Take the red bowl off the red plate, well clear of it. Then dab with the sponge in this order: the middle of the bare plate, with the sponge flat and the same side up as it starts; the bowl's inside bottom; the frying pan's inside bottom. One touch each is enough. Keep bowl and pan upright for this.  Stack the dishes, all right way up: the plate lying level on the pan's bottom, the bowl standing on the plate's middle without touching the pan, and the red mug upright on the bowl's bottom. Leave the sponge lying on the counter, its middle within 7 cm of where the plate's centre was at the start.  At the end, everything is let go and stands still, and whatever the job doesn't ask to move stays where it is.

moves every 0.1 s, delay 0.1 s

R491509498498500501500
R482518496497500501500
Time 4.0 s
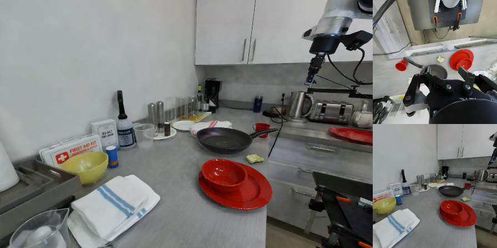C518 R616512402485599502441493420085e705455310

R465535492494500502490
R451549489492500503490
R440559486490501503485
R436564486489501503493
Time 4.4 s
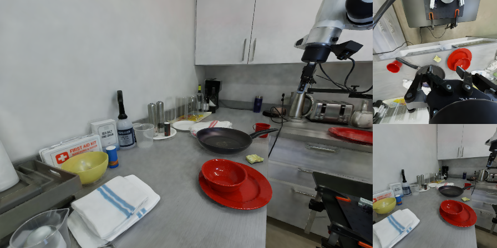C518 R607521400482598497442487420075e702453314

R434565486488501503488
R434565487488502503493
R435565488488502503488
R435565490489501503493
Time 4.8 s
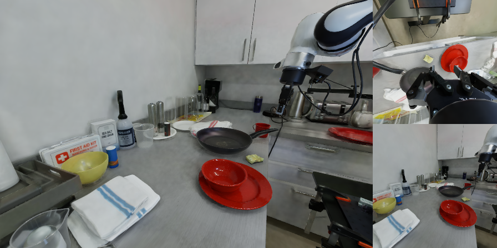C518 R588540394478597487442476422061e690447325

R436565490489500503488
R435564492489500503493
R435562494490499502488
R434561497490499502494
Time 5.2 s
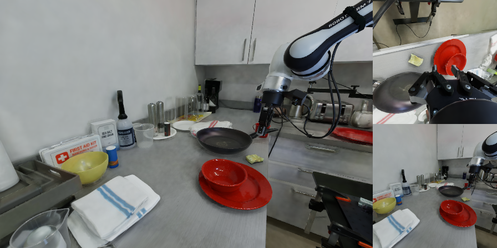C518 R571559388474594476442465427047e670445337

R440554499492499502491
R446548501493499502500
R458535503495499502494
R466524503497499502500
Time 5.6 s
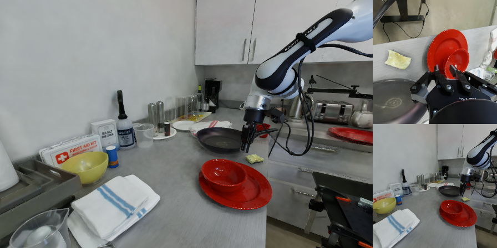C518 R556576386473590467442457430037e649448345

R476512503
R484503502
R489498501
R492496500
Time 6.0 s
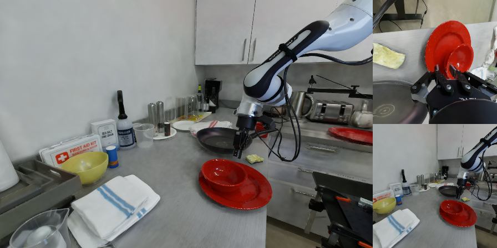C518 R551581386473590465443456431036e640451347

R493496500
R494497499
R495497499
R497499499
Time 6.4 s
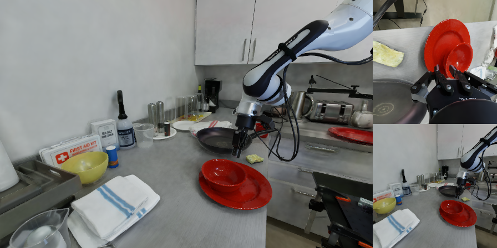C518 R550580387472590465443455431036e640451347

hold
hold
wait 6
R497506497
R494513493
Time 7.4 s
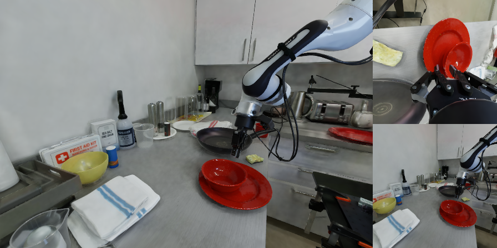C518 R549580386472589465444455431036e640452347

R491520490
R488525488
R488523491
R488520493
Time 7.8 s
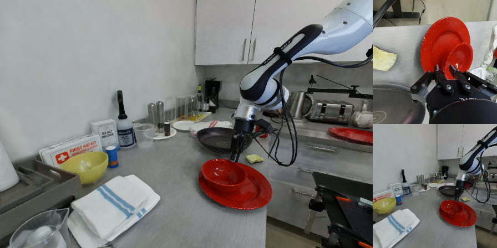C518 R547585383472589463444454431036e637453348

R492513497
R494507500
R497504502502501501464
R498502503502501501464
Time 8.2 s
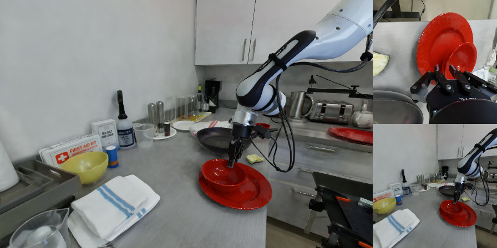C518 R545589381472589463444454431035e633455348

R499502503502501501467
R499502502502501500476
R499501502502501500484
R500501502502501500493
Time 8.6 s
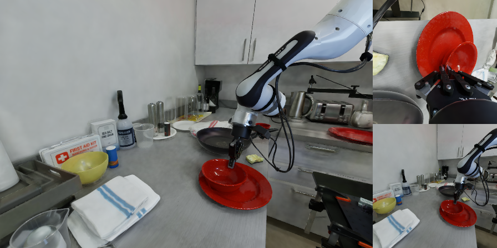C518 R545589381472589463444454431007e633455348

R500491502502501500493
R500481502502501500493
R500470502
R502460501
R503458499
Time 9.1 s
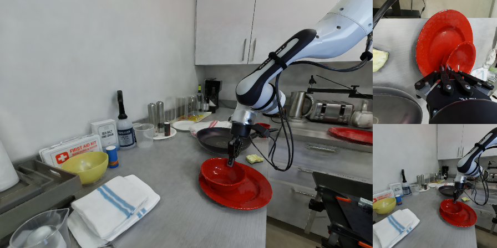C518 R543587382471589465444455430007e634454348

R506460497
R508470495
R509479495
R510487495
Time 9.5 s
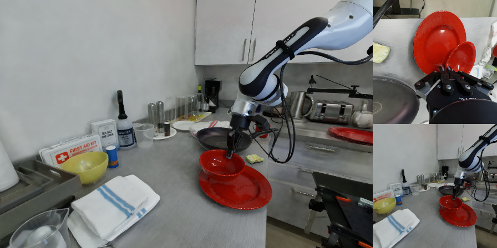C518 R542579383470589466445455430007e638452346

R511491496
R511491496
R511491496
R509491496
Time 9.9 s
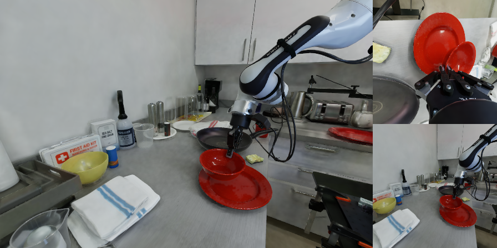C518 R543578383471589466444455430007e639451346

R507492496
R504495496
R502498498
hold
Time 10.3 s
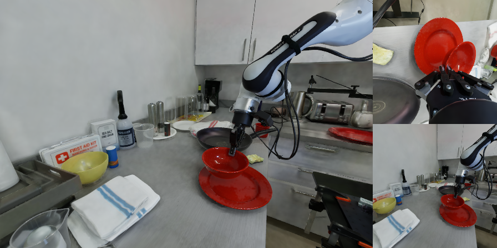C518 R545575382472589465443455431007e641450345

R499502501
R499502501
R498502502
R498502502
R498502502
R498502502
R498502502
R498502502
R494502488
R489502474
R481502449
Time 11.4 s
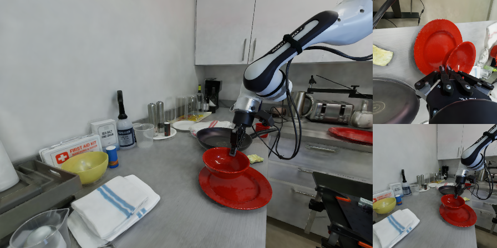C518 R545575380472589465444455431007e642450345

R475502429
R471501414
R471499408
R473496408
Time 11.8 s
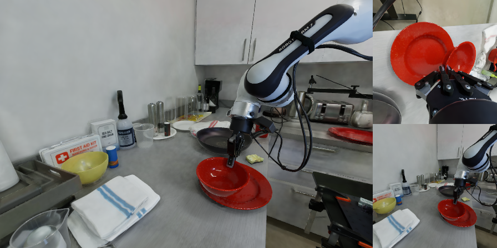C518 R537577361474590465444456430007e640450341

R474495410499502502493
R477498419499502502493
R478502426499503502493
R482514444499503502493
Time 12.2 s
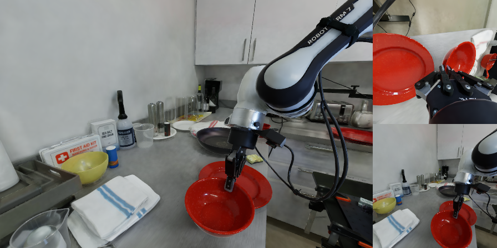C518 R529576333474590465445456429007e638450335

R485524458499503501493
R489533476
R490536488
R490531496
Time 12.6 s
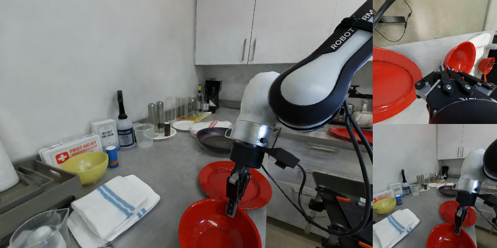C518 R526581320473590465444456430007e634452331

R490525499
R490518500
R491514499
R492509499
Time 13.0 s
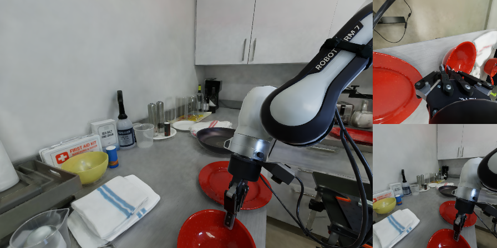C518 R526589319474590465443456430007e629455331

R494509500
R495508500500500502529
R495509500500500502529
R496509500500500502528
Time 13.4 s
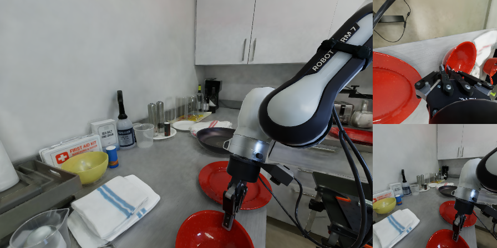C518 R525589319473590465443456431012e628455331

R496508500500500502520
R496506501500500502512
R496505501
R496505501
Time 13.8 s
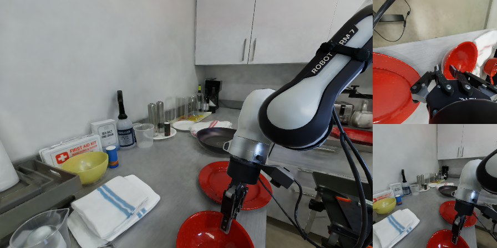C518 R525590319472590465444456430036e627456331

R497504501
R498502501
hold
hold
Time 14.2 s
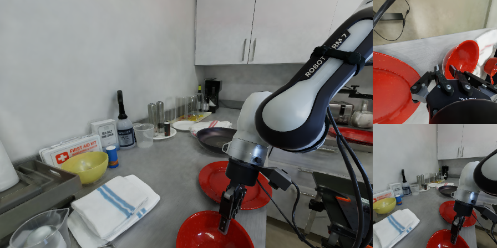C518 R524591319471589465444455430036e626456331

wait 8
R506486505
R510473510
R517457519
R526445526
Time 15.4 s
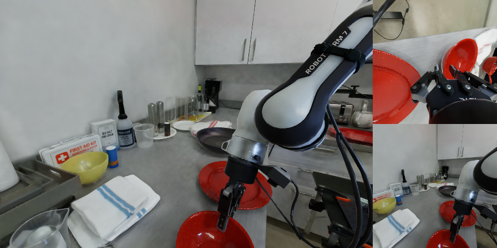C518 R523589320470589466445454430036e628455332

R539450540501504495506
R550459552502508492506
R560476564504512488512
R565490570506514487507
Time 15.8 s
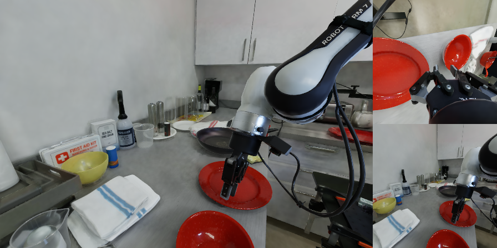C518 R528576333470590469441457432042e640450334

R566498573506515486513
R565502573506516486507
R563502573506516486514
R561501573507516486507
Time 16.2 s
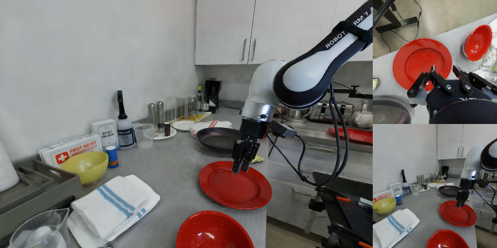C518 R544575356477595479427469439057e649447337

R560501572507516486513
R560500572507516487507
R559500572507516487513
R559500572507516487507
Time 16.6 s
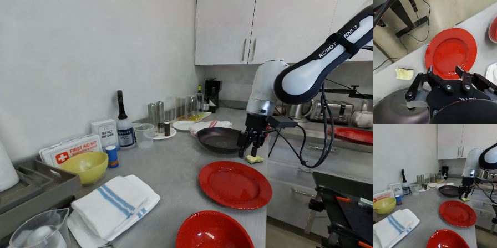C518 R559577380486598490416483449072e654446340

R554504565506516487511
R548507559506515488506
R538514548504511490506
R530523541503507492500
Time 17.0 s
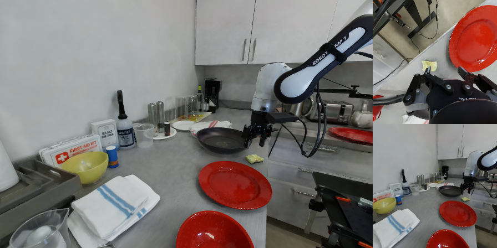C518 R574578400494600498408494461083e656446343

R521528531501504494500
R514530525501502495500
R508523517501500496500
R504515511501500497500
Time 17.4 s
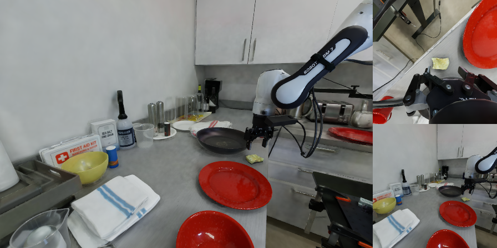C518 R581585408498600499406498467084e652447346

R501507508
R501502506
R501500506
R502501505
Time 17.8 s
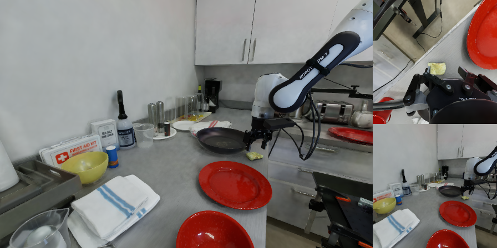C518 R581587409499600500406499467084e649448347

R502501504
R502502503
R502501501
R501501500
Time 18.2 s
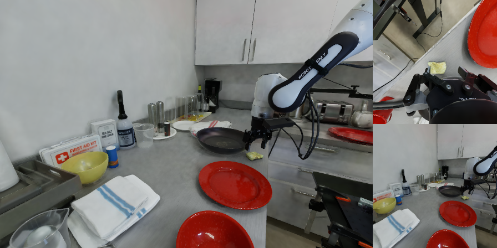C518 R581587411499600500406499467084e649449348

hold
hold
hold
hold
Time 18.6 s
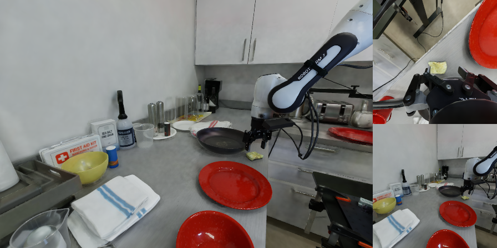C518 R581588411500600500406500466084e649449348

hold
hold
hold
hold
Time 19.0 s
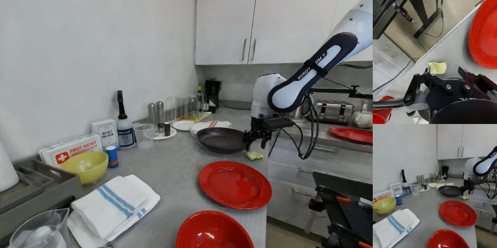C518 R581587411500600500406500466084e648449348

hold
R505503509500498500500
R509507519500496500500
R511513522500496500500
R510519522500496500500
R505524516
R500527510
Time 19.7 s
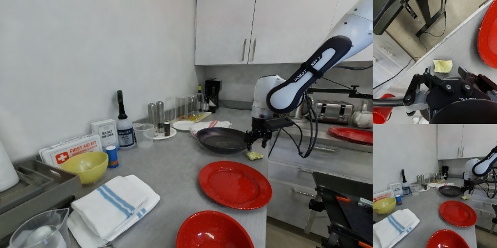C518 R585590415502600500407502463084e647450350

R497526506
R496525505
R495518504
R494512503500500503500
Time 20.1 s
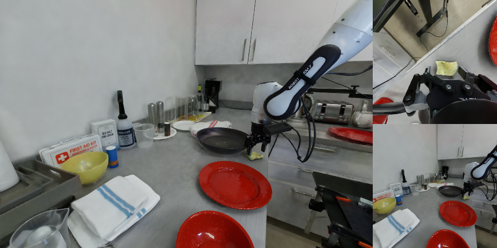C518 R586596417503600500408503462084e642452352

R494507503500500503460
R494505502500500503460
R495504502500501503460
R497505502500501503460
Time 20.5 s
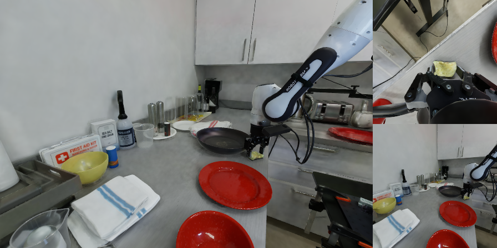C518 R585597417503600500408503461070e641453353

R497505502500500503460
R498504501500500502460
R499490500500500501460
R499477500
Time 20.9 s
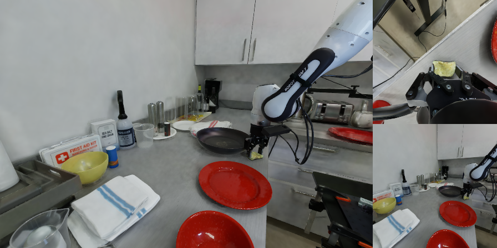C518 R585598417500600500408500462066e641453354

R500462500
R501448498
R504446496
R507450495
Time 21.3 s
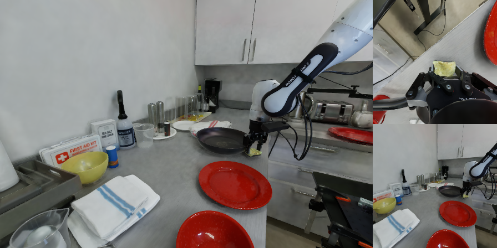C518 R583592418499600500408499461066e644451352

R508462497
R508474499
R508483499
R508489499501502498490
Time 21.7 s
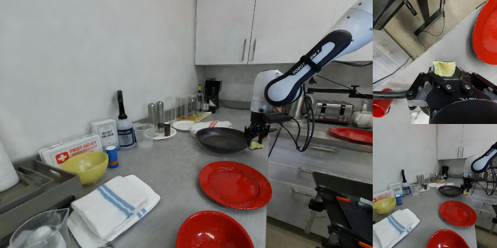C518 R582583418498600499408498460066e650449349

R508491498501502498490
R508491498501502498490
R507492497
R505493495
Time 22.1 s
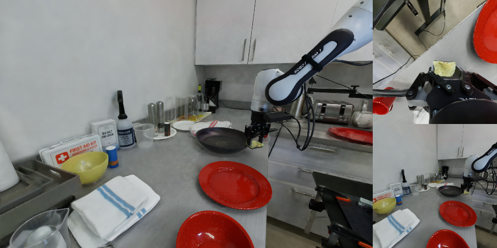C518 R584582419499600500408500461066e651448349

R503496495
R501499495
R500501496
R500502499
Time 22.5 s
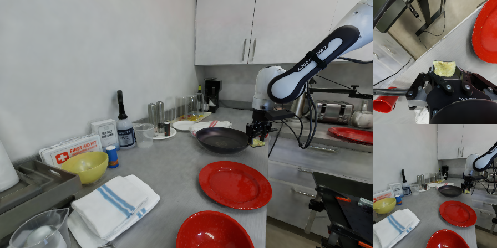C518 R585580417500600500407500462066e653448348

hold
R499501502
R499501502
R499501502
R499501502
R499501502
R499501502
R499501502
R499501502
R490501491500497500490
R482501481500494500490
R467502462500488500490
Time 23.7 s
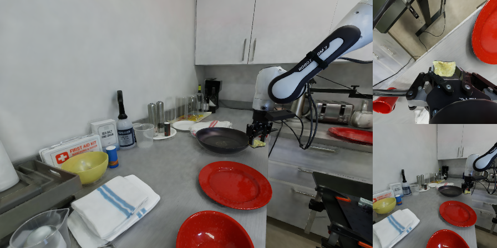C518 R584581416500600500408500461066e653448347

R455502446500484500490
R447503435500481500490
R445503430500480500490
R445504430500480500490
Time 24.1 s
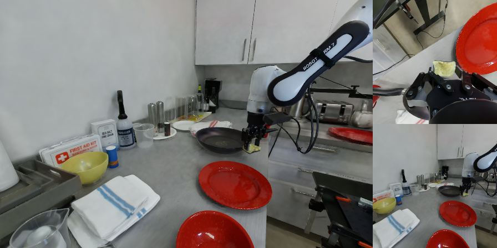C518 R571580401500600500415500447066e650448345

R445505432500480500490
R447509438500481499490
R447513443500482499490
R455522455500485499490
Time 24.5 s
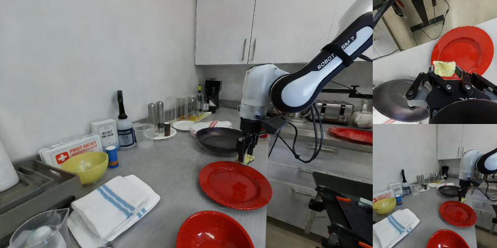C518 R556581379499600500428499430066e646448341

R462531466500488499490
R473538480500492499490
R481543489500495499490
R487539496
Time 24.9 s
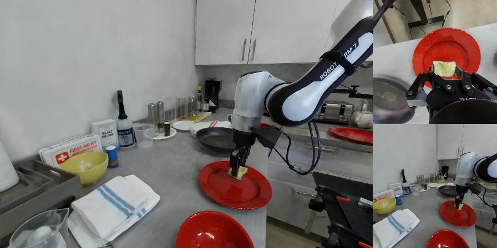C518 R547587368499600500437500423066e638451340

R491533499
R492526500
R492522499
R493515499
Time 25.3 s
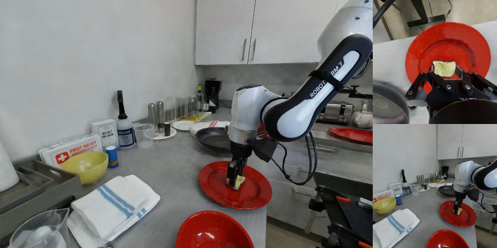C518 R546596367500600501437501422066e631454342

R493512499
R494512499
R494512499
R494512499
R494512499
R494512499
R495512499
R495512499
R495512499
R495512499
R495512499
R496511499
R496495499
R496479499499497500490
R492455490499495500490
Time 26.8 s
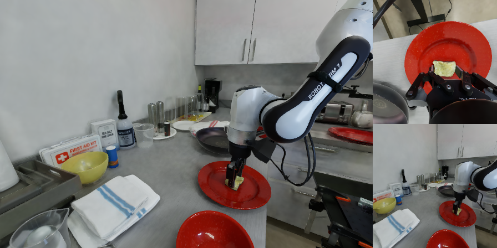C518 R545596368500600501438500422066e631454341

R491432481499493499490
R484430458499492499490
R479438438499492499490
R473460421500492499490
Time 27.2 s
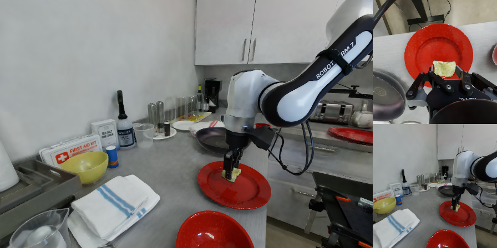C518 R539583362498600500443499418066e635452339

R469480412500493498490
R466493410500494497490
R462500412500495497490
R460508419500495497490
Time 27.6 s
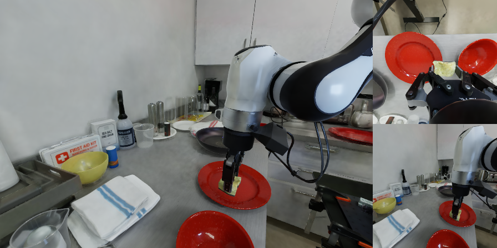C518 R530574335497600500450499413066e636451333

R460514424500496497490
R466529440500497497490
R472541453500498496490
R480551472501500497490
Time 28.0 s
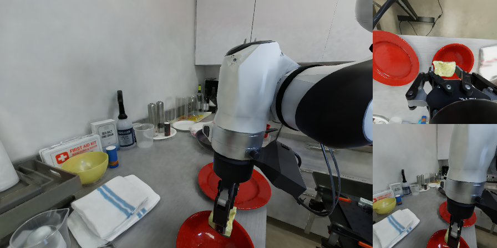C518 R520579312498600500456499410066e626457329

R485555485
R489547493
R492536497
R493524499
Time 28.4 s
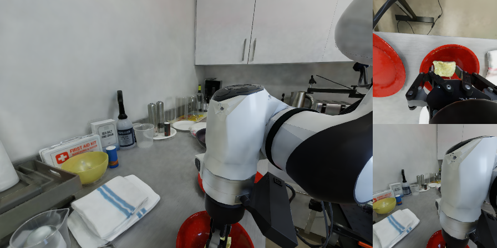C518 R517594307500600500456500410066e616464327

R495518500
R498516501
R499515501
R499513501
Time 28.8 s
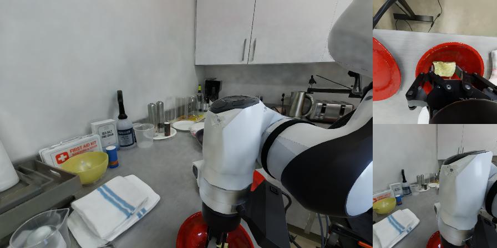C518 R516597307499600500456500410066e614466326

R499513501
R499513501
R499513501
R499513501
R499513501
R499513501
R499513501
R499513501
R500513501
R499513501
R500497501
R500480501
R501454508
R505429515
R514424537
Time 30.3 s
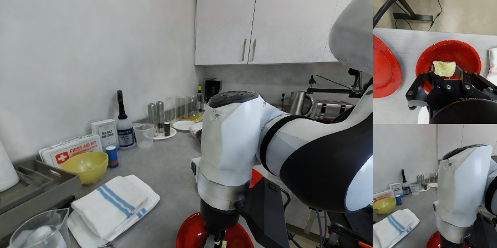C518 R515593307498600500456500410066e615464327

R522430557
R531454577
R539476589498500497490
R543492593497500497490
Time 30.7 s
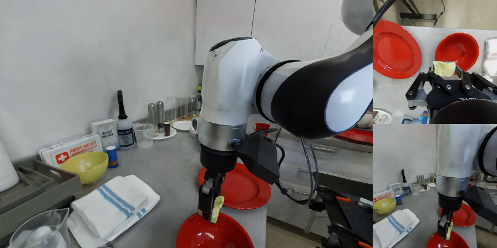C518 R516574324497600503455501411066e625457331

R543497591497499497490
R541497588497499498490
R537495585497499500490
R535494584497499501490
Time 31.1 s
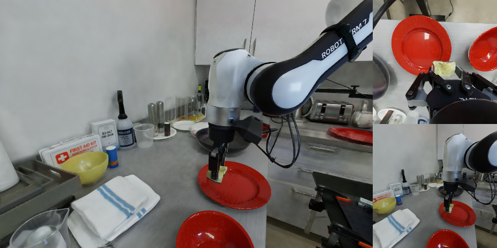C518 R526575355501600503455503411066e630454338

R534493584497499501490
R533494584497499501490
R532494584497500501490
R530494584497500501490
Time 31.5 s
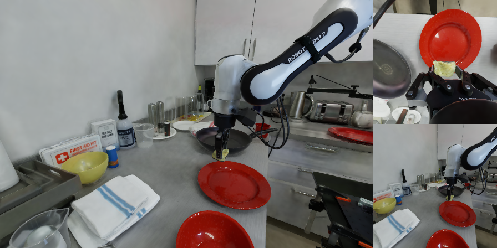C518 R535575384501600503455503411066e633454344

R526494585497499502490
R523495587497499501490
R520498588497499501490
R519501589496499500490
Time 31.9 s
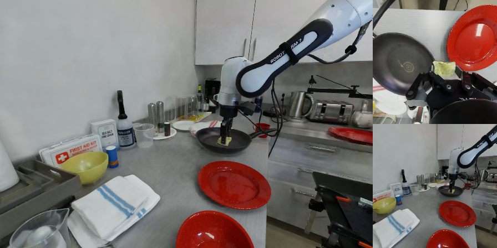C518 R545573411500600504455503411066e635455351

R518502589496499500490
R514509580496499500490
R511516571496499500490
R505530553496499500490
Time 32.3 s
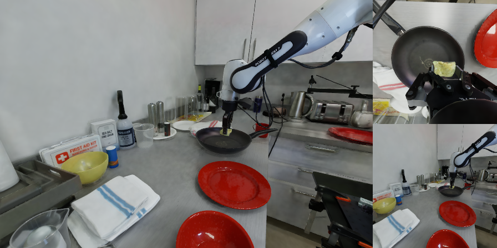C518 R553573438500600504454503411066e632460360

R501541539496499500490
R497549523496499500490
R494553514497499501490
R492545508
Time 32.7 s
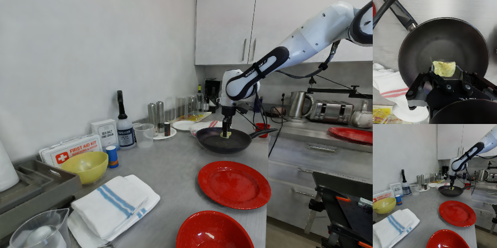C518 R556585450502600502455503411066e627467368

R492535504498499502490
R492525503498500503490
R492519502498500503490
R492511501498500503490
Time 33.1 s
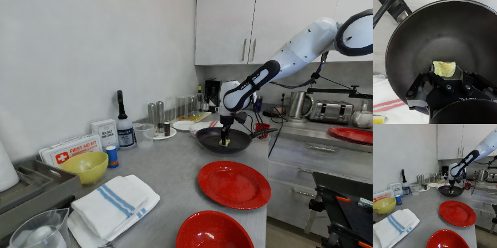C518 R556596451503600502455503411066e623473371

R493508501498500503490
R493508501498500503490
R493508501498500503490
R493508501498500503490
R493508501498500503490
R493507501498500503490
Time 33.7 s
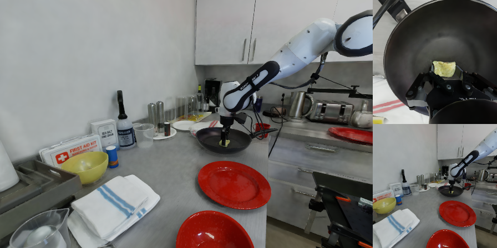C518 R556597451502600502455502411066e623473372

R494507500
R494507500
R495507500
R495507500
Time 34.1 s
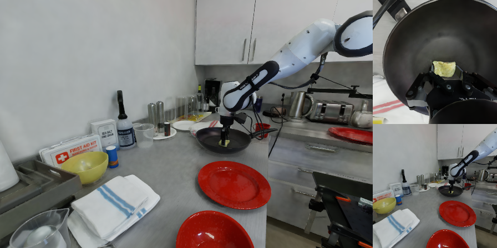C518 R555597452501600501455501411066e623473372

R495507499
R495507499
R495507499
R495507499
R495507499
R495507499
R495492499499498501490
R495476499499497501490
R500453492499494501490
R507432483499491500490
R522429459498489499490
R535433438498488499490
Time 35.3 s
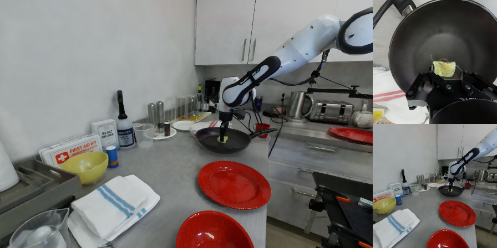C518 R553589452499600501460501408066e625470370

R549454416499488498490
R559472402499488497490
R563485396499488498490
R564490395500488499490
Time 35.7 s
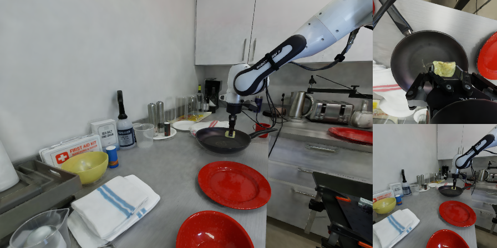C518 R560577434500600500470500405066e636457360

R561500405501488500490
R556508414501488500490
R546525433501491500490
R537538449501494500490
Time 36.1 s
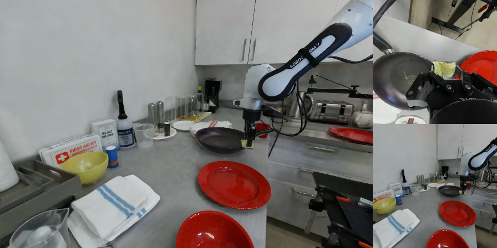C518 R573580410500600499481499402066e648449349

R527543468502497500490
R519542481
R512532490
R507524494
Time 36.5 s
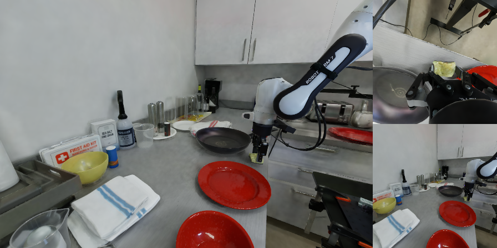C518 R580592401500600500483500401066e648449348

R504513496
R503505496
R503499496
R503498495
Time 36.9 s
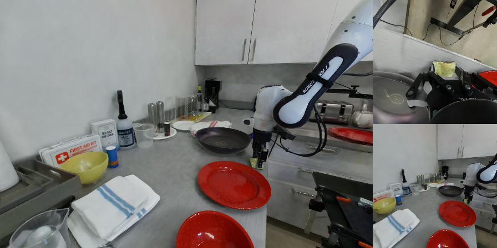C518 R581598401500600500483500401066e645450350

R503498495500499500519
R503498495500499500519
R503498495500499500519
R503498496500499500514
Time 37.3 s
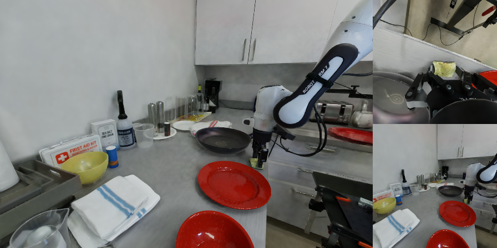C518 R581598400500600500484500401075e645450350

R503498497500499500505
R503497498
R503497499
R502496500
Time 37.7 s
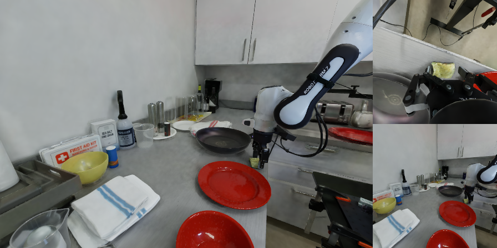C518 R581598399500600500484500401085e645450350

R502496500
R501497501
R501498501
hold
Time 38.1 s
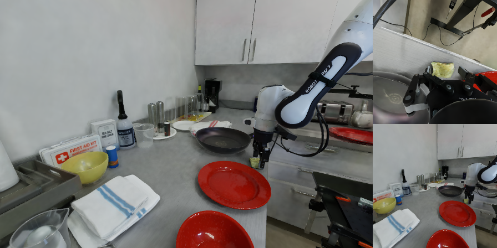C518 R581597399500600500485500401085e646450349

hold
hold
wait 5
R500485500
R500470500
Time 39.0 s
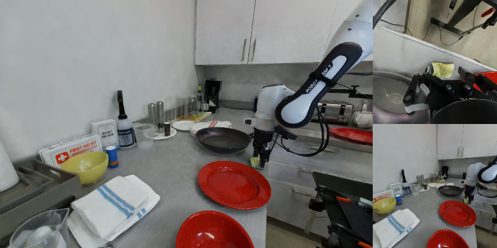C518 R581597400500600500485500401085e647449349

R496451492501500500500
R492437484503500500500
R483444462513497501488
R476458442522494501488
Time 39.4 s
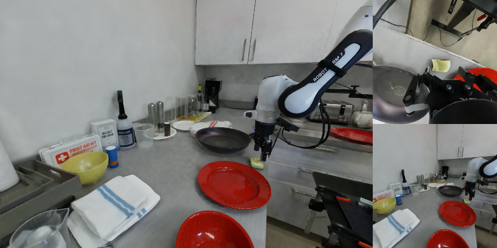C518 R580586398501600502487502401084e653447344

R470477420529492502480
R469491408531492503489
R466498406532491504480
R465500408531491505488
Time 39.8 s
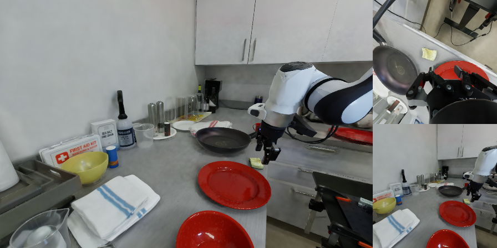C518 R572578378500595531498531405063e661445333

R463499412531492504479
R460499413531492504487
R456502416528492503481
R454508416525492503489
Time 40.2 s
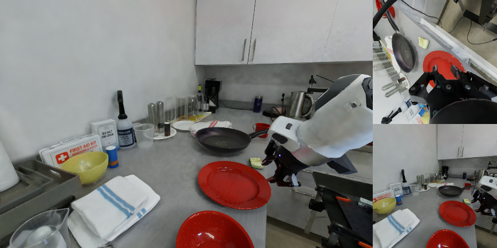C518 R565576353492578562507563422043e656445327

R458518429521494502486
R464527441518495501492
R472540460514498500494
R478548473512500500500
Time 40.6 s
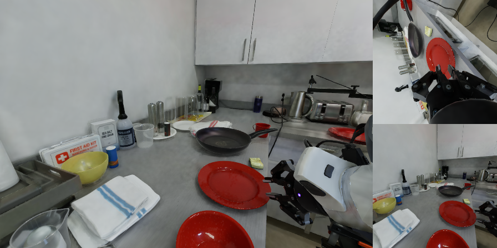C518 R555575335483558579511581443027e639450326

R485549484508502500500
R489547492505502500500
R492541496
R493536498
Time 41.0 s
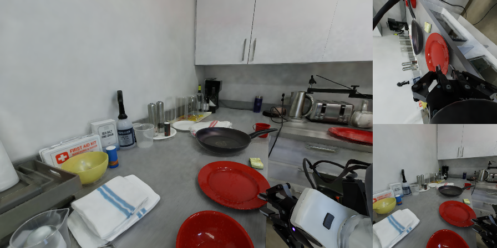C518 R552585333482549585511587452027e622459326

R495526495
R497518492
R498513489
R499511489
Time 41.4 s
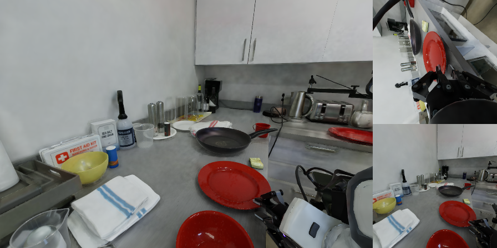C518 R550590335483548586510588453027e617463326

R499510489
R500511490
R500510491
R500509494
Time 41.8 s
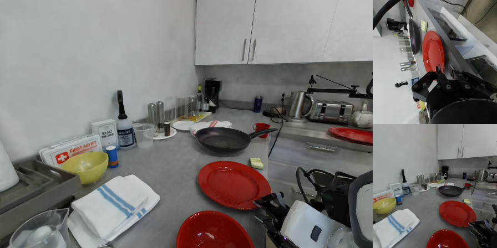C518 R550591333482549585510587452027e617463326

R501505497
R501502499
hold
R501498501
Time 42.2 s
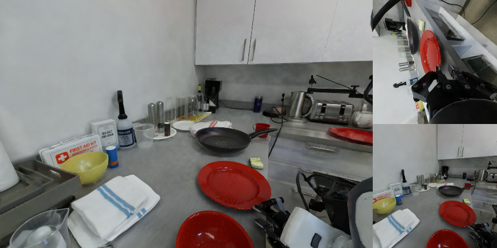C518 R550593332483550585510587451027e615465326

R502498500
R502498500
R502498500
R502498500
R501498500
R501498500
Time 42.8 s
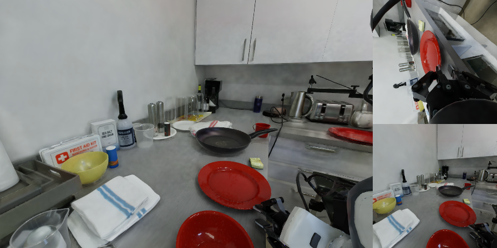C518 R550593332483550585510587451027e615465326

R500498500
R499500503
R498502506
R497503510
R496504512
R496504514
R495504514
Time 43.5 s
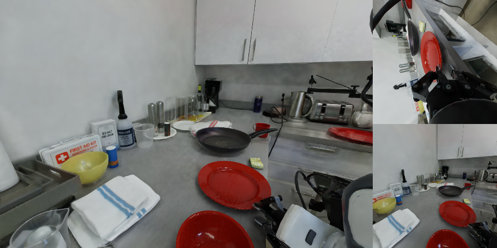C518 R550593334485549586509587452027e615465326

R494504514
R493504515498498500500
R493504515498497500500
R493504516498497500500
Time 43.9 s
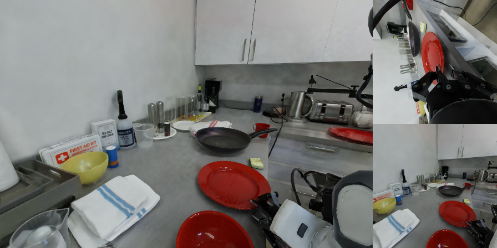C518 R550593338486548586508588452027e615465327

R493503515498496500500
R494503514498496500500
R495502510498496500500
R497502507498496499500
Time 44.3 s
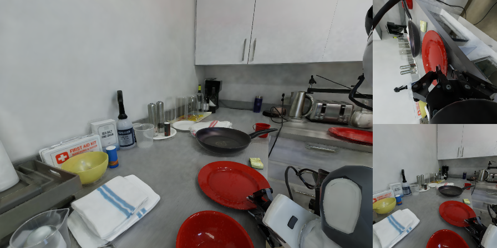C518 R548594341486548586508588452027e614465328

R498502505498496499500
R498502505498496499500
R498502505498496499473
R498502505498496499473
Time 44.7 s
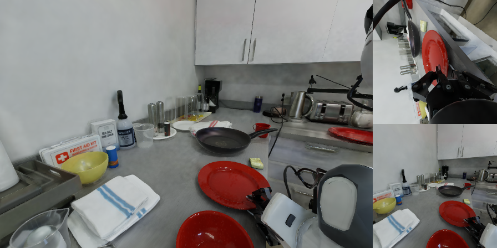C518 R548594342486548586507588452026e614465328

R498501505498496499474
R498501505498496499484
R498499506499497500492
R499500503498497500493
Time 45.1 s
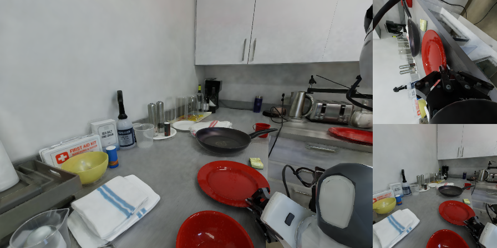C518 R548594342485549586509587452007e615465329

R500502500498498500494
R500503498
R500503497
R499504497
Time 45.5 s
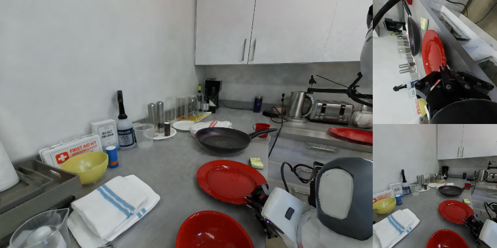C518 R548593344483549585509587451007e617463329

R499504497
R499504497
R499504497
R499504497
R499504497
R499492497
R499481497
R499469497
R501458499
R504443502506502500494
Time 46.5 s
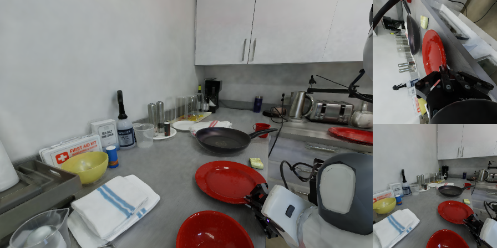C518 R546591342482551584510586450006e619462330

R506432505511502501494
R510428516514503502500
R512425529517504503500
R514436553515507502500
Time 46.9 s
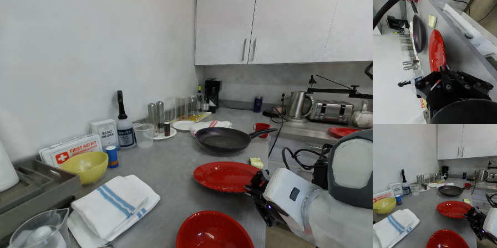C518 R545579342481548585510588453004e625457329

R515448572512509501496
R515462587509511501496
R513472594508511500496
R510478594507509501496
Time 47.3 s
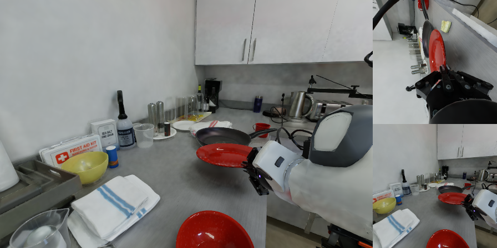C518 R546570360487543590506591458004e631453331

R509480591506509500496
R509480588506508501496
R508479586506508500496
R505478586506508501496
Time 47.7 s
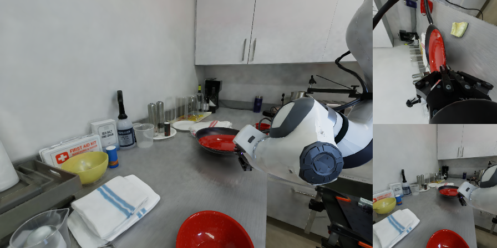C518 R549570386494542591503591458004e632453337

R503478586506509500496
R501483582506509500496
R500489578506509500496
R498503562504507500496
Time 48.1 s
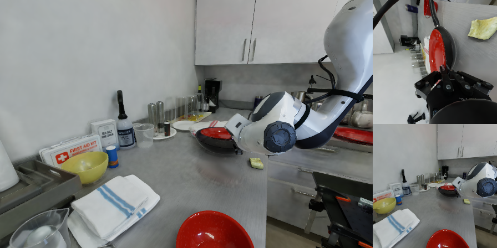C518 R551569409501542591500591458004e632454344

R496513548502506500496
R495519531501504500496
R494520520501503500496
R495509514503502500496
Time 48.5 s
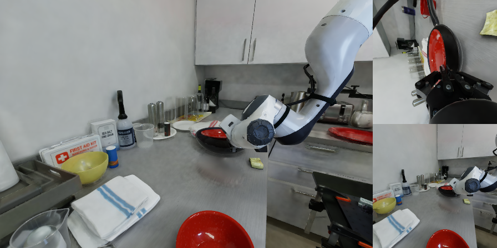C518 R551576421504545589498589455004e628458349

R495498512505502501496
R496489512506503501496
R497484512507503502496
R498483512507503502496
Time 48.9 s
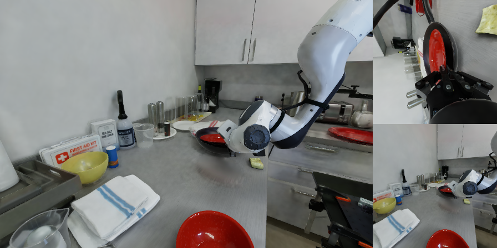C518 R551581421505547588500588453004e626460351

R498483511507503502496
R500485510506503501496
R500489506505502500496
R500493502503501500496
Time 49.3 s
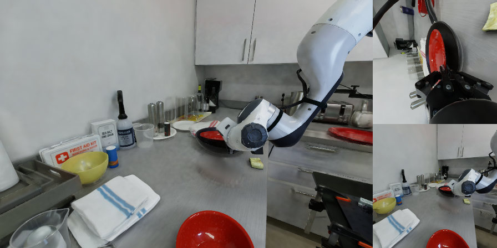C518 R550578424506544589497590456004e625460351

R500497499
hold
hold
hold
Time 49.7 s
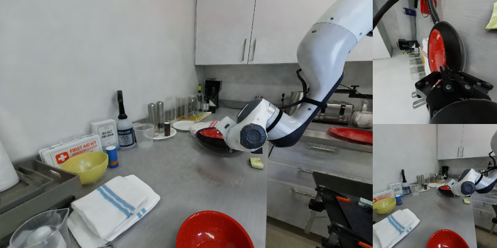C518 R550577424506542590497591458004e625460351

R502501501
R502501500
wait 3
R501507501496500500496
R501514503492500500496
R501519505489500501496
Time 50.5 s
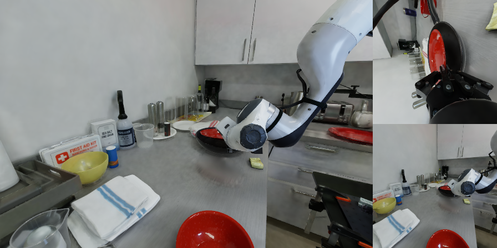C518 R550577424506543590497590457004e625460351

R502521507487500500496
R501517506485501500496
R500512504484501500496
R498508501482500500496
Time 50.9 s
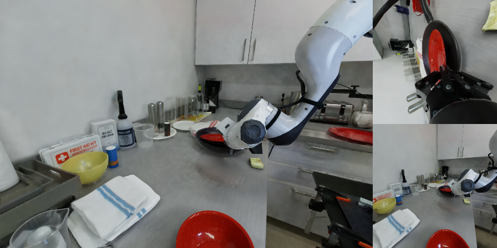C518 R551582426505551586496586449004e626460353

R498509499479500501496
R499509497478500501496
R500512495476500502496
R501516495476499502515
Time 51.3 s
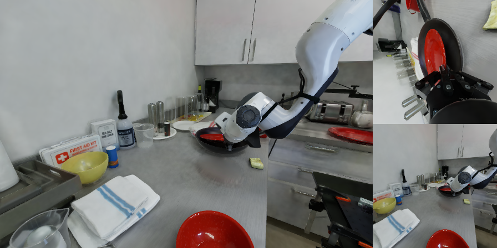C518 R550582427506562578495578438005e629459355

R501518495476499502514
R501519496477499502518
R500514497479499502511
R496511496480499502509
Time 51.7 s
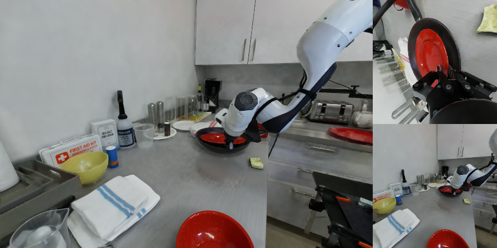C518 R551586427506577564494564424023e632458357

R494509496481499502505
R492507497482499503507
R491507499483499503500
R491505500487499503500
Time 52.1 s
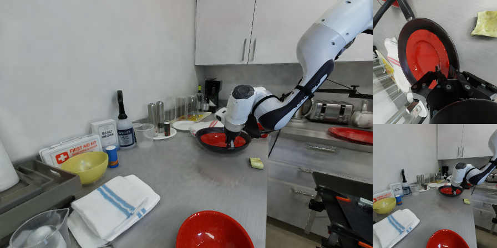C518 R552588426506586551494551414032e634458360

R491504500491499503500
R490504499494499503500
R490505497495499503500
R490505497496499503500
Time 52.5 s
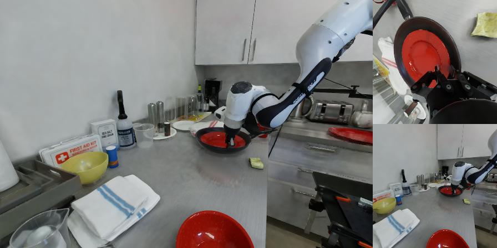C518 R553588426506589545494546411033e635459361

R491504498496499503500
R493503500497499502500
R496502501
R497501501
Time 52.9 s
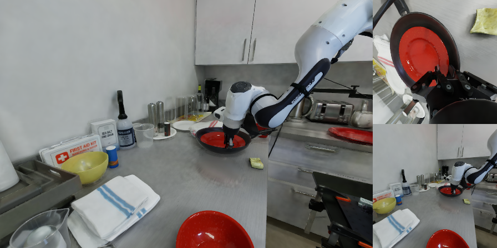C518 R551589426504590543494543410033e634459362

hold
hold
hold
hold
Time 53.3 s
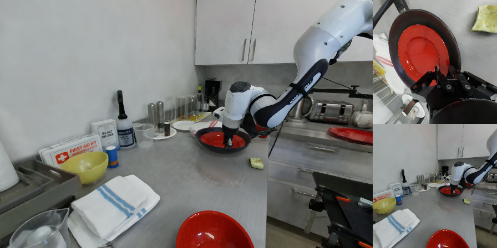C518 R550589426503591542494542410033e634460363

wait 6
R502488499
R502477499
R502464499499500500500
R503454499498501500500
R513452493493502500516
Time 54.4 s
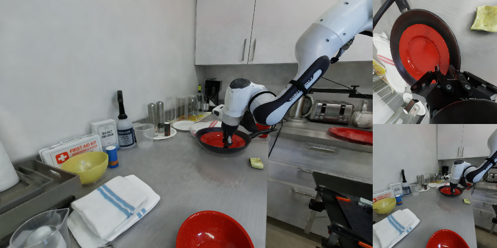C518 R549585426502591541494541409033e636458361

R522453486487503500516
R540471472482504501529
R557488459480504501520
R571505447478504501528
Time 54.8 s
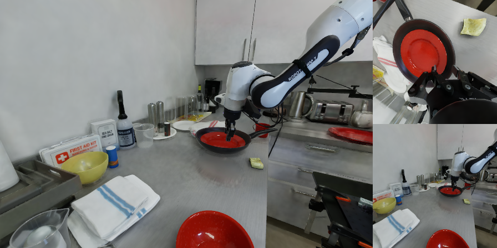C518 R552574422501596527489527404055e642453356

R579515440477504501520
R572523446482503501520
R563528454488502501516
R546527468495501500508
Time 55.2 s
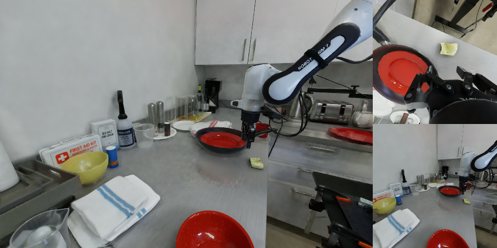C518 R570580407500600502485502401081e650449349

R533526477
R520515487
R512506494
R507499499
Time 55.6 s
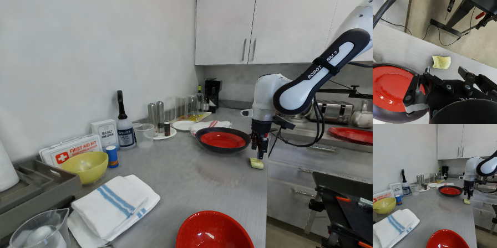C518 R579588400501600498485499401085e651448347

R505497501
R505496501
R505496501
R505496500
R505497500
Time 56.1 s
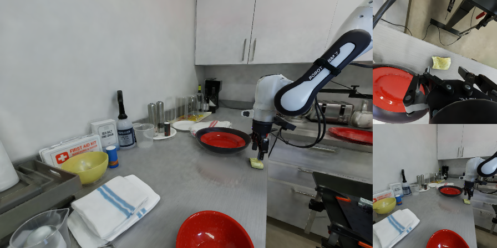C518 R579588400500600499485499401085e652448347

R504498500
R502499499
hold
hold
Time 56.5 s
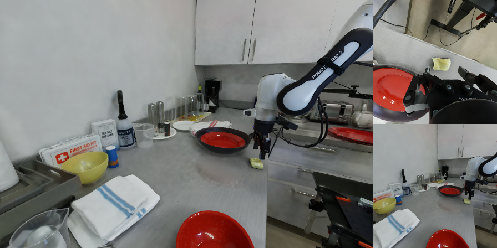C518 R580587400500600500485500401085e653447346

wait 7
R499508502500501500500
R499516503500502500500
R499524503
R500530504500503500500
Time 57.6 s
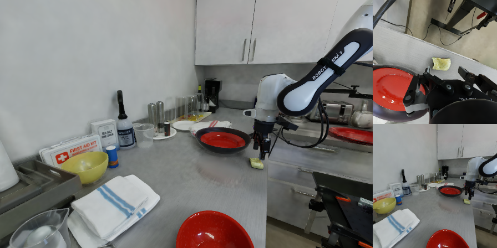C518 R580588400500600500485500401085e652447346

R501531506500503499500
R501530507500503499500
R501523507
R501515506
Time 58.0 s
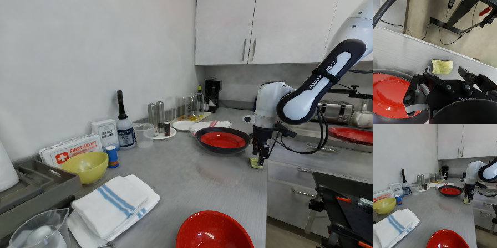C518 R580595400499600500483499402085e649449351

R500509506501501499460
R499505506501501499460
R499504506501501499460
R500505506501501499460
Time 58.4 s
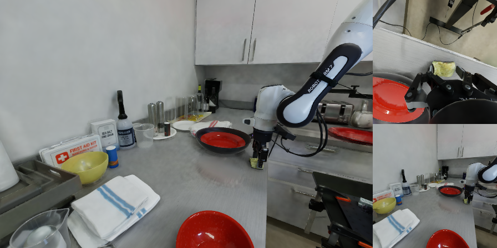C518 R580597400499600500482499402070e648450353

R500505505500501499460
R499504504500500499460
R499492502500500499460
R499479501
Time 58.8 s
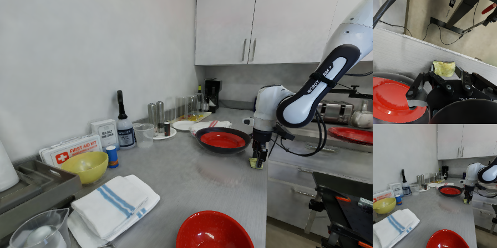C518 R580598401499600500481500402066e648450354

R500471499
R501466497
R503470494
R503476492
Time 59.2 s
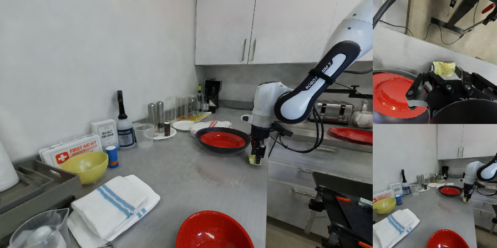C518 R579594403500600501480501402066e649450353

R504483490
R504488490
R504490490
R504491490
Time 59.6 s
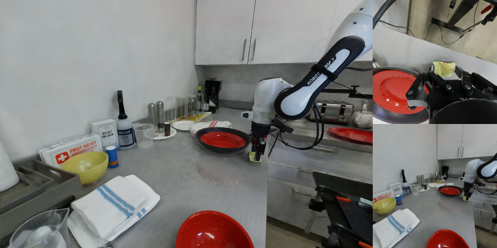C518 R579591403500600502480502402066e650449350

R504491491
R503493493
R503496495
R503499497
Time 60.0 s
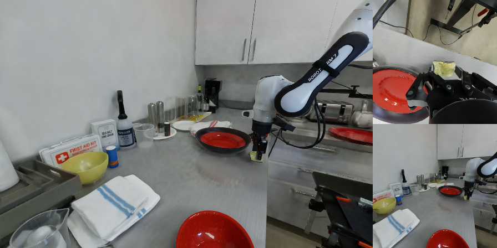C518 R579589402500600500481500402066e651448348

R502501499
hold
R499502501
R498501502
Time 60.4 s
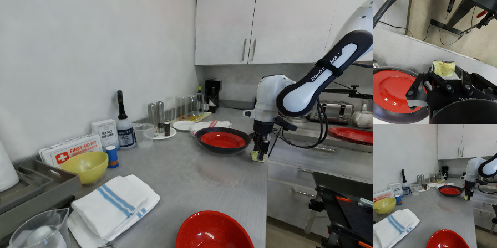C518 R580588401500600500481500402066e652448347

R498501502
R498501502
R498501502
R498501502
R498501502
R498501502
R489501493500502501490
R480501484500504501490
R463501468500507501490
R448502454500509500490
R438502444500511500490
R434503441500512499490
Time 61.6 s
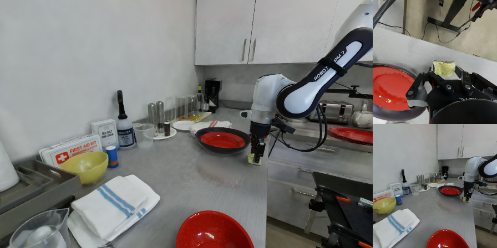C518 R571588392499600500476500403066e650448346

R438506445500511499490
R442509450500511498490
R453514461500510497490
R461519469500510497490
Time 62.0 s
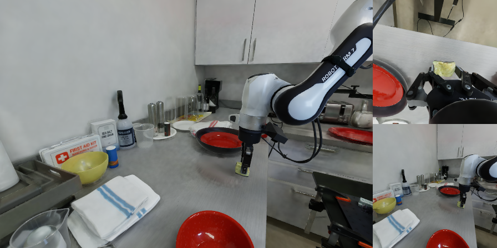C518 R553587374497600500466499406066e643450346

R473524481500507497490
R481528489500505497490
R489527497500503498490
R493524502
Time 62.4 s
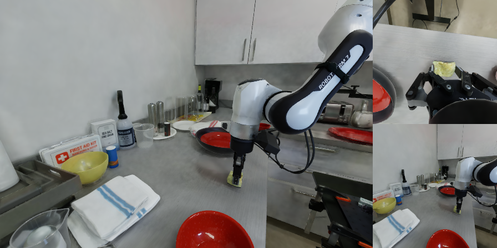C518 R545592366499600499461499408066e636453349

R495518504
R496512504
R496507503
R496505502
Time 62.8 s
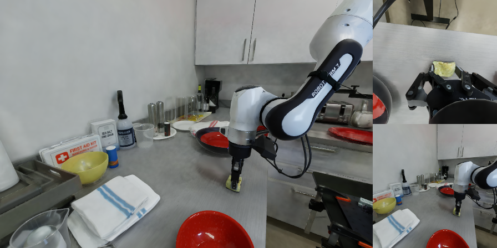C518 R545597366500600498460498408066e633456352

R496505502503501499519
R497505502502501499519
R498505501501500499519
R499503501500500500514
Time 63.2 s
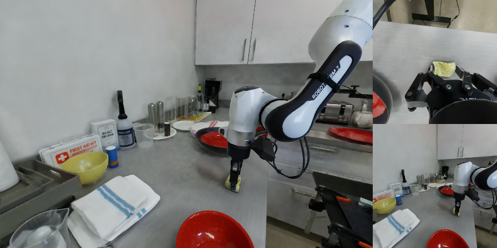C518 R544597366500600500460500409075e632456352

R500502501500500500505
hold
hold
hold
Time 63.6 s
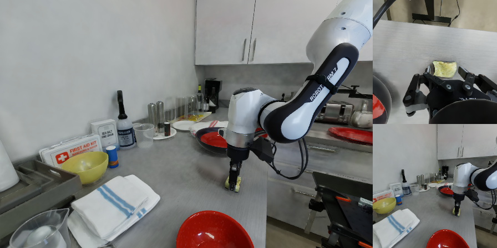C518 R544598367500600500459500409085e632457352

hold
R500483500
R501468500
R498448491498500501500
R498431481496500501500
R491435458487501505477
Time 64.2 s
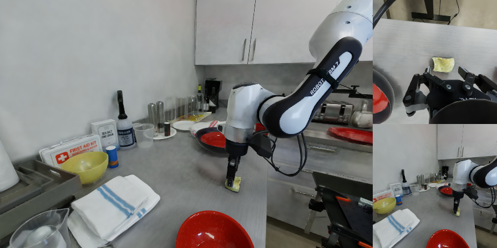C518 R541592366498600500458499409085e634455350

R486445441478503509477
R481464427472503512461
R478479421470503513470
R480495427475502511471
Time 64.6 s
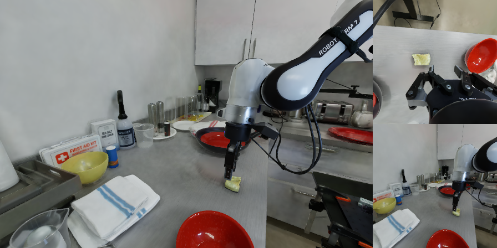C518 R533576349488597479455476414061e640451344

R480506435481502510480
R484515451488501506489
R488519463493500504500
R493515479496500502500
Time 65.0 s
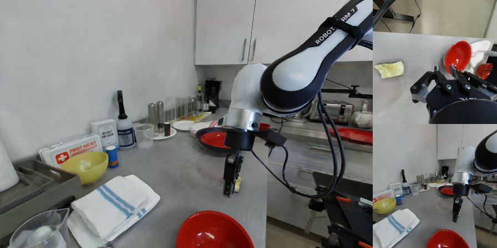C518 R527577330480591463456458421036e637452343

R495509488497500502500
R497502495
R497498497
R497497497
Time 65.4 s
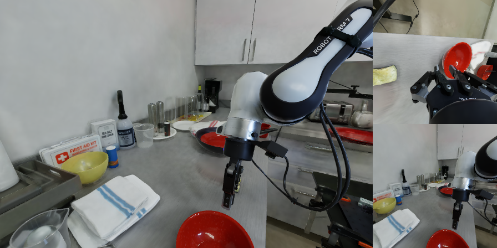C518 R526580326479590462456456421036e634453345

R498497497
R499498498
hold
hold
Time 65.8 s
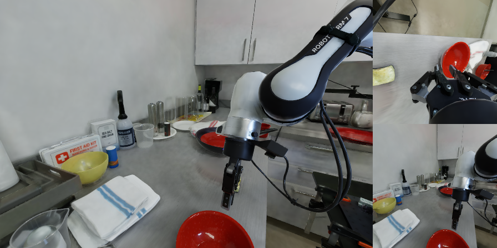C518 R526580325478589460457455422036e634453345

hold
hold
hold
hold
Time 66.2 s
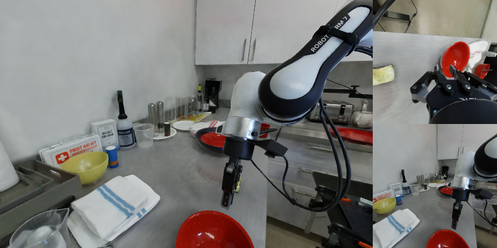C518 R525579326478589460457454422036e634453345

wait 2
R499509496
R497516492
R495524489
R494529487
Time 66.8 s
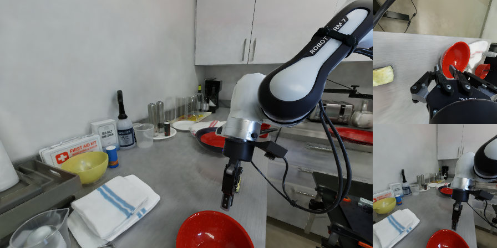C518 R525581325478589460457454423036e633454346

R493528487
R493524489
R493516493
R493509497
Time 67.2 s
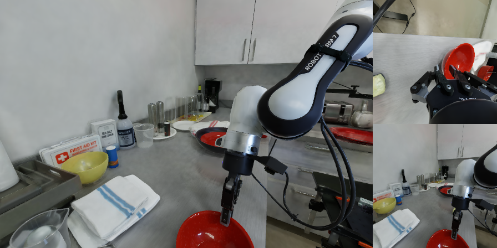C518 R525588321478588459456453423036e629457348

R493504500
R494502501
R495502501502499500464
R496502501502500499464
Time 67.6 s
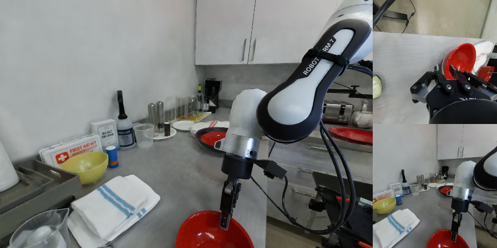C518 R524590320478588459457453423035e627458349

R497502501501501499466
R498502500501501499476
R500501500500501499484
R501501500500501500492
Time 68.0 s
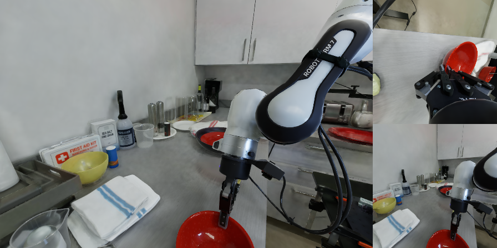C518 R523590320478589460457455422008e626459348

R501501500500500500492
R501501500500500500492
R501486501500501500492
R501471501
R504450509500503500492
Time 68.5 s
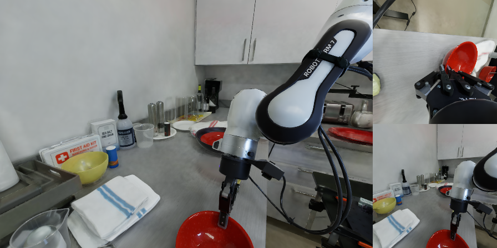C518 R522590320478589460456455422008e627458348

R508430517500505500492
R517426539500506500493
R525430557500507500493
R533449575500507499493
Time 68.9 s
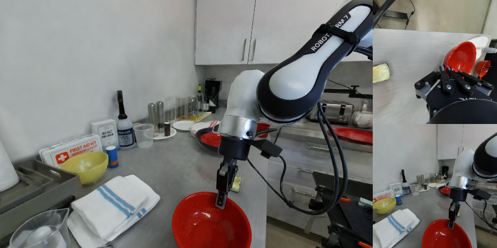C518 R521576326476589462453454424007e634454345

R539468583500506499493
R541484585499504500493
R540492584498503500493
R537494581498503501493
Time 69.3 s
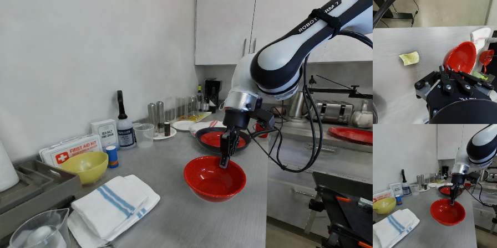C518 R529567353474590465446456428007e643449343

R534492580498503501493
R531490579498503502493
R528488580498502502493
R527490581498502502493
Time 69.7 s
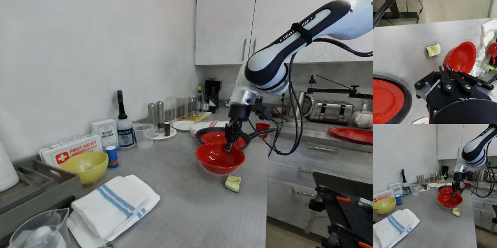C518 R540568380472590467441456432007e646450348

R525492583498501501493
R523495584498501501493
R521496585498501501493
R520496585498501502493
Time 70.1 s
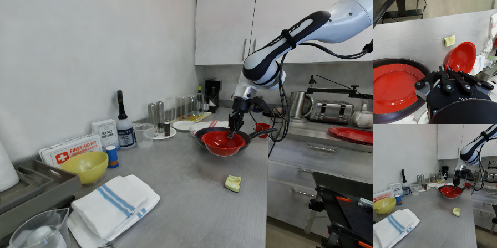C518 R549566406470590469438457435007e647451355

R520496586498501502493
R519496586497501502493
R519495587497501502493
R518497585497501502493
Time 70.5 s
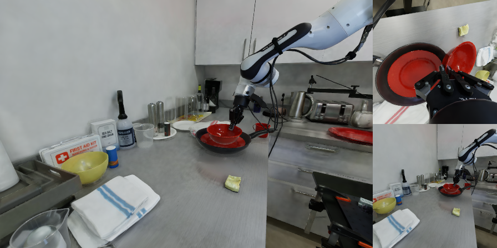C518 R557566432469590471434457438007e645457366

R516498583498501502493
R512505569498500503493
R508510556498500503493
R503521540498498503493
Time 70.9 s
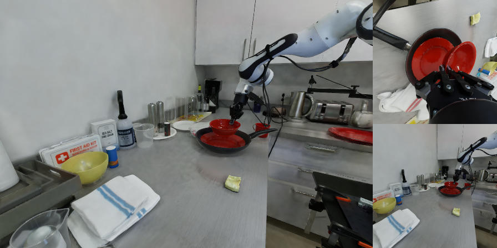C518 R564568456467591473431457442007e644465378

R501530529498497503493
R498530517498496503493
R497528510498497503493
R496515507499497503493
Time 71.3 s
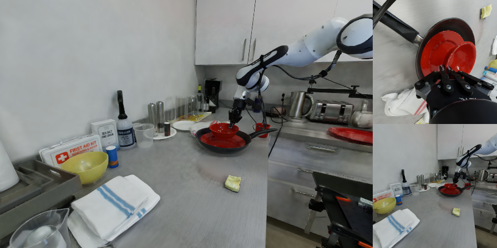C518 R566578464468590471430457443007e642472385

R496504505500497503493
R496495505500497503493
R497491504501498504493
R497490503500498503493
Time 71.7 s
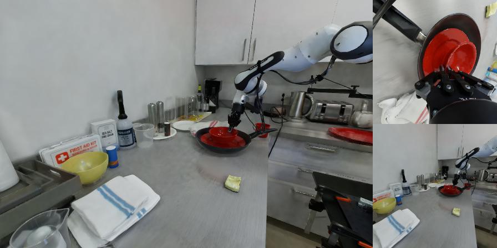C518 R565583465468590471430457443007e641476388

R498491502500498503493
R498492501500498503493
R499494499499498503493
R499496497
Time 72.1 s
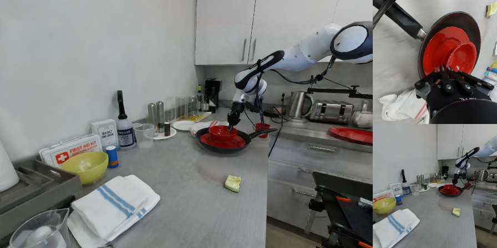C518 R565581466467590472432457441007e641476388

R499497496
R499498497
R498499497
R498499498
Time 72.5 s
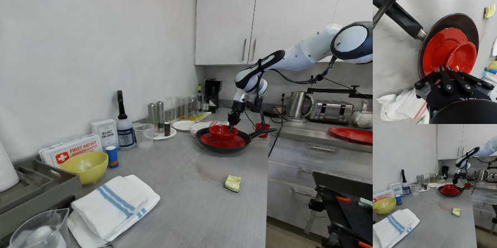C518 R565581466466589470433455441007e641476388

hold
hold
hold
hold
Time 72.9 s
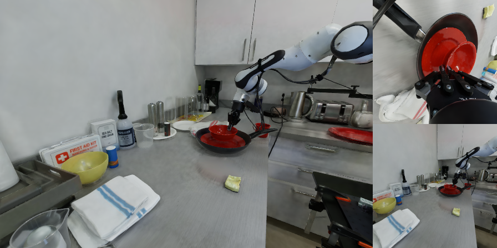C518 R565580465466589470433454441007e641476388

R500507500
R499515500
R499519500
R499522500
R498521501
R498519503
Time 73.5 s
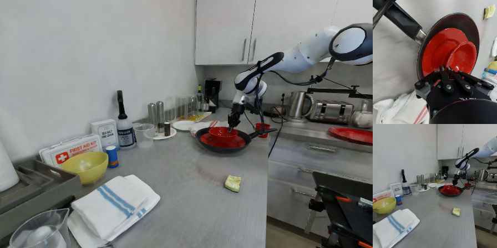C518 R565584464466589468433454442007e641477389

R498514504
R497510504
R497507504
R497505504
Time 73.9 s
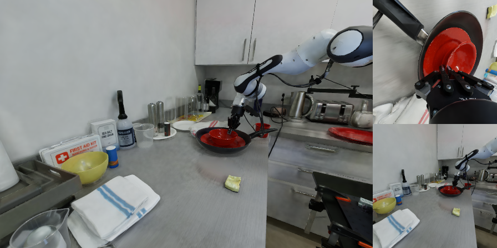C518 R565587464466588468433453442007e641478390

R497505504
R497505504
R498505503
R498505501
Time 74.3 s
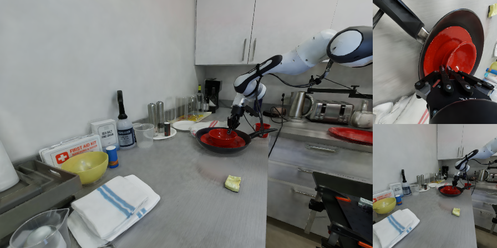C518 R565587465466589469433454442007e641478390

R499504500
R500503499
R500503499500500499529
R501503499500500499529
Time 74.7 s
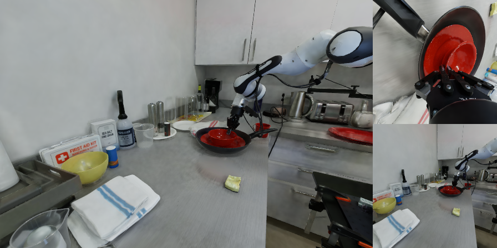C518 R564587465465589470433454441007e640479390

R501503499500500499528
R502502500500500499520
R502501500500501499511
R503500501
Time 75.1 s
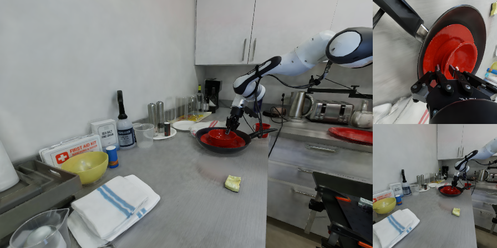C518 R564588465465589470433454441034e640479390

R503499501
R502499500
hold
hold
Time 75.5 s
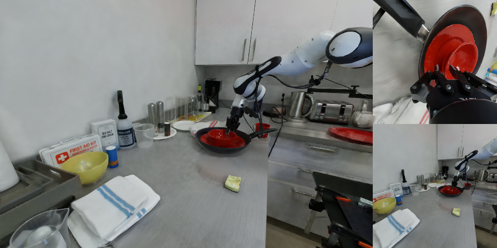C518 R564589465466589470433454442036e640479390

hold
hold
hold
hold
R501498500
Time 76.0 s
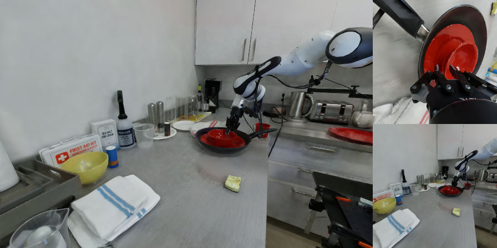C518 R564589465466589470433454442036e640479390

R501498500
R507485504
R511471509
R521455514
R529444517
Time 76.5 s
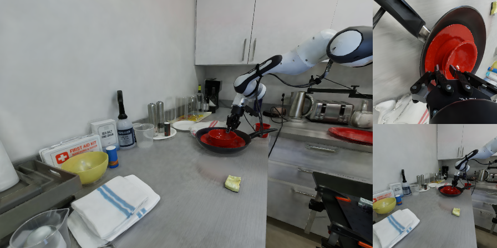C518 R565585467466589471432455442036e641478389

R548449522501505496500
R565459525502512492500
R581475524503518489500
R590487520504521487500
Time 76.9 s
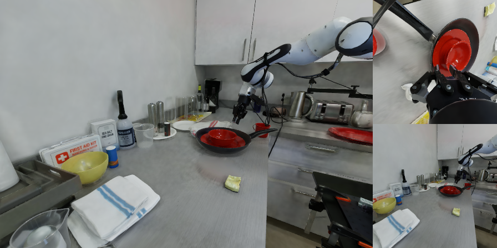C518 R578571475467591477426460446036e645472386

R594494517504522486500
R594496516505523486500
R592498516506523486500
R590499516506523487500
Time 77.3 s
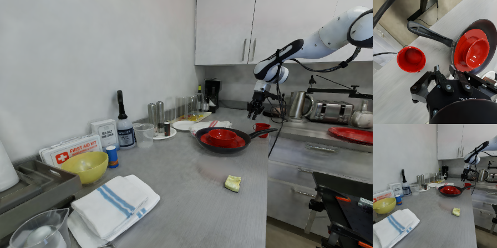C518 R607568484476596488411473464036e651465382

R579506514505518489500
R569512512503513492500
R551517509501507495500
R537519507500503497500
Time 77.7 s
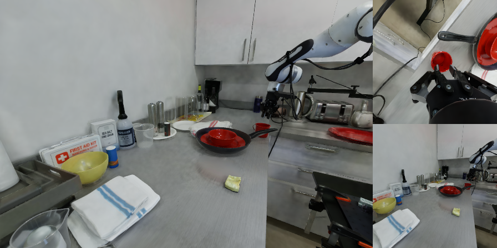C518 R631569489484599497403484481036e656462379

R520515505
R509512504
R502509504501497499500
R501508504501497499500
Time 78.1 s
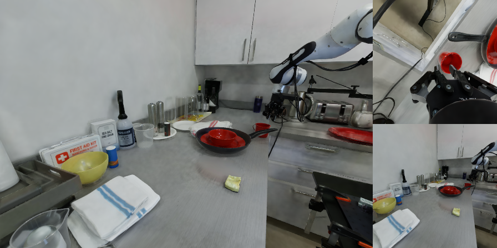C518 R638571490485599497402485486036e657462380

R500507504500497499500
R500507503500497499500
R500506503500497499500
R499505504
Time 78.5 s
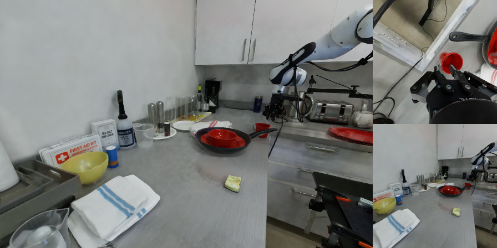C518 R638572490486599498402486485036e657462380

R500503504
R500501504
R501499504
R500498503
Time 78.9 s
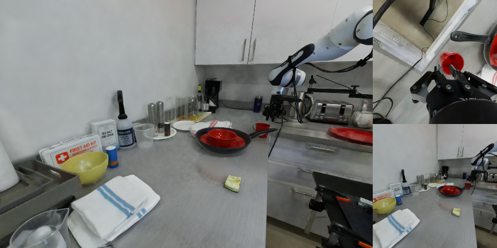C518 R638574490487599498402486483036e657463381

R500498501
hold
hold
R500500498
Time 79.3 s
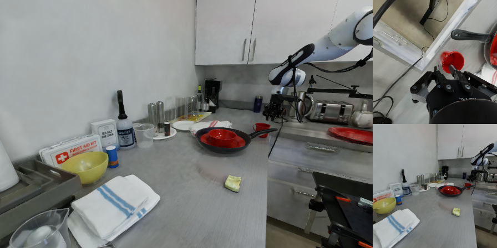C518 R638573491486599498402486483036e657463381

hold
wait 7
R499508500
R498517500
R496527499
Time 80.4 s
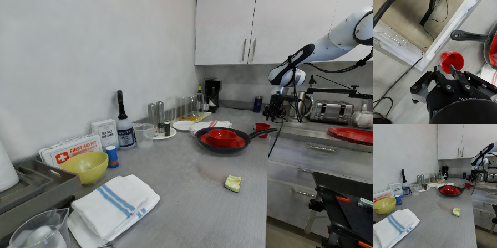C518 R638574491486599497402486483036e657464382

R495534500
R494532501
R494528501
R495518501
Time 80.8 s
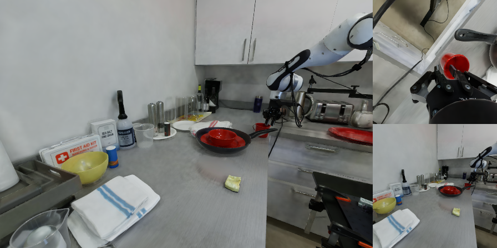C518 R638582490488599495402487483036e656466384

R496510501
R496504501502501502500
R496502501502501502500
R496502501502501502464
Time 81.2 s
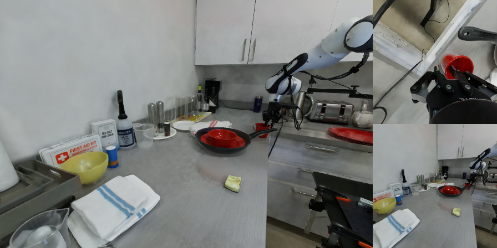C518 R638585490488599495402488483036e655468386

R496502501502501502464
R497502500502501502466
R498502499502500502475
R499501498501500501484
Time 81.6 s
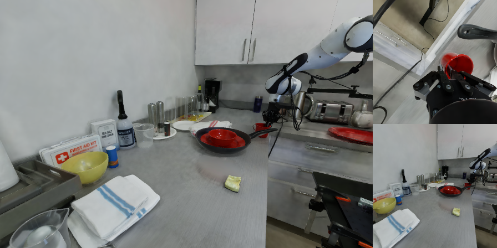C518 R637586491487599497402487483012e655468386

R499500498500500500491
R500500498500500500491
R500500498500500500491
R500500498
R500500498
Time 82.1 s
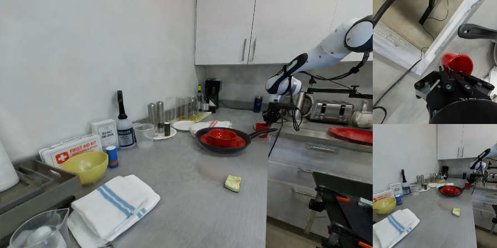C518 R637586491486599498402486483009e655468386

R500500498
R500500498
R500500498
R500500498
R500500498
R500486498
R500471498
R500448499
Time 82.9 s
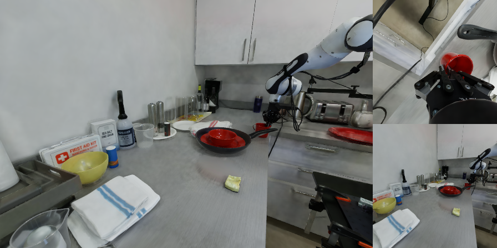C518 R636585491486599498402486483009e656467385

R501427500
R495419497
R489419495
R469439486
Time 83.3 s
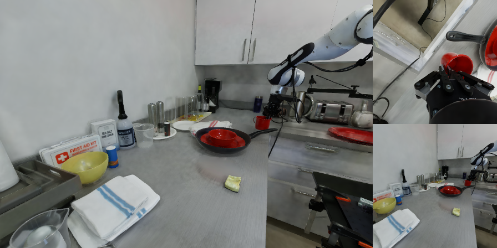C518 R634570489484599498403484482009e657462380

R452459479499502497491
R436478472499502496491
R427490467499502496491
R424494464500502496491
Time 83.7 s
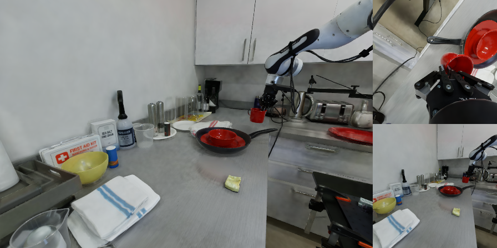C518 R618558483484599497403483481009e655458373

R425494466501502497491
R426492468502503498491
R427491470502503498492
R428490471503503498491
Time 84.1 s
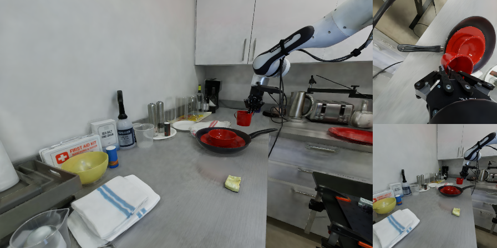C518 R592559470485599495403484481009e649457369

R429491473503503498491
R438498479503503498491
R447505485502503498491
R463519495502503498491
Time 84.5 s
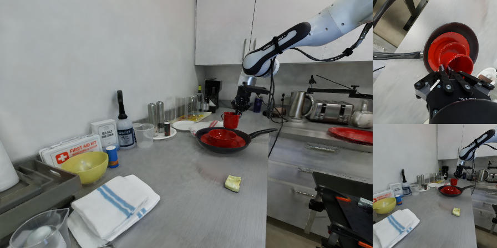C518 R570559458485599495403484481009e644457366

R473531503502503498491
R485534510503503498491
R492533513502503498491
R496520513502503498491
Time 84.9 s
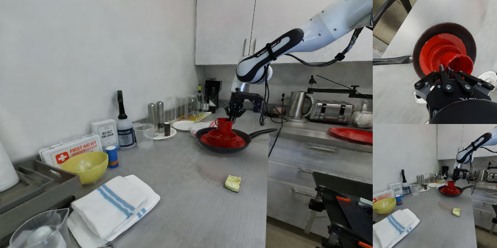C518 R562568454485599495403484481009e639459367

R496507513502503498491
R496498512502503499492
R496493512502503499491
R496493512502502499492
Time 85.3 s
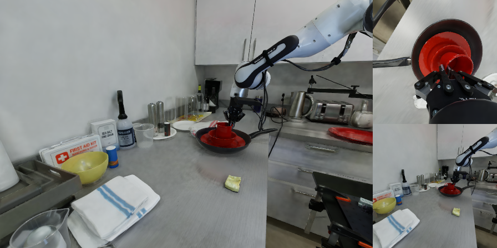C518 R562573454486599495403485481009e638461369

R496493512502502499491
R496494511
R497497508
R498500505
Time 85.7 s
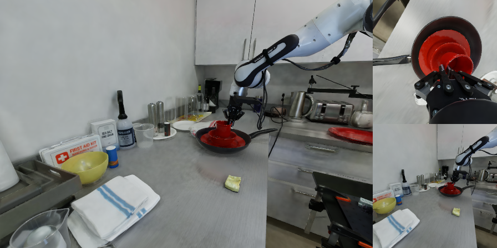C518 R562571456486599497403486483009e638461369

R500502502
R501503500
R501502499
hold
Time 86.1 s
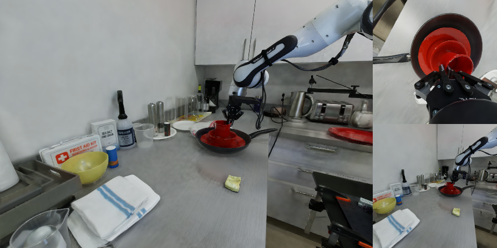C518 R561571457487599498402486483009e637462370

R501498499
R501498499
R501498499
hold
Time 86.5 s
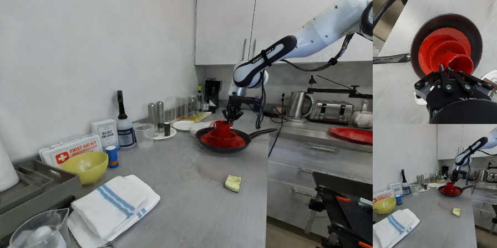C518 R561571457487599497402487483009e637462370

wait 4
R501509499
R500520499
R500525499
R500529500
R499526501
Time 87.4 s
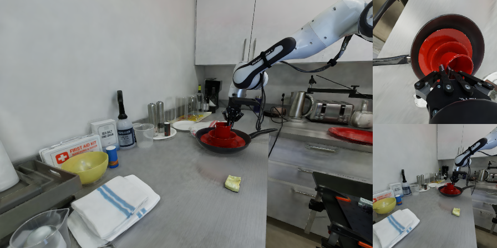C518 R561574456488599496402487483009e636463371

R498522502
R498518502
R498517502
R498513502
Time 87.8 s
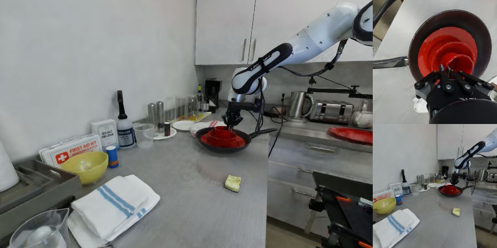C518 R561580456488599496402488483009e635465372

R498510502
R498507502
R498505502
R498505502
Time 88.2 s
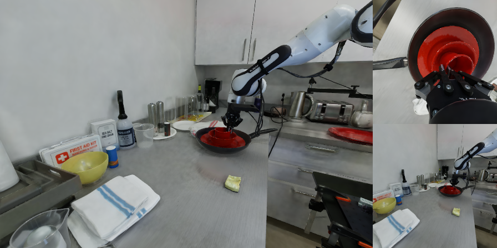C518 R561581457488599496402488483009e634465373

R499505501
R499504500
R499502499
R499502498
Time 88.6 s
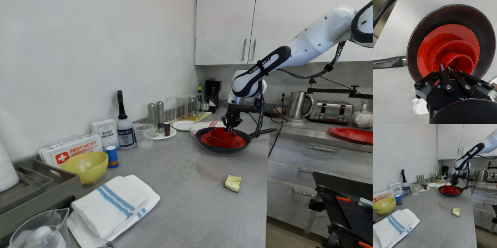C518 R561582457487599497402487483009e634466373

R500501498
R500501498
R500501498
R500501498
R500501498
R500501498
R500501498
R500501498
R500501498500500500526
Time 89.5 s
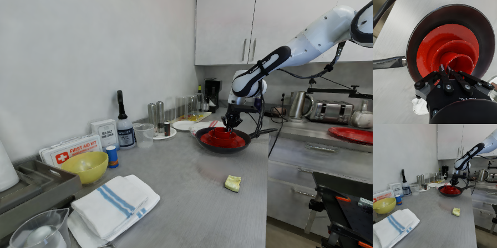C518 R561582457487599497402486483009e634466373

R500501498500500500526
R500500498500500500525
R500498502501500500517
R502481504501500500508
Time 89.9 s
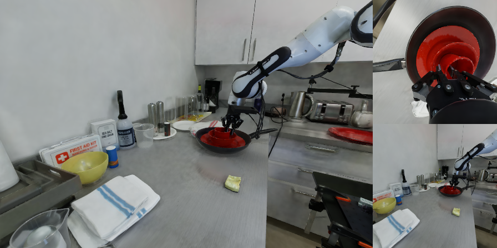C518 R561584456487599497402486483029e634465373

R504467505
R508451503
R513440500
R521435493500500499536
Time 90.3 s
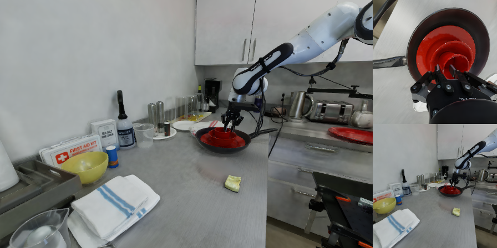C518 R561577457485599498403485483034e636463371

R528434487499500498536
R529445484499500497540
R530457483499500497540
R524474487500500497532
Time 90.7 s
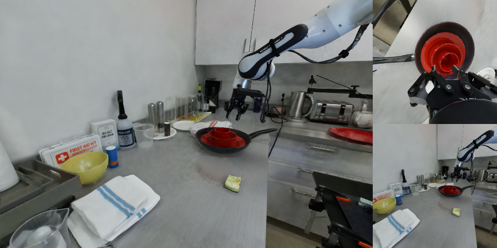C518 R564560455484599497403483483057e642457365

R519487492500500496524
R515495496500500496516
R512498498500500496507
R511498500500500496500
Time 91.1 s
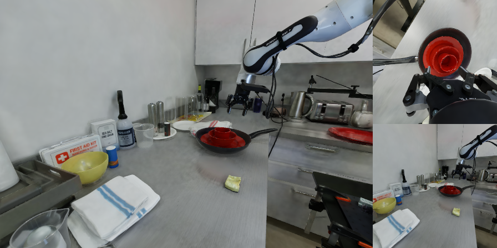C518 R567556452483599497403483483085e645454361

R511497500501500497500
R509496500
R506496499
R503496498
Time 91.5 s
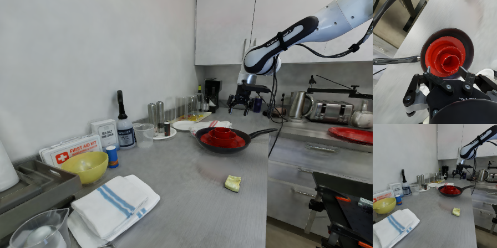C518 R569556452486599498403485482085e646454361

R501498498
hold
hold
R498502500
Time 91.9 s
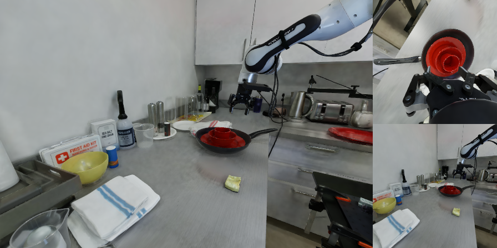C518 R570555452486599498403486483085e646453360

R499501501
R499501502
R499500502
R499500502
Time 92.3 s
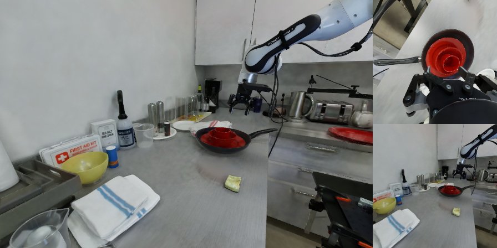C518 R570555452486599498402486483085e646453360

R499500502
R498500502
R498500502
R498500502
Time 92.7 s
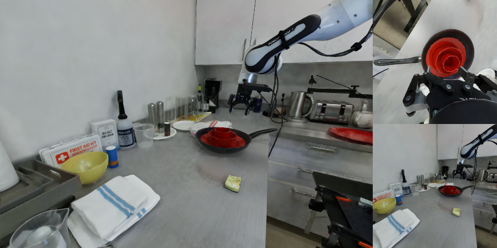C518 R570555452486599498402486483085e646453360

R498500502
R499500502
R499500502
R499500502
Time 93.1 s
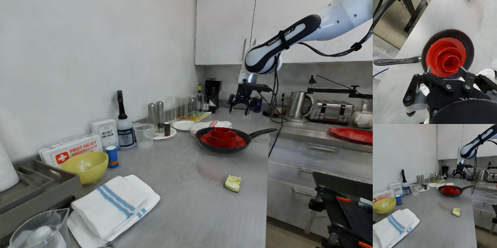C518 R570555452486599498402486483085e646453360

R499500502
R499501502
hold
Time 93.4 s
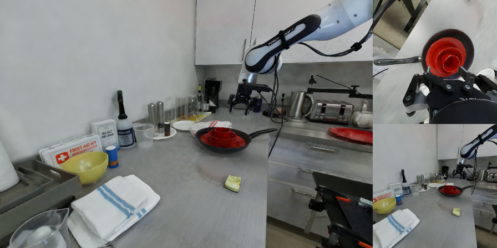C518 R570555452486599498402486483085e646453360

done
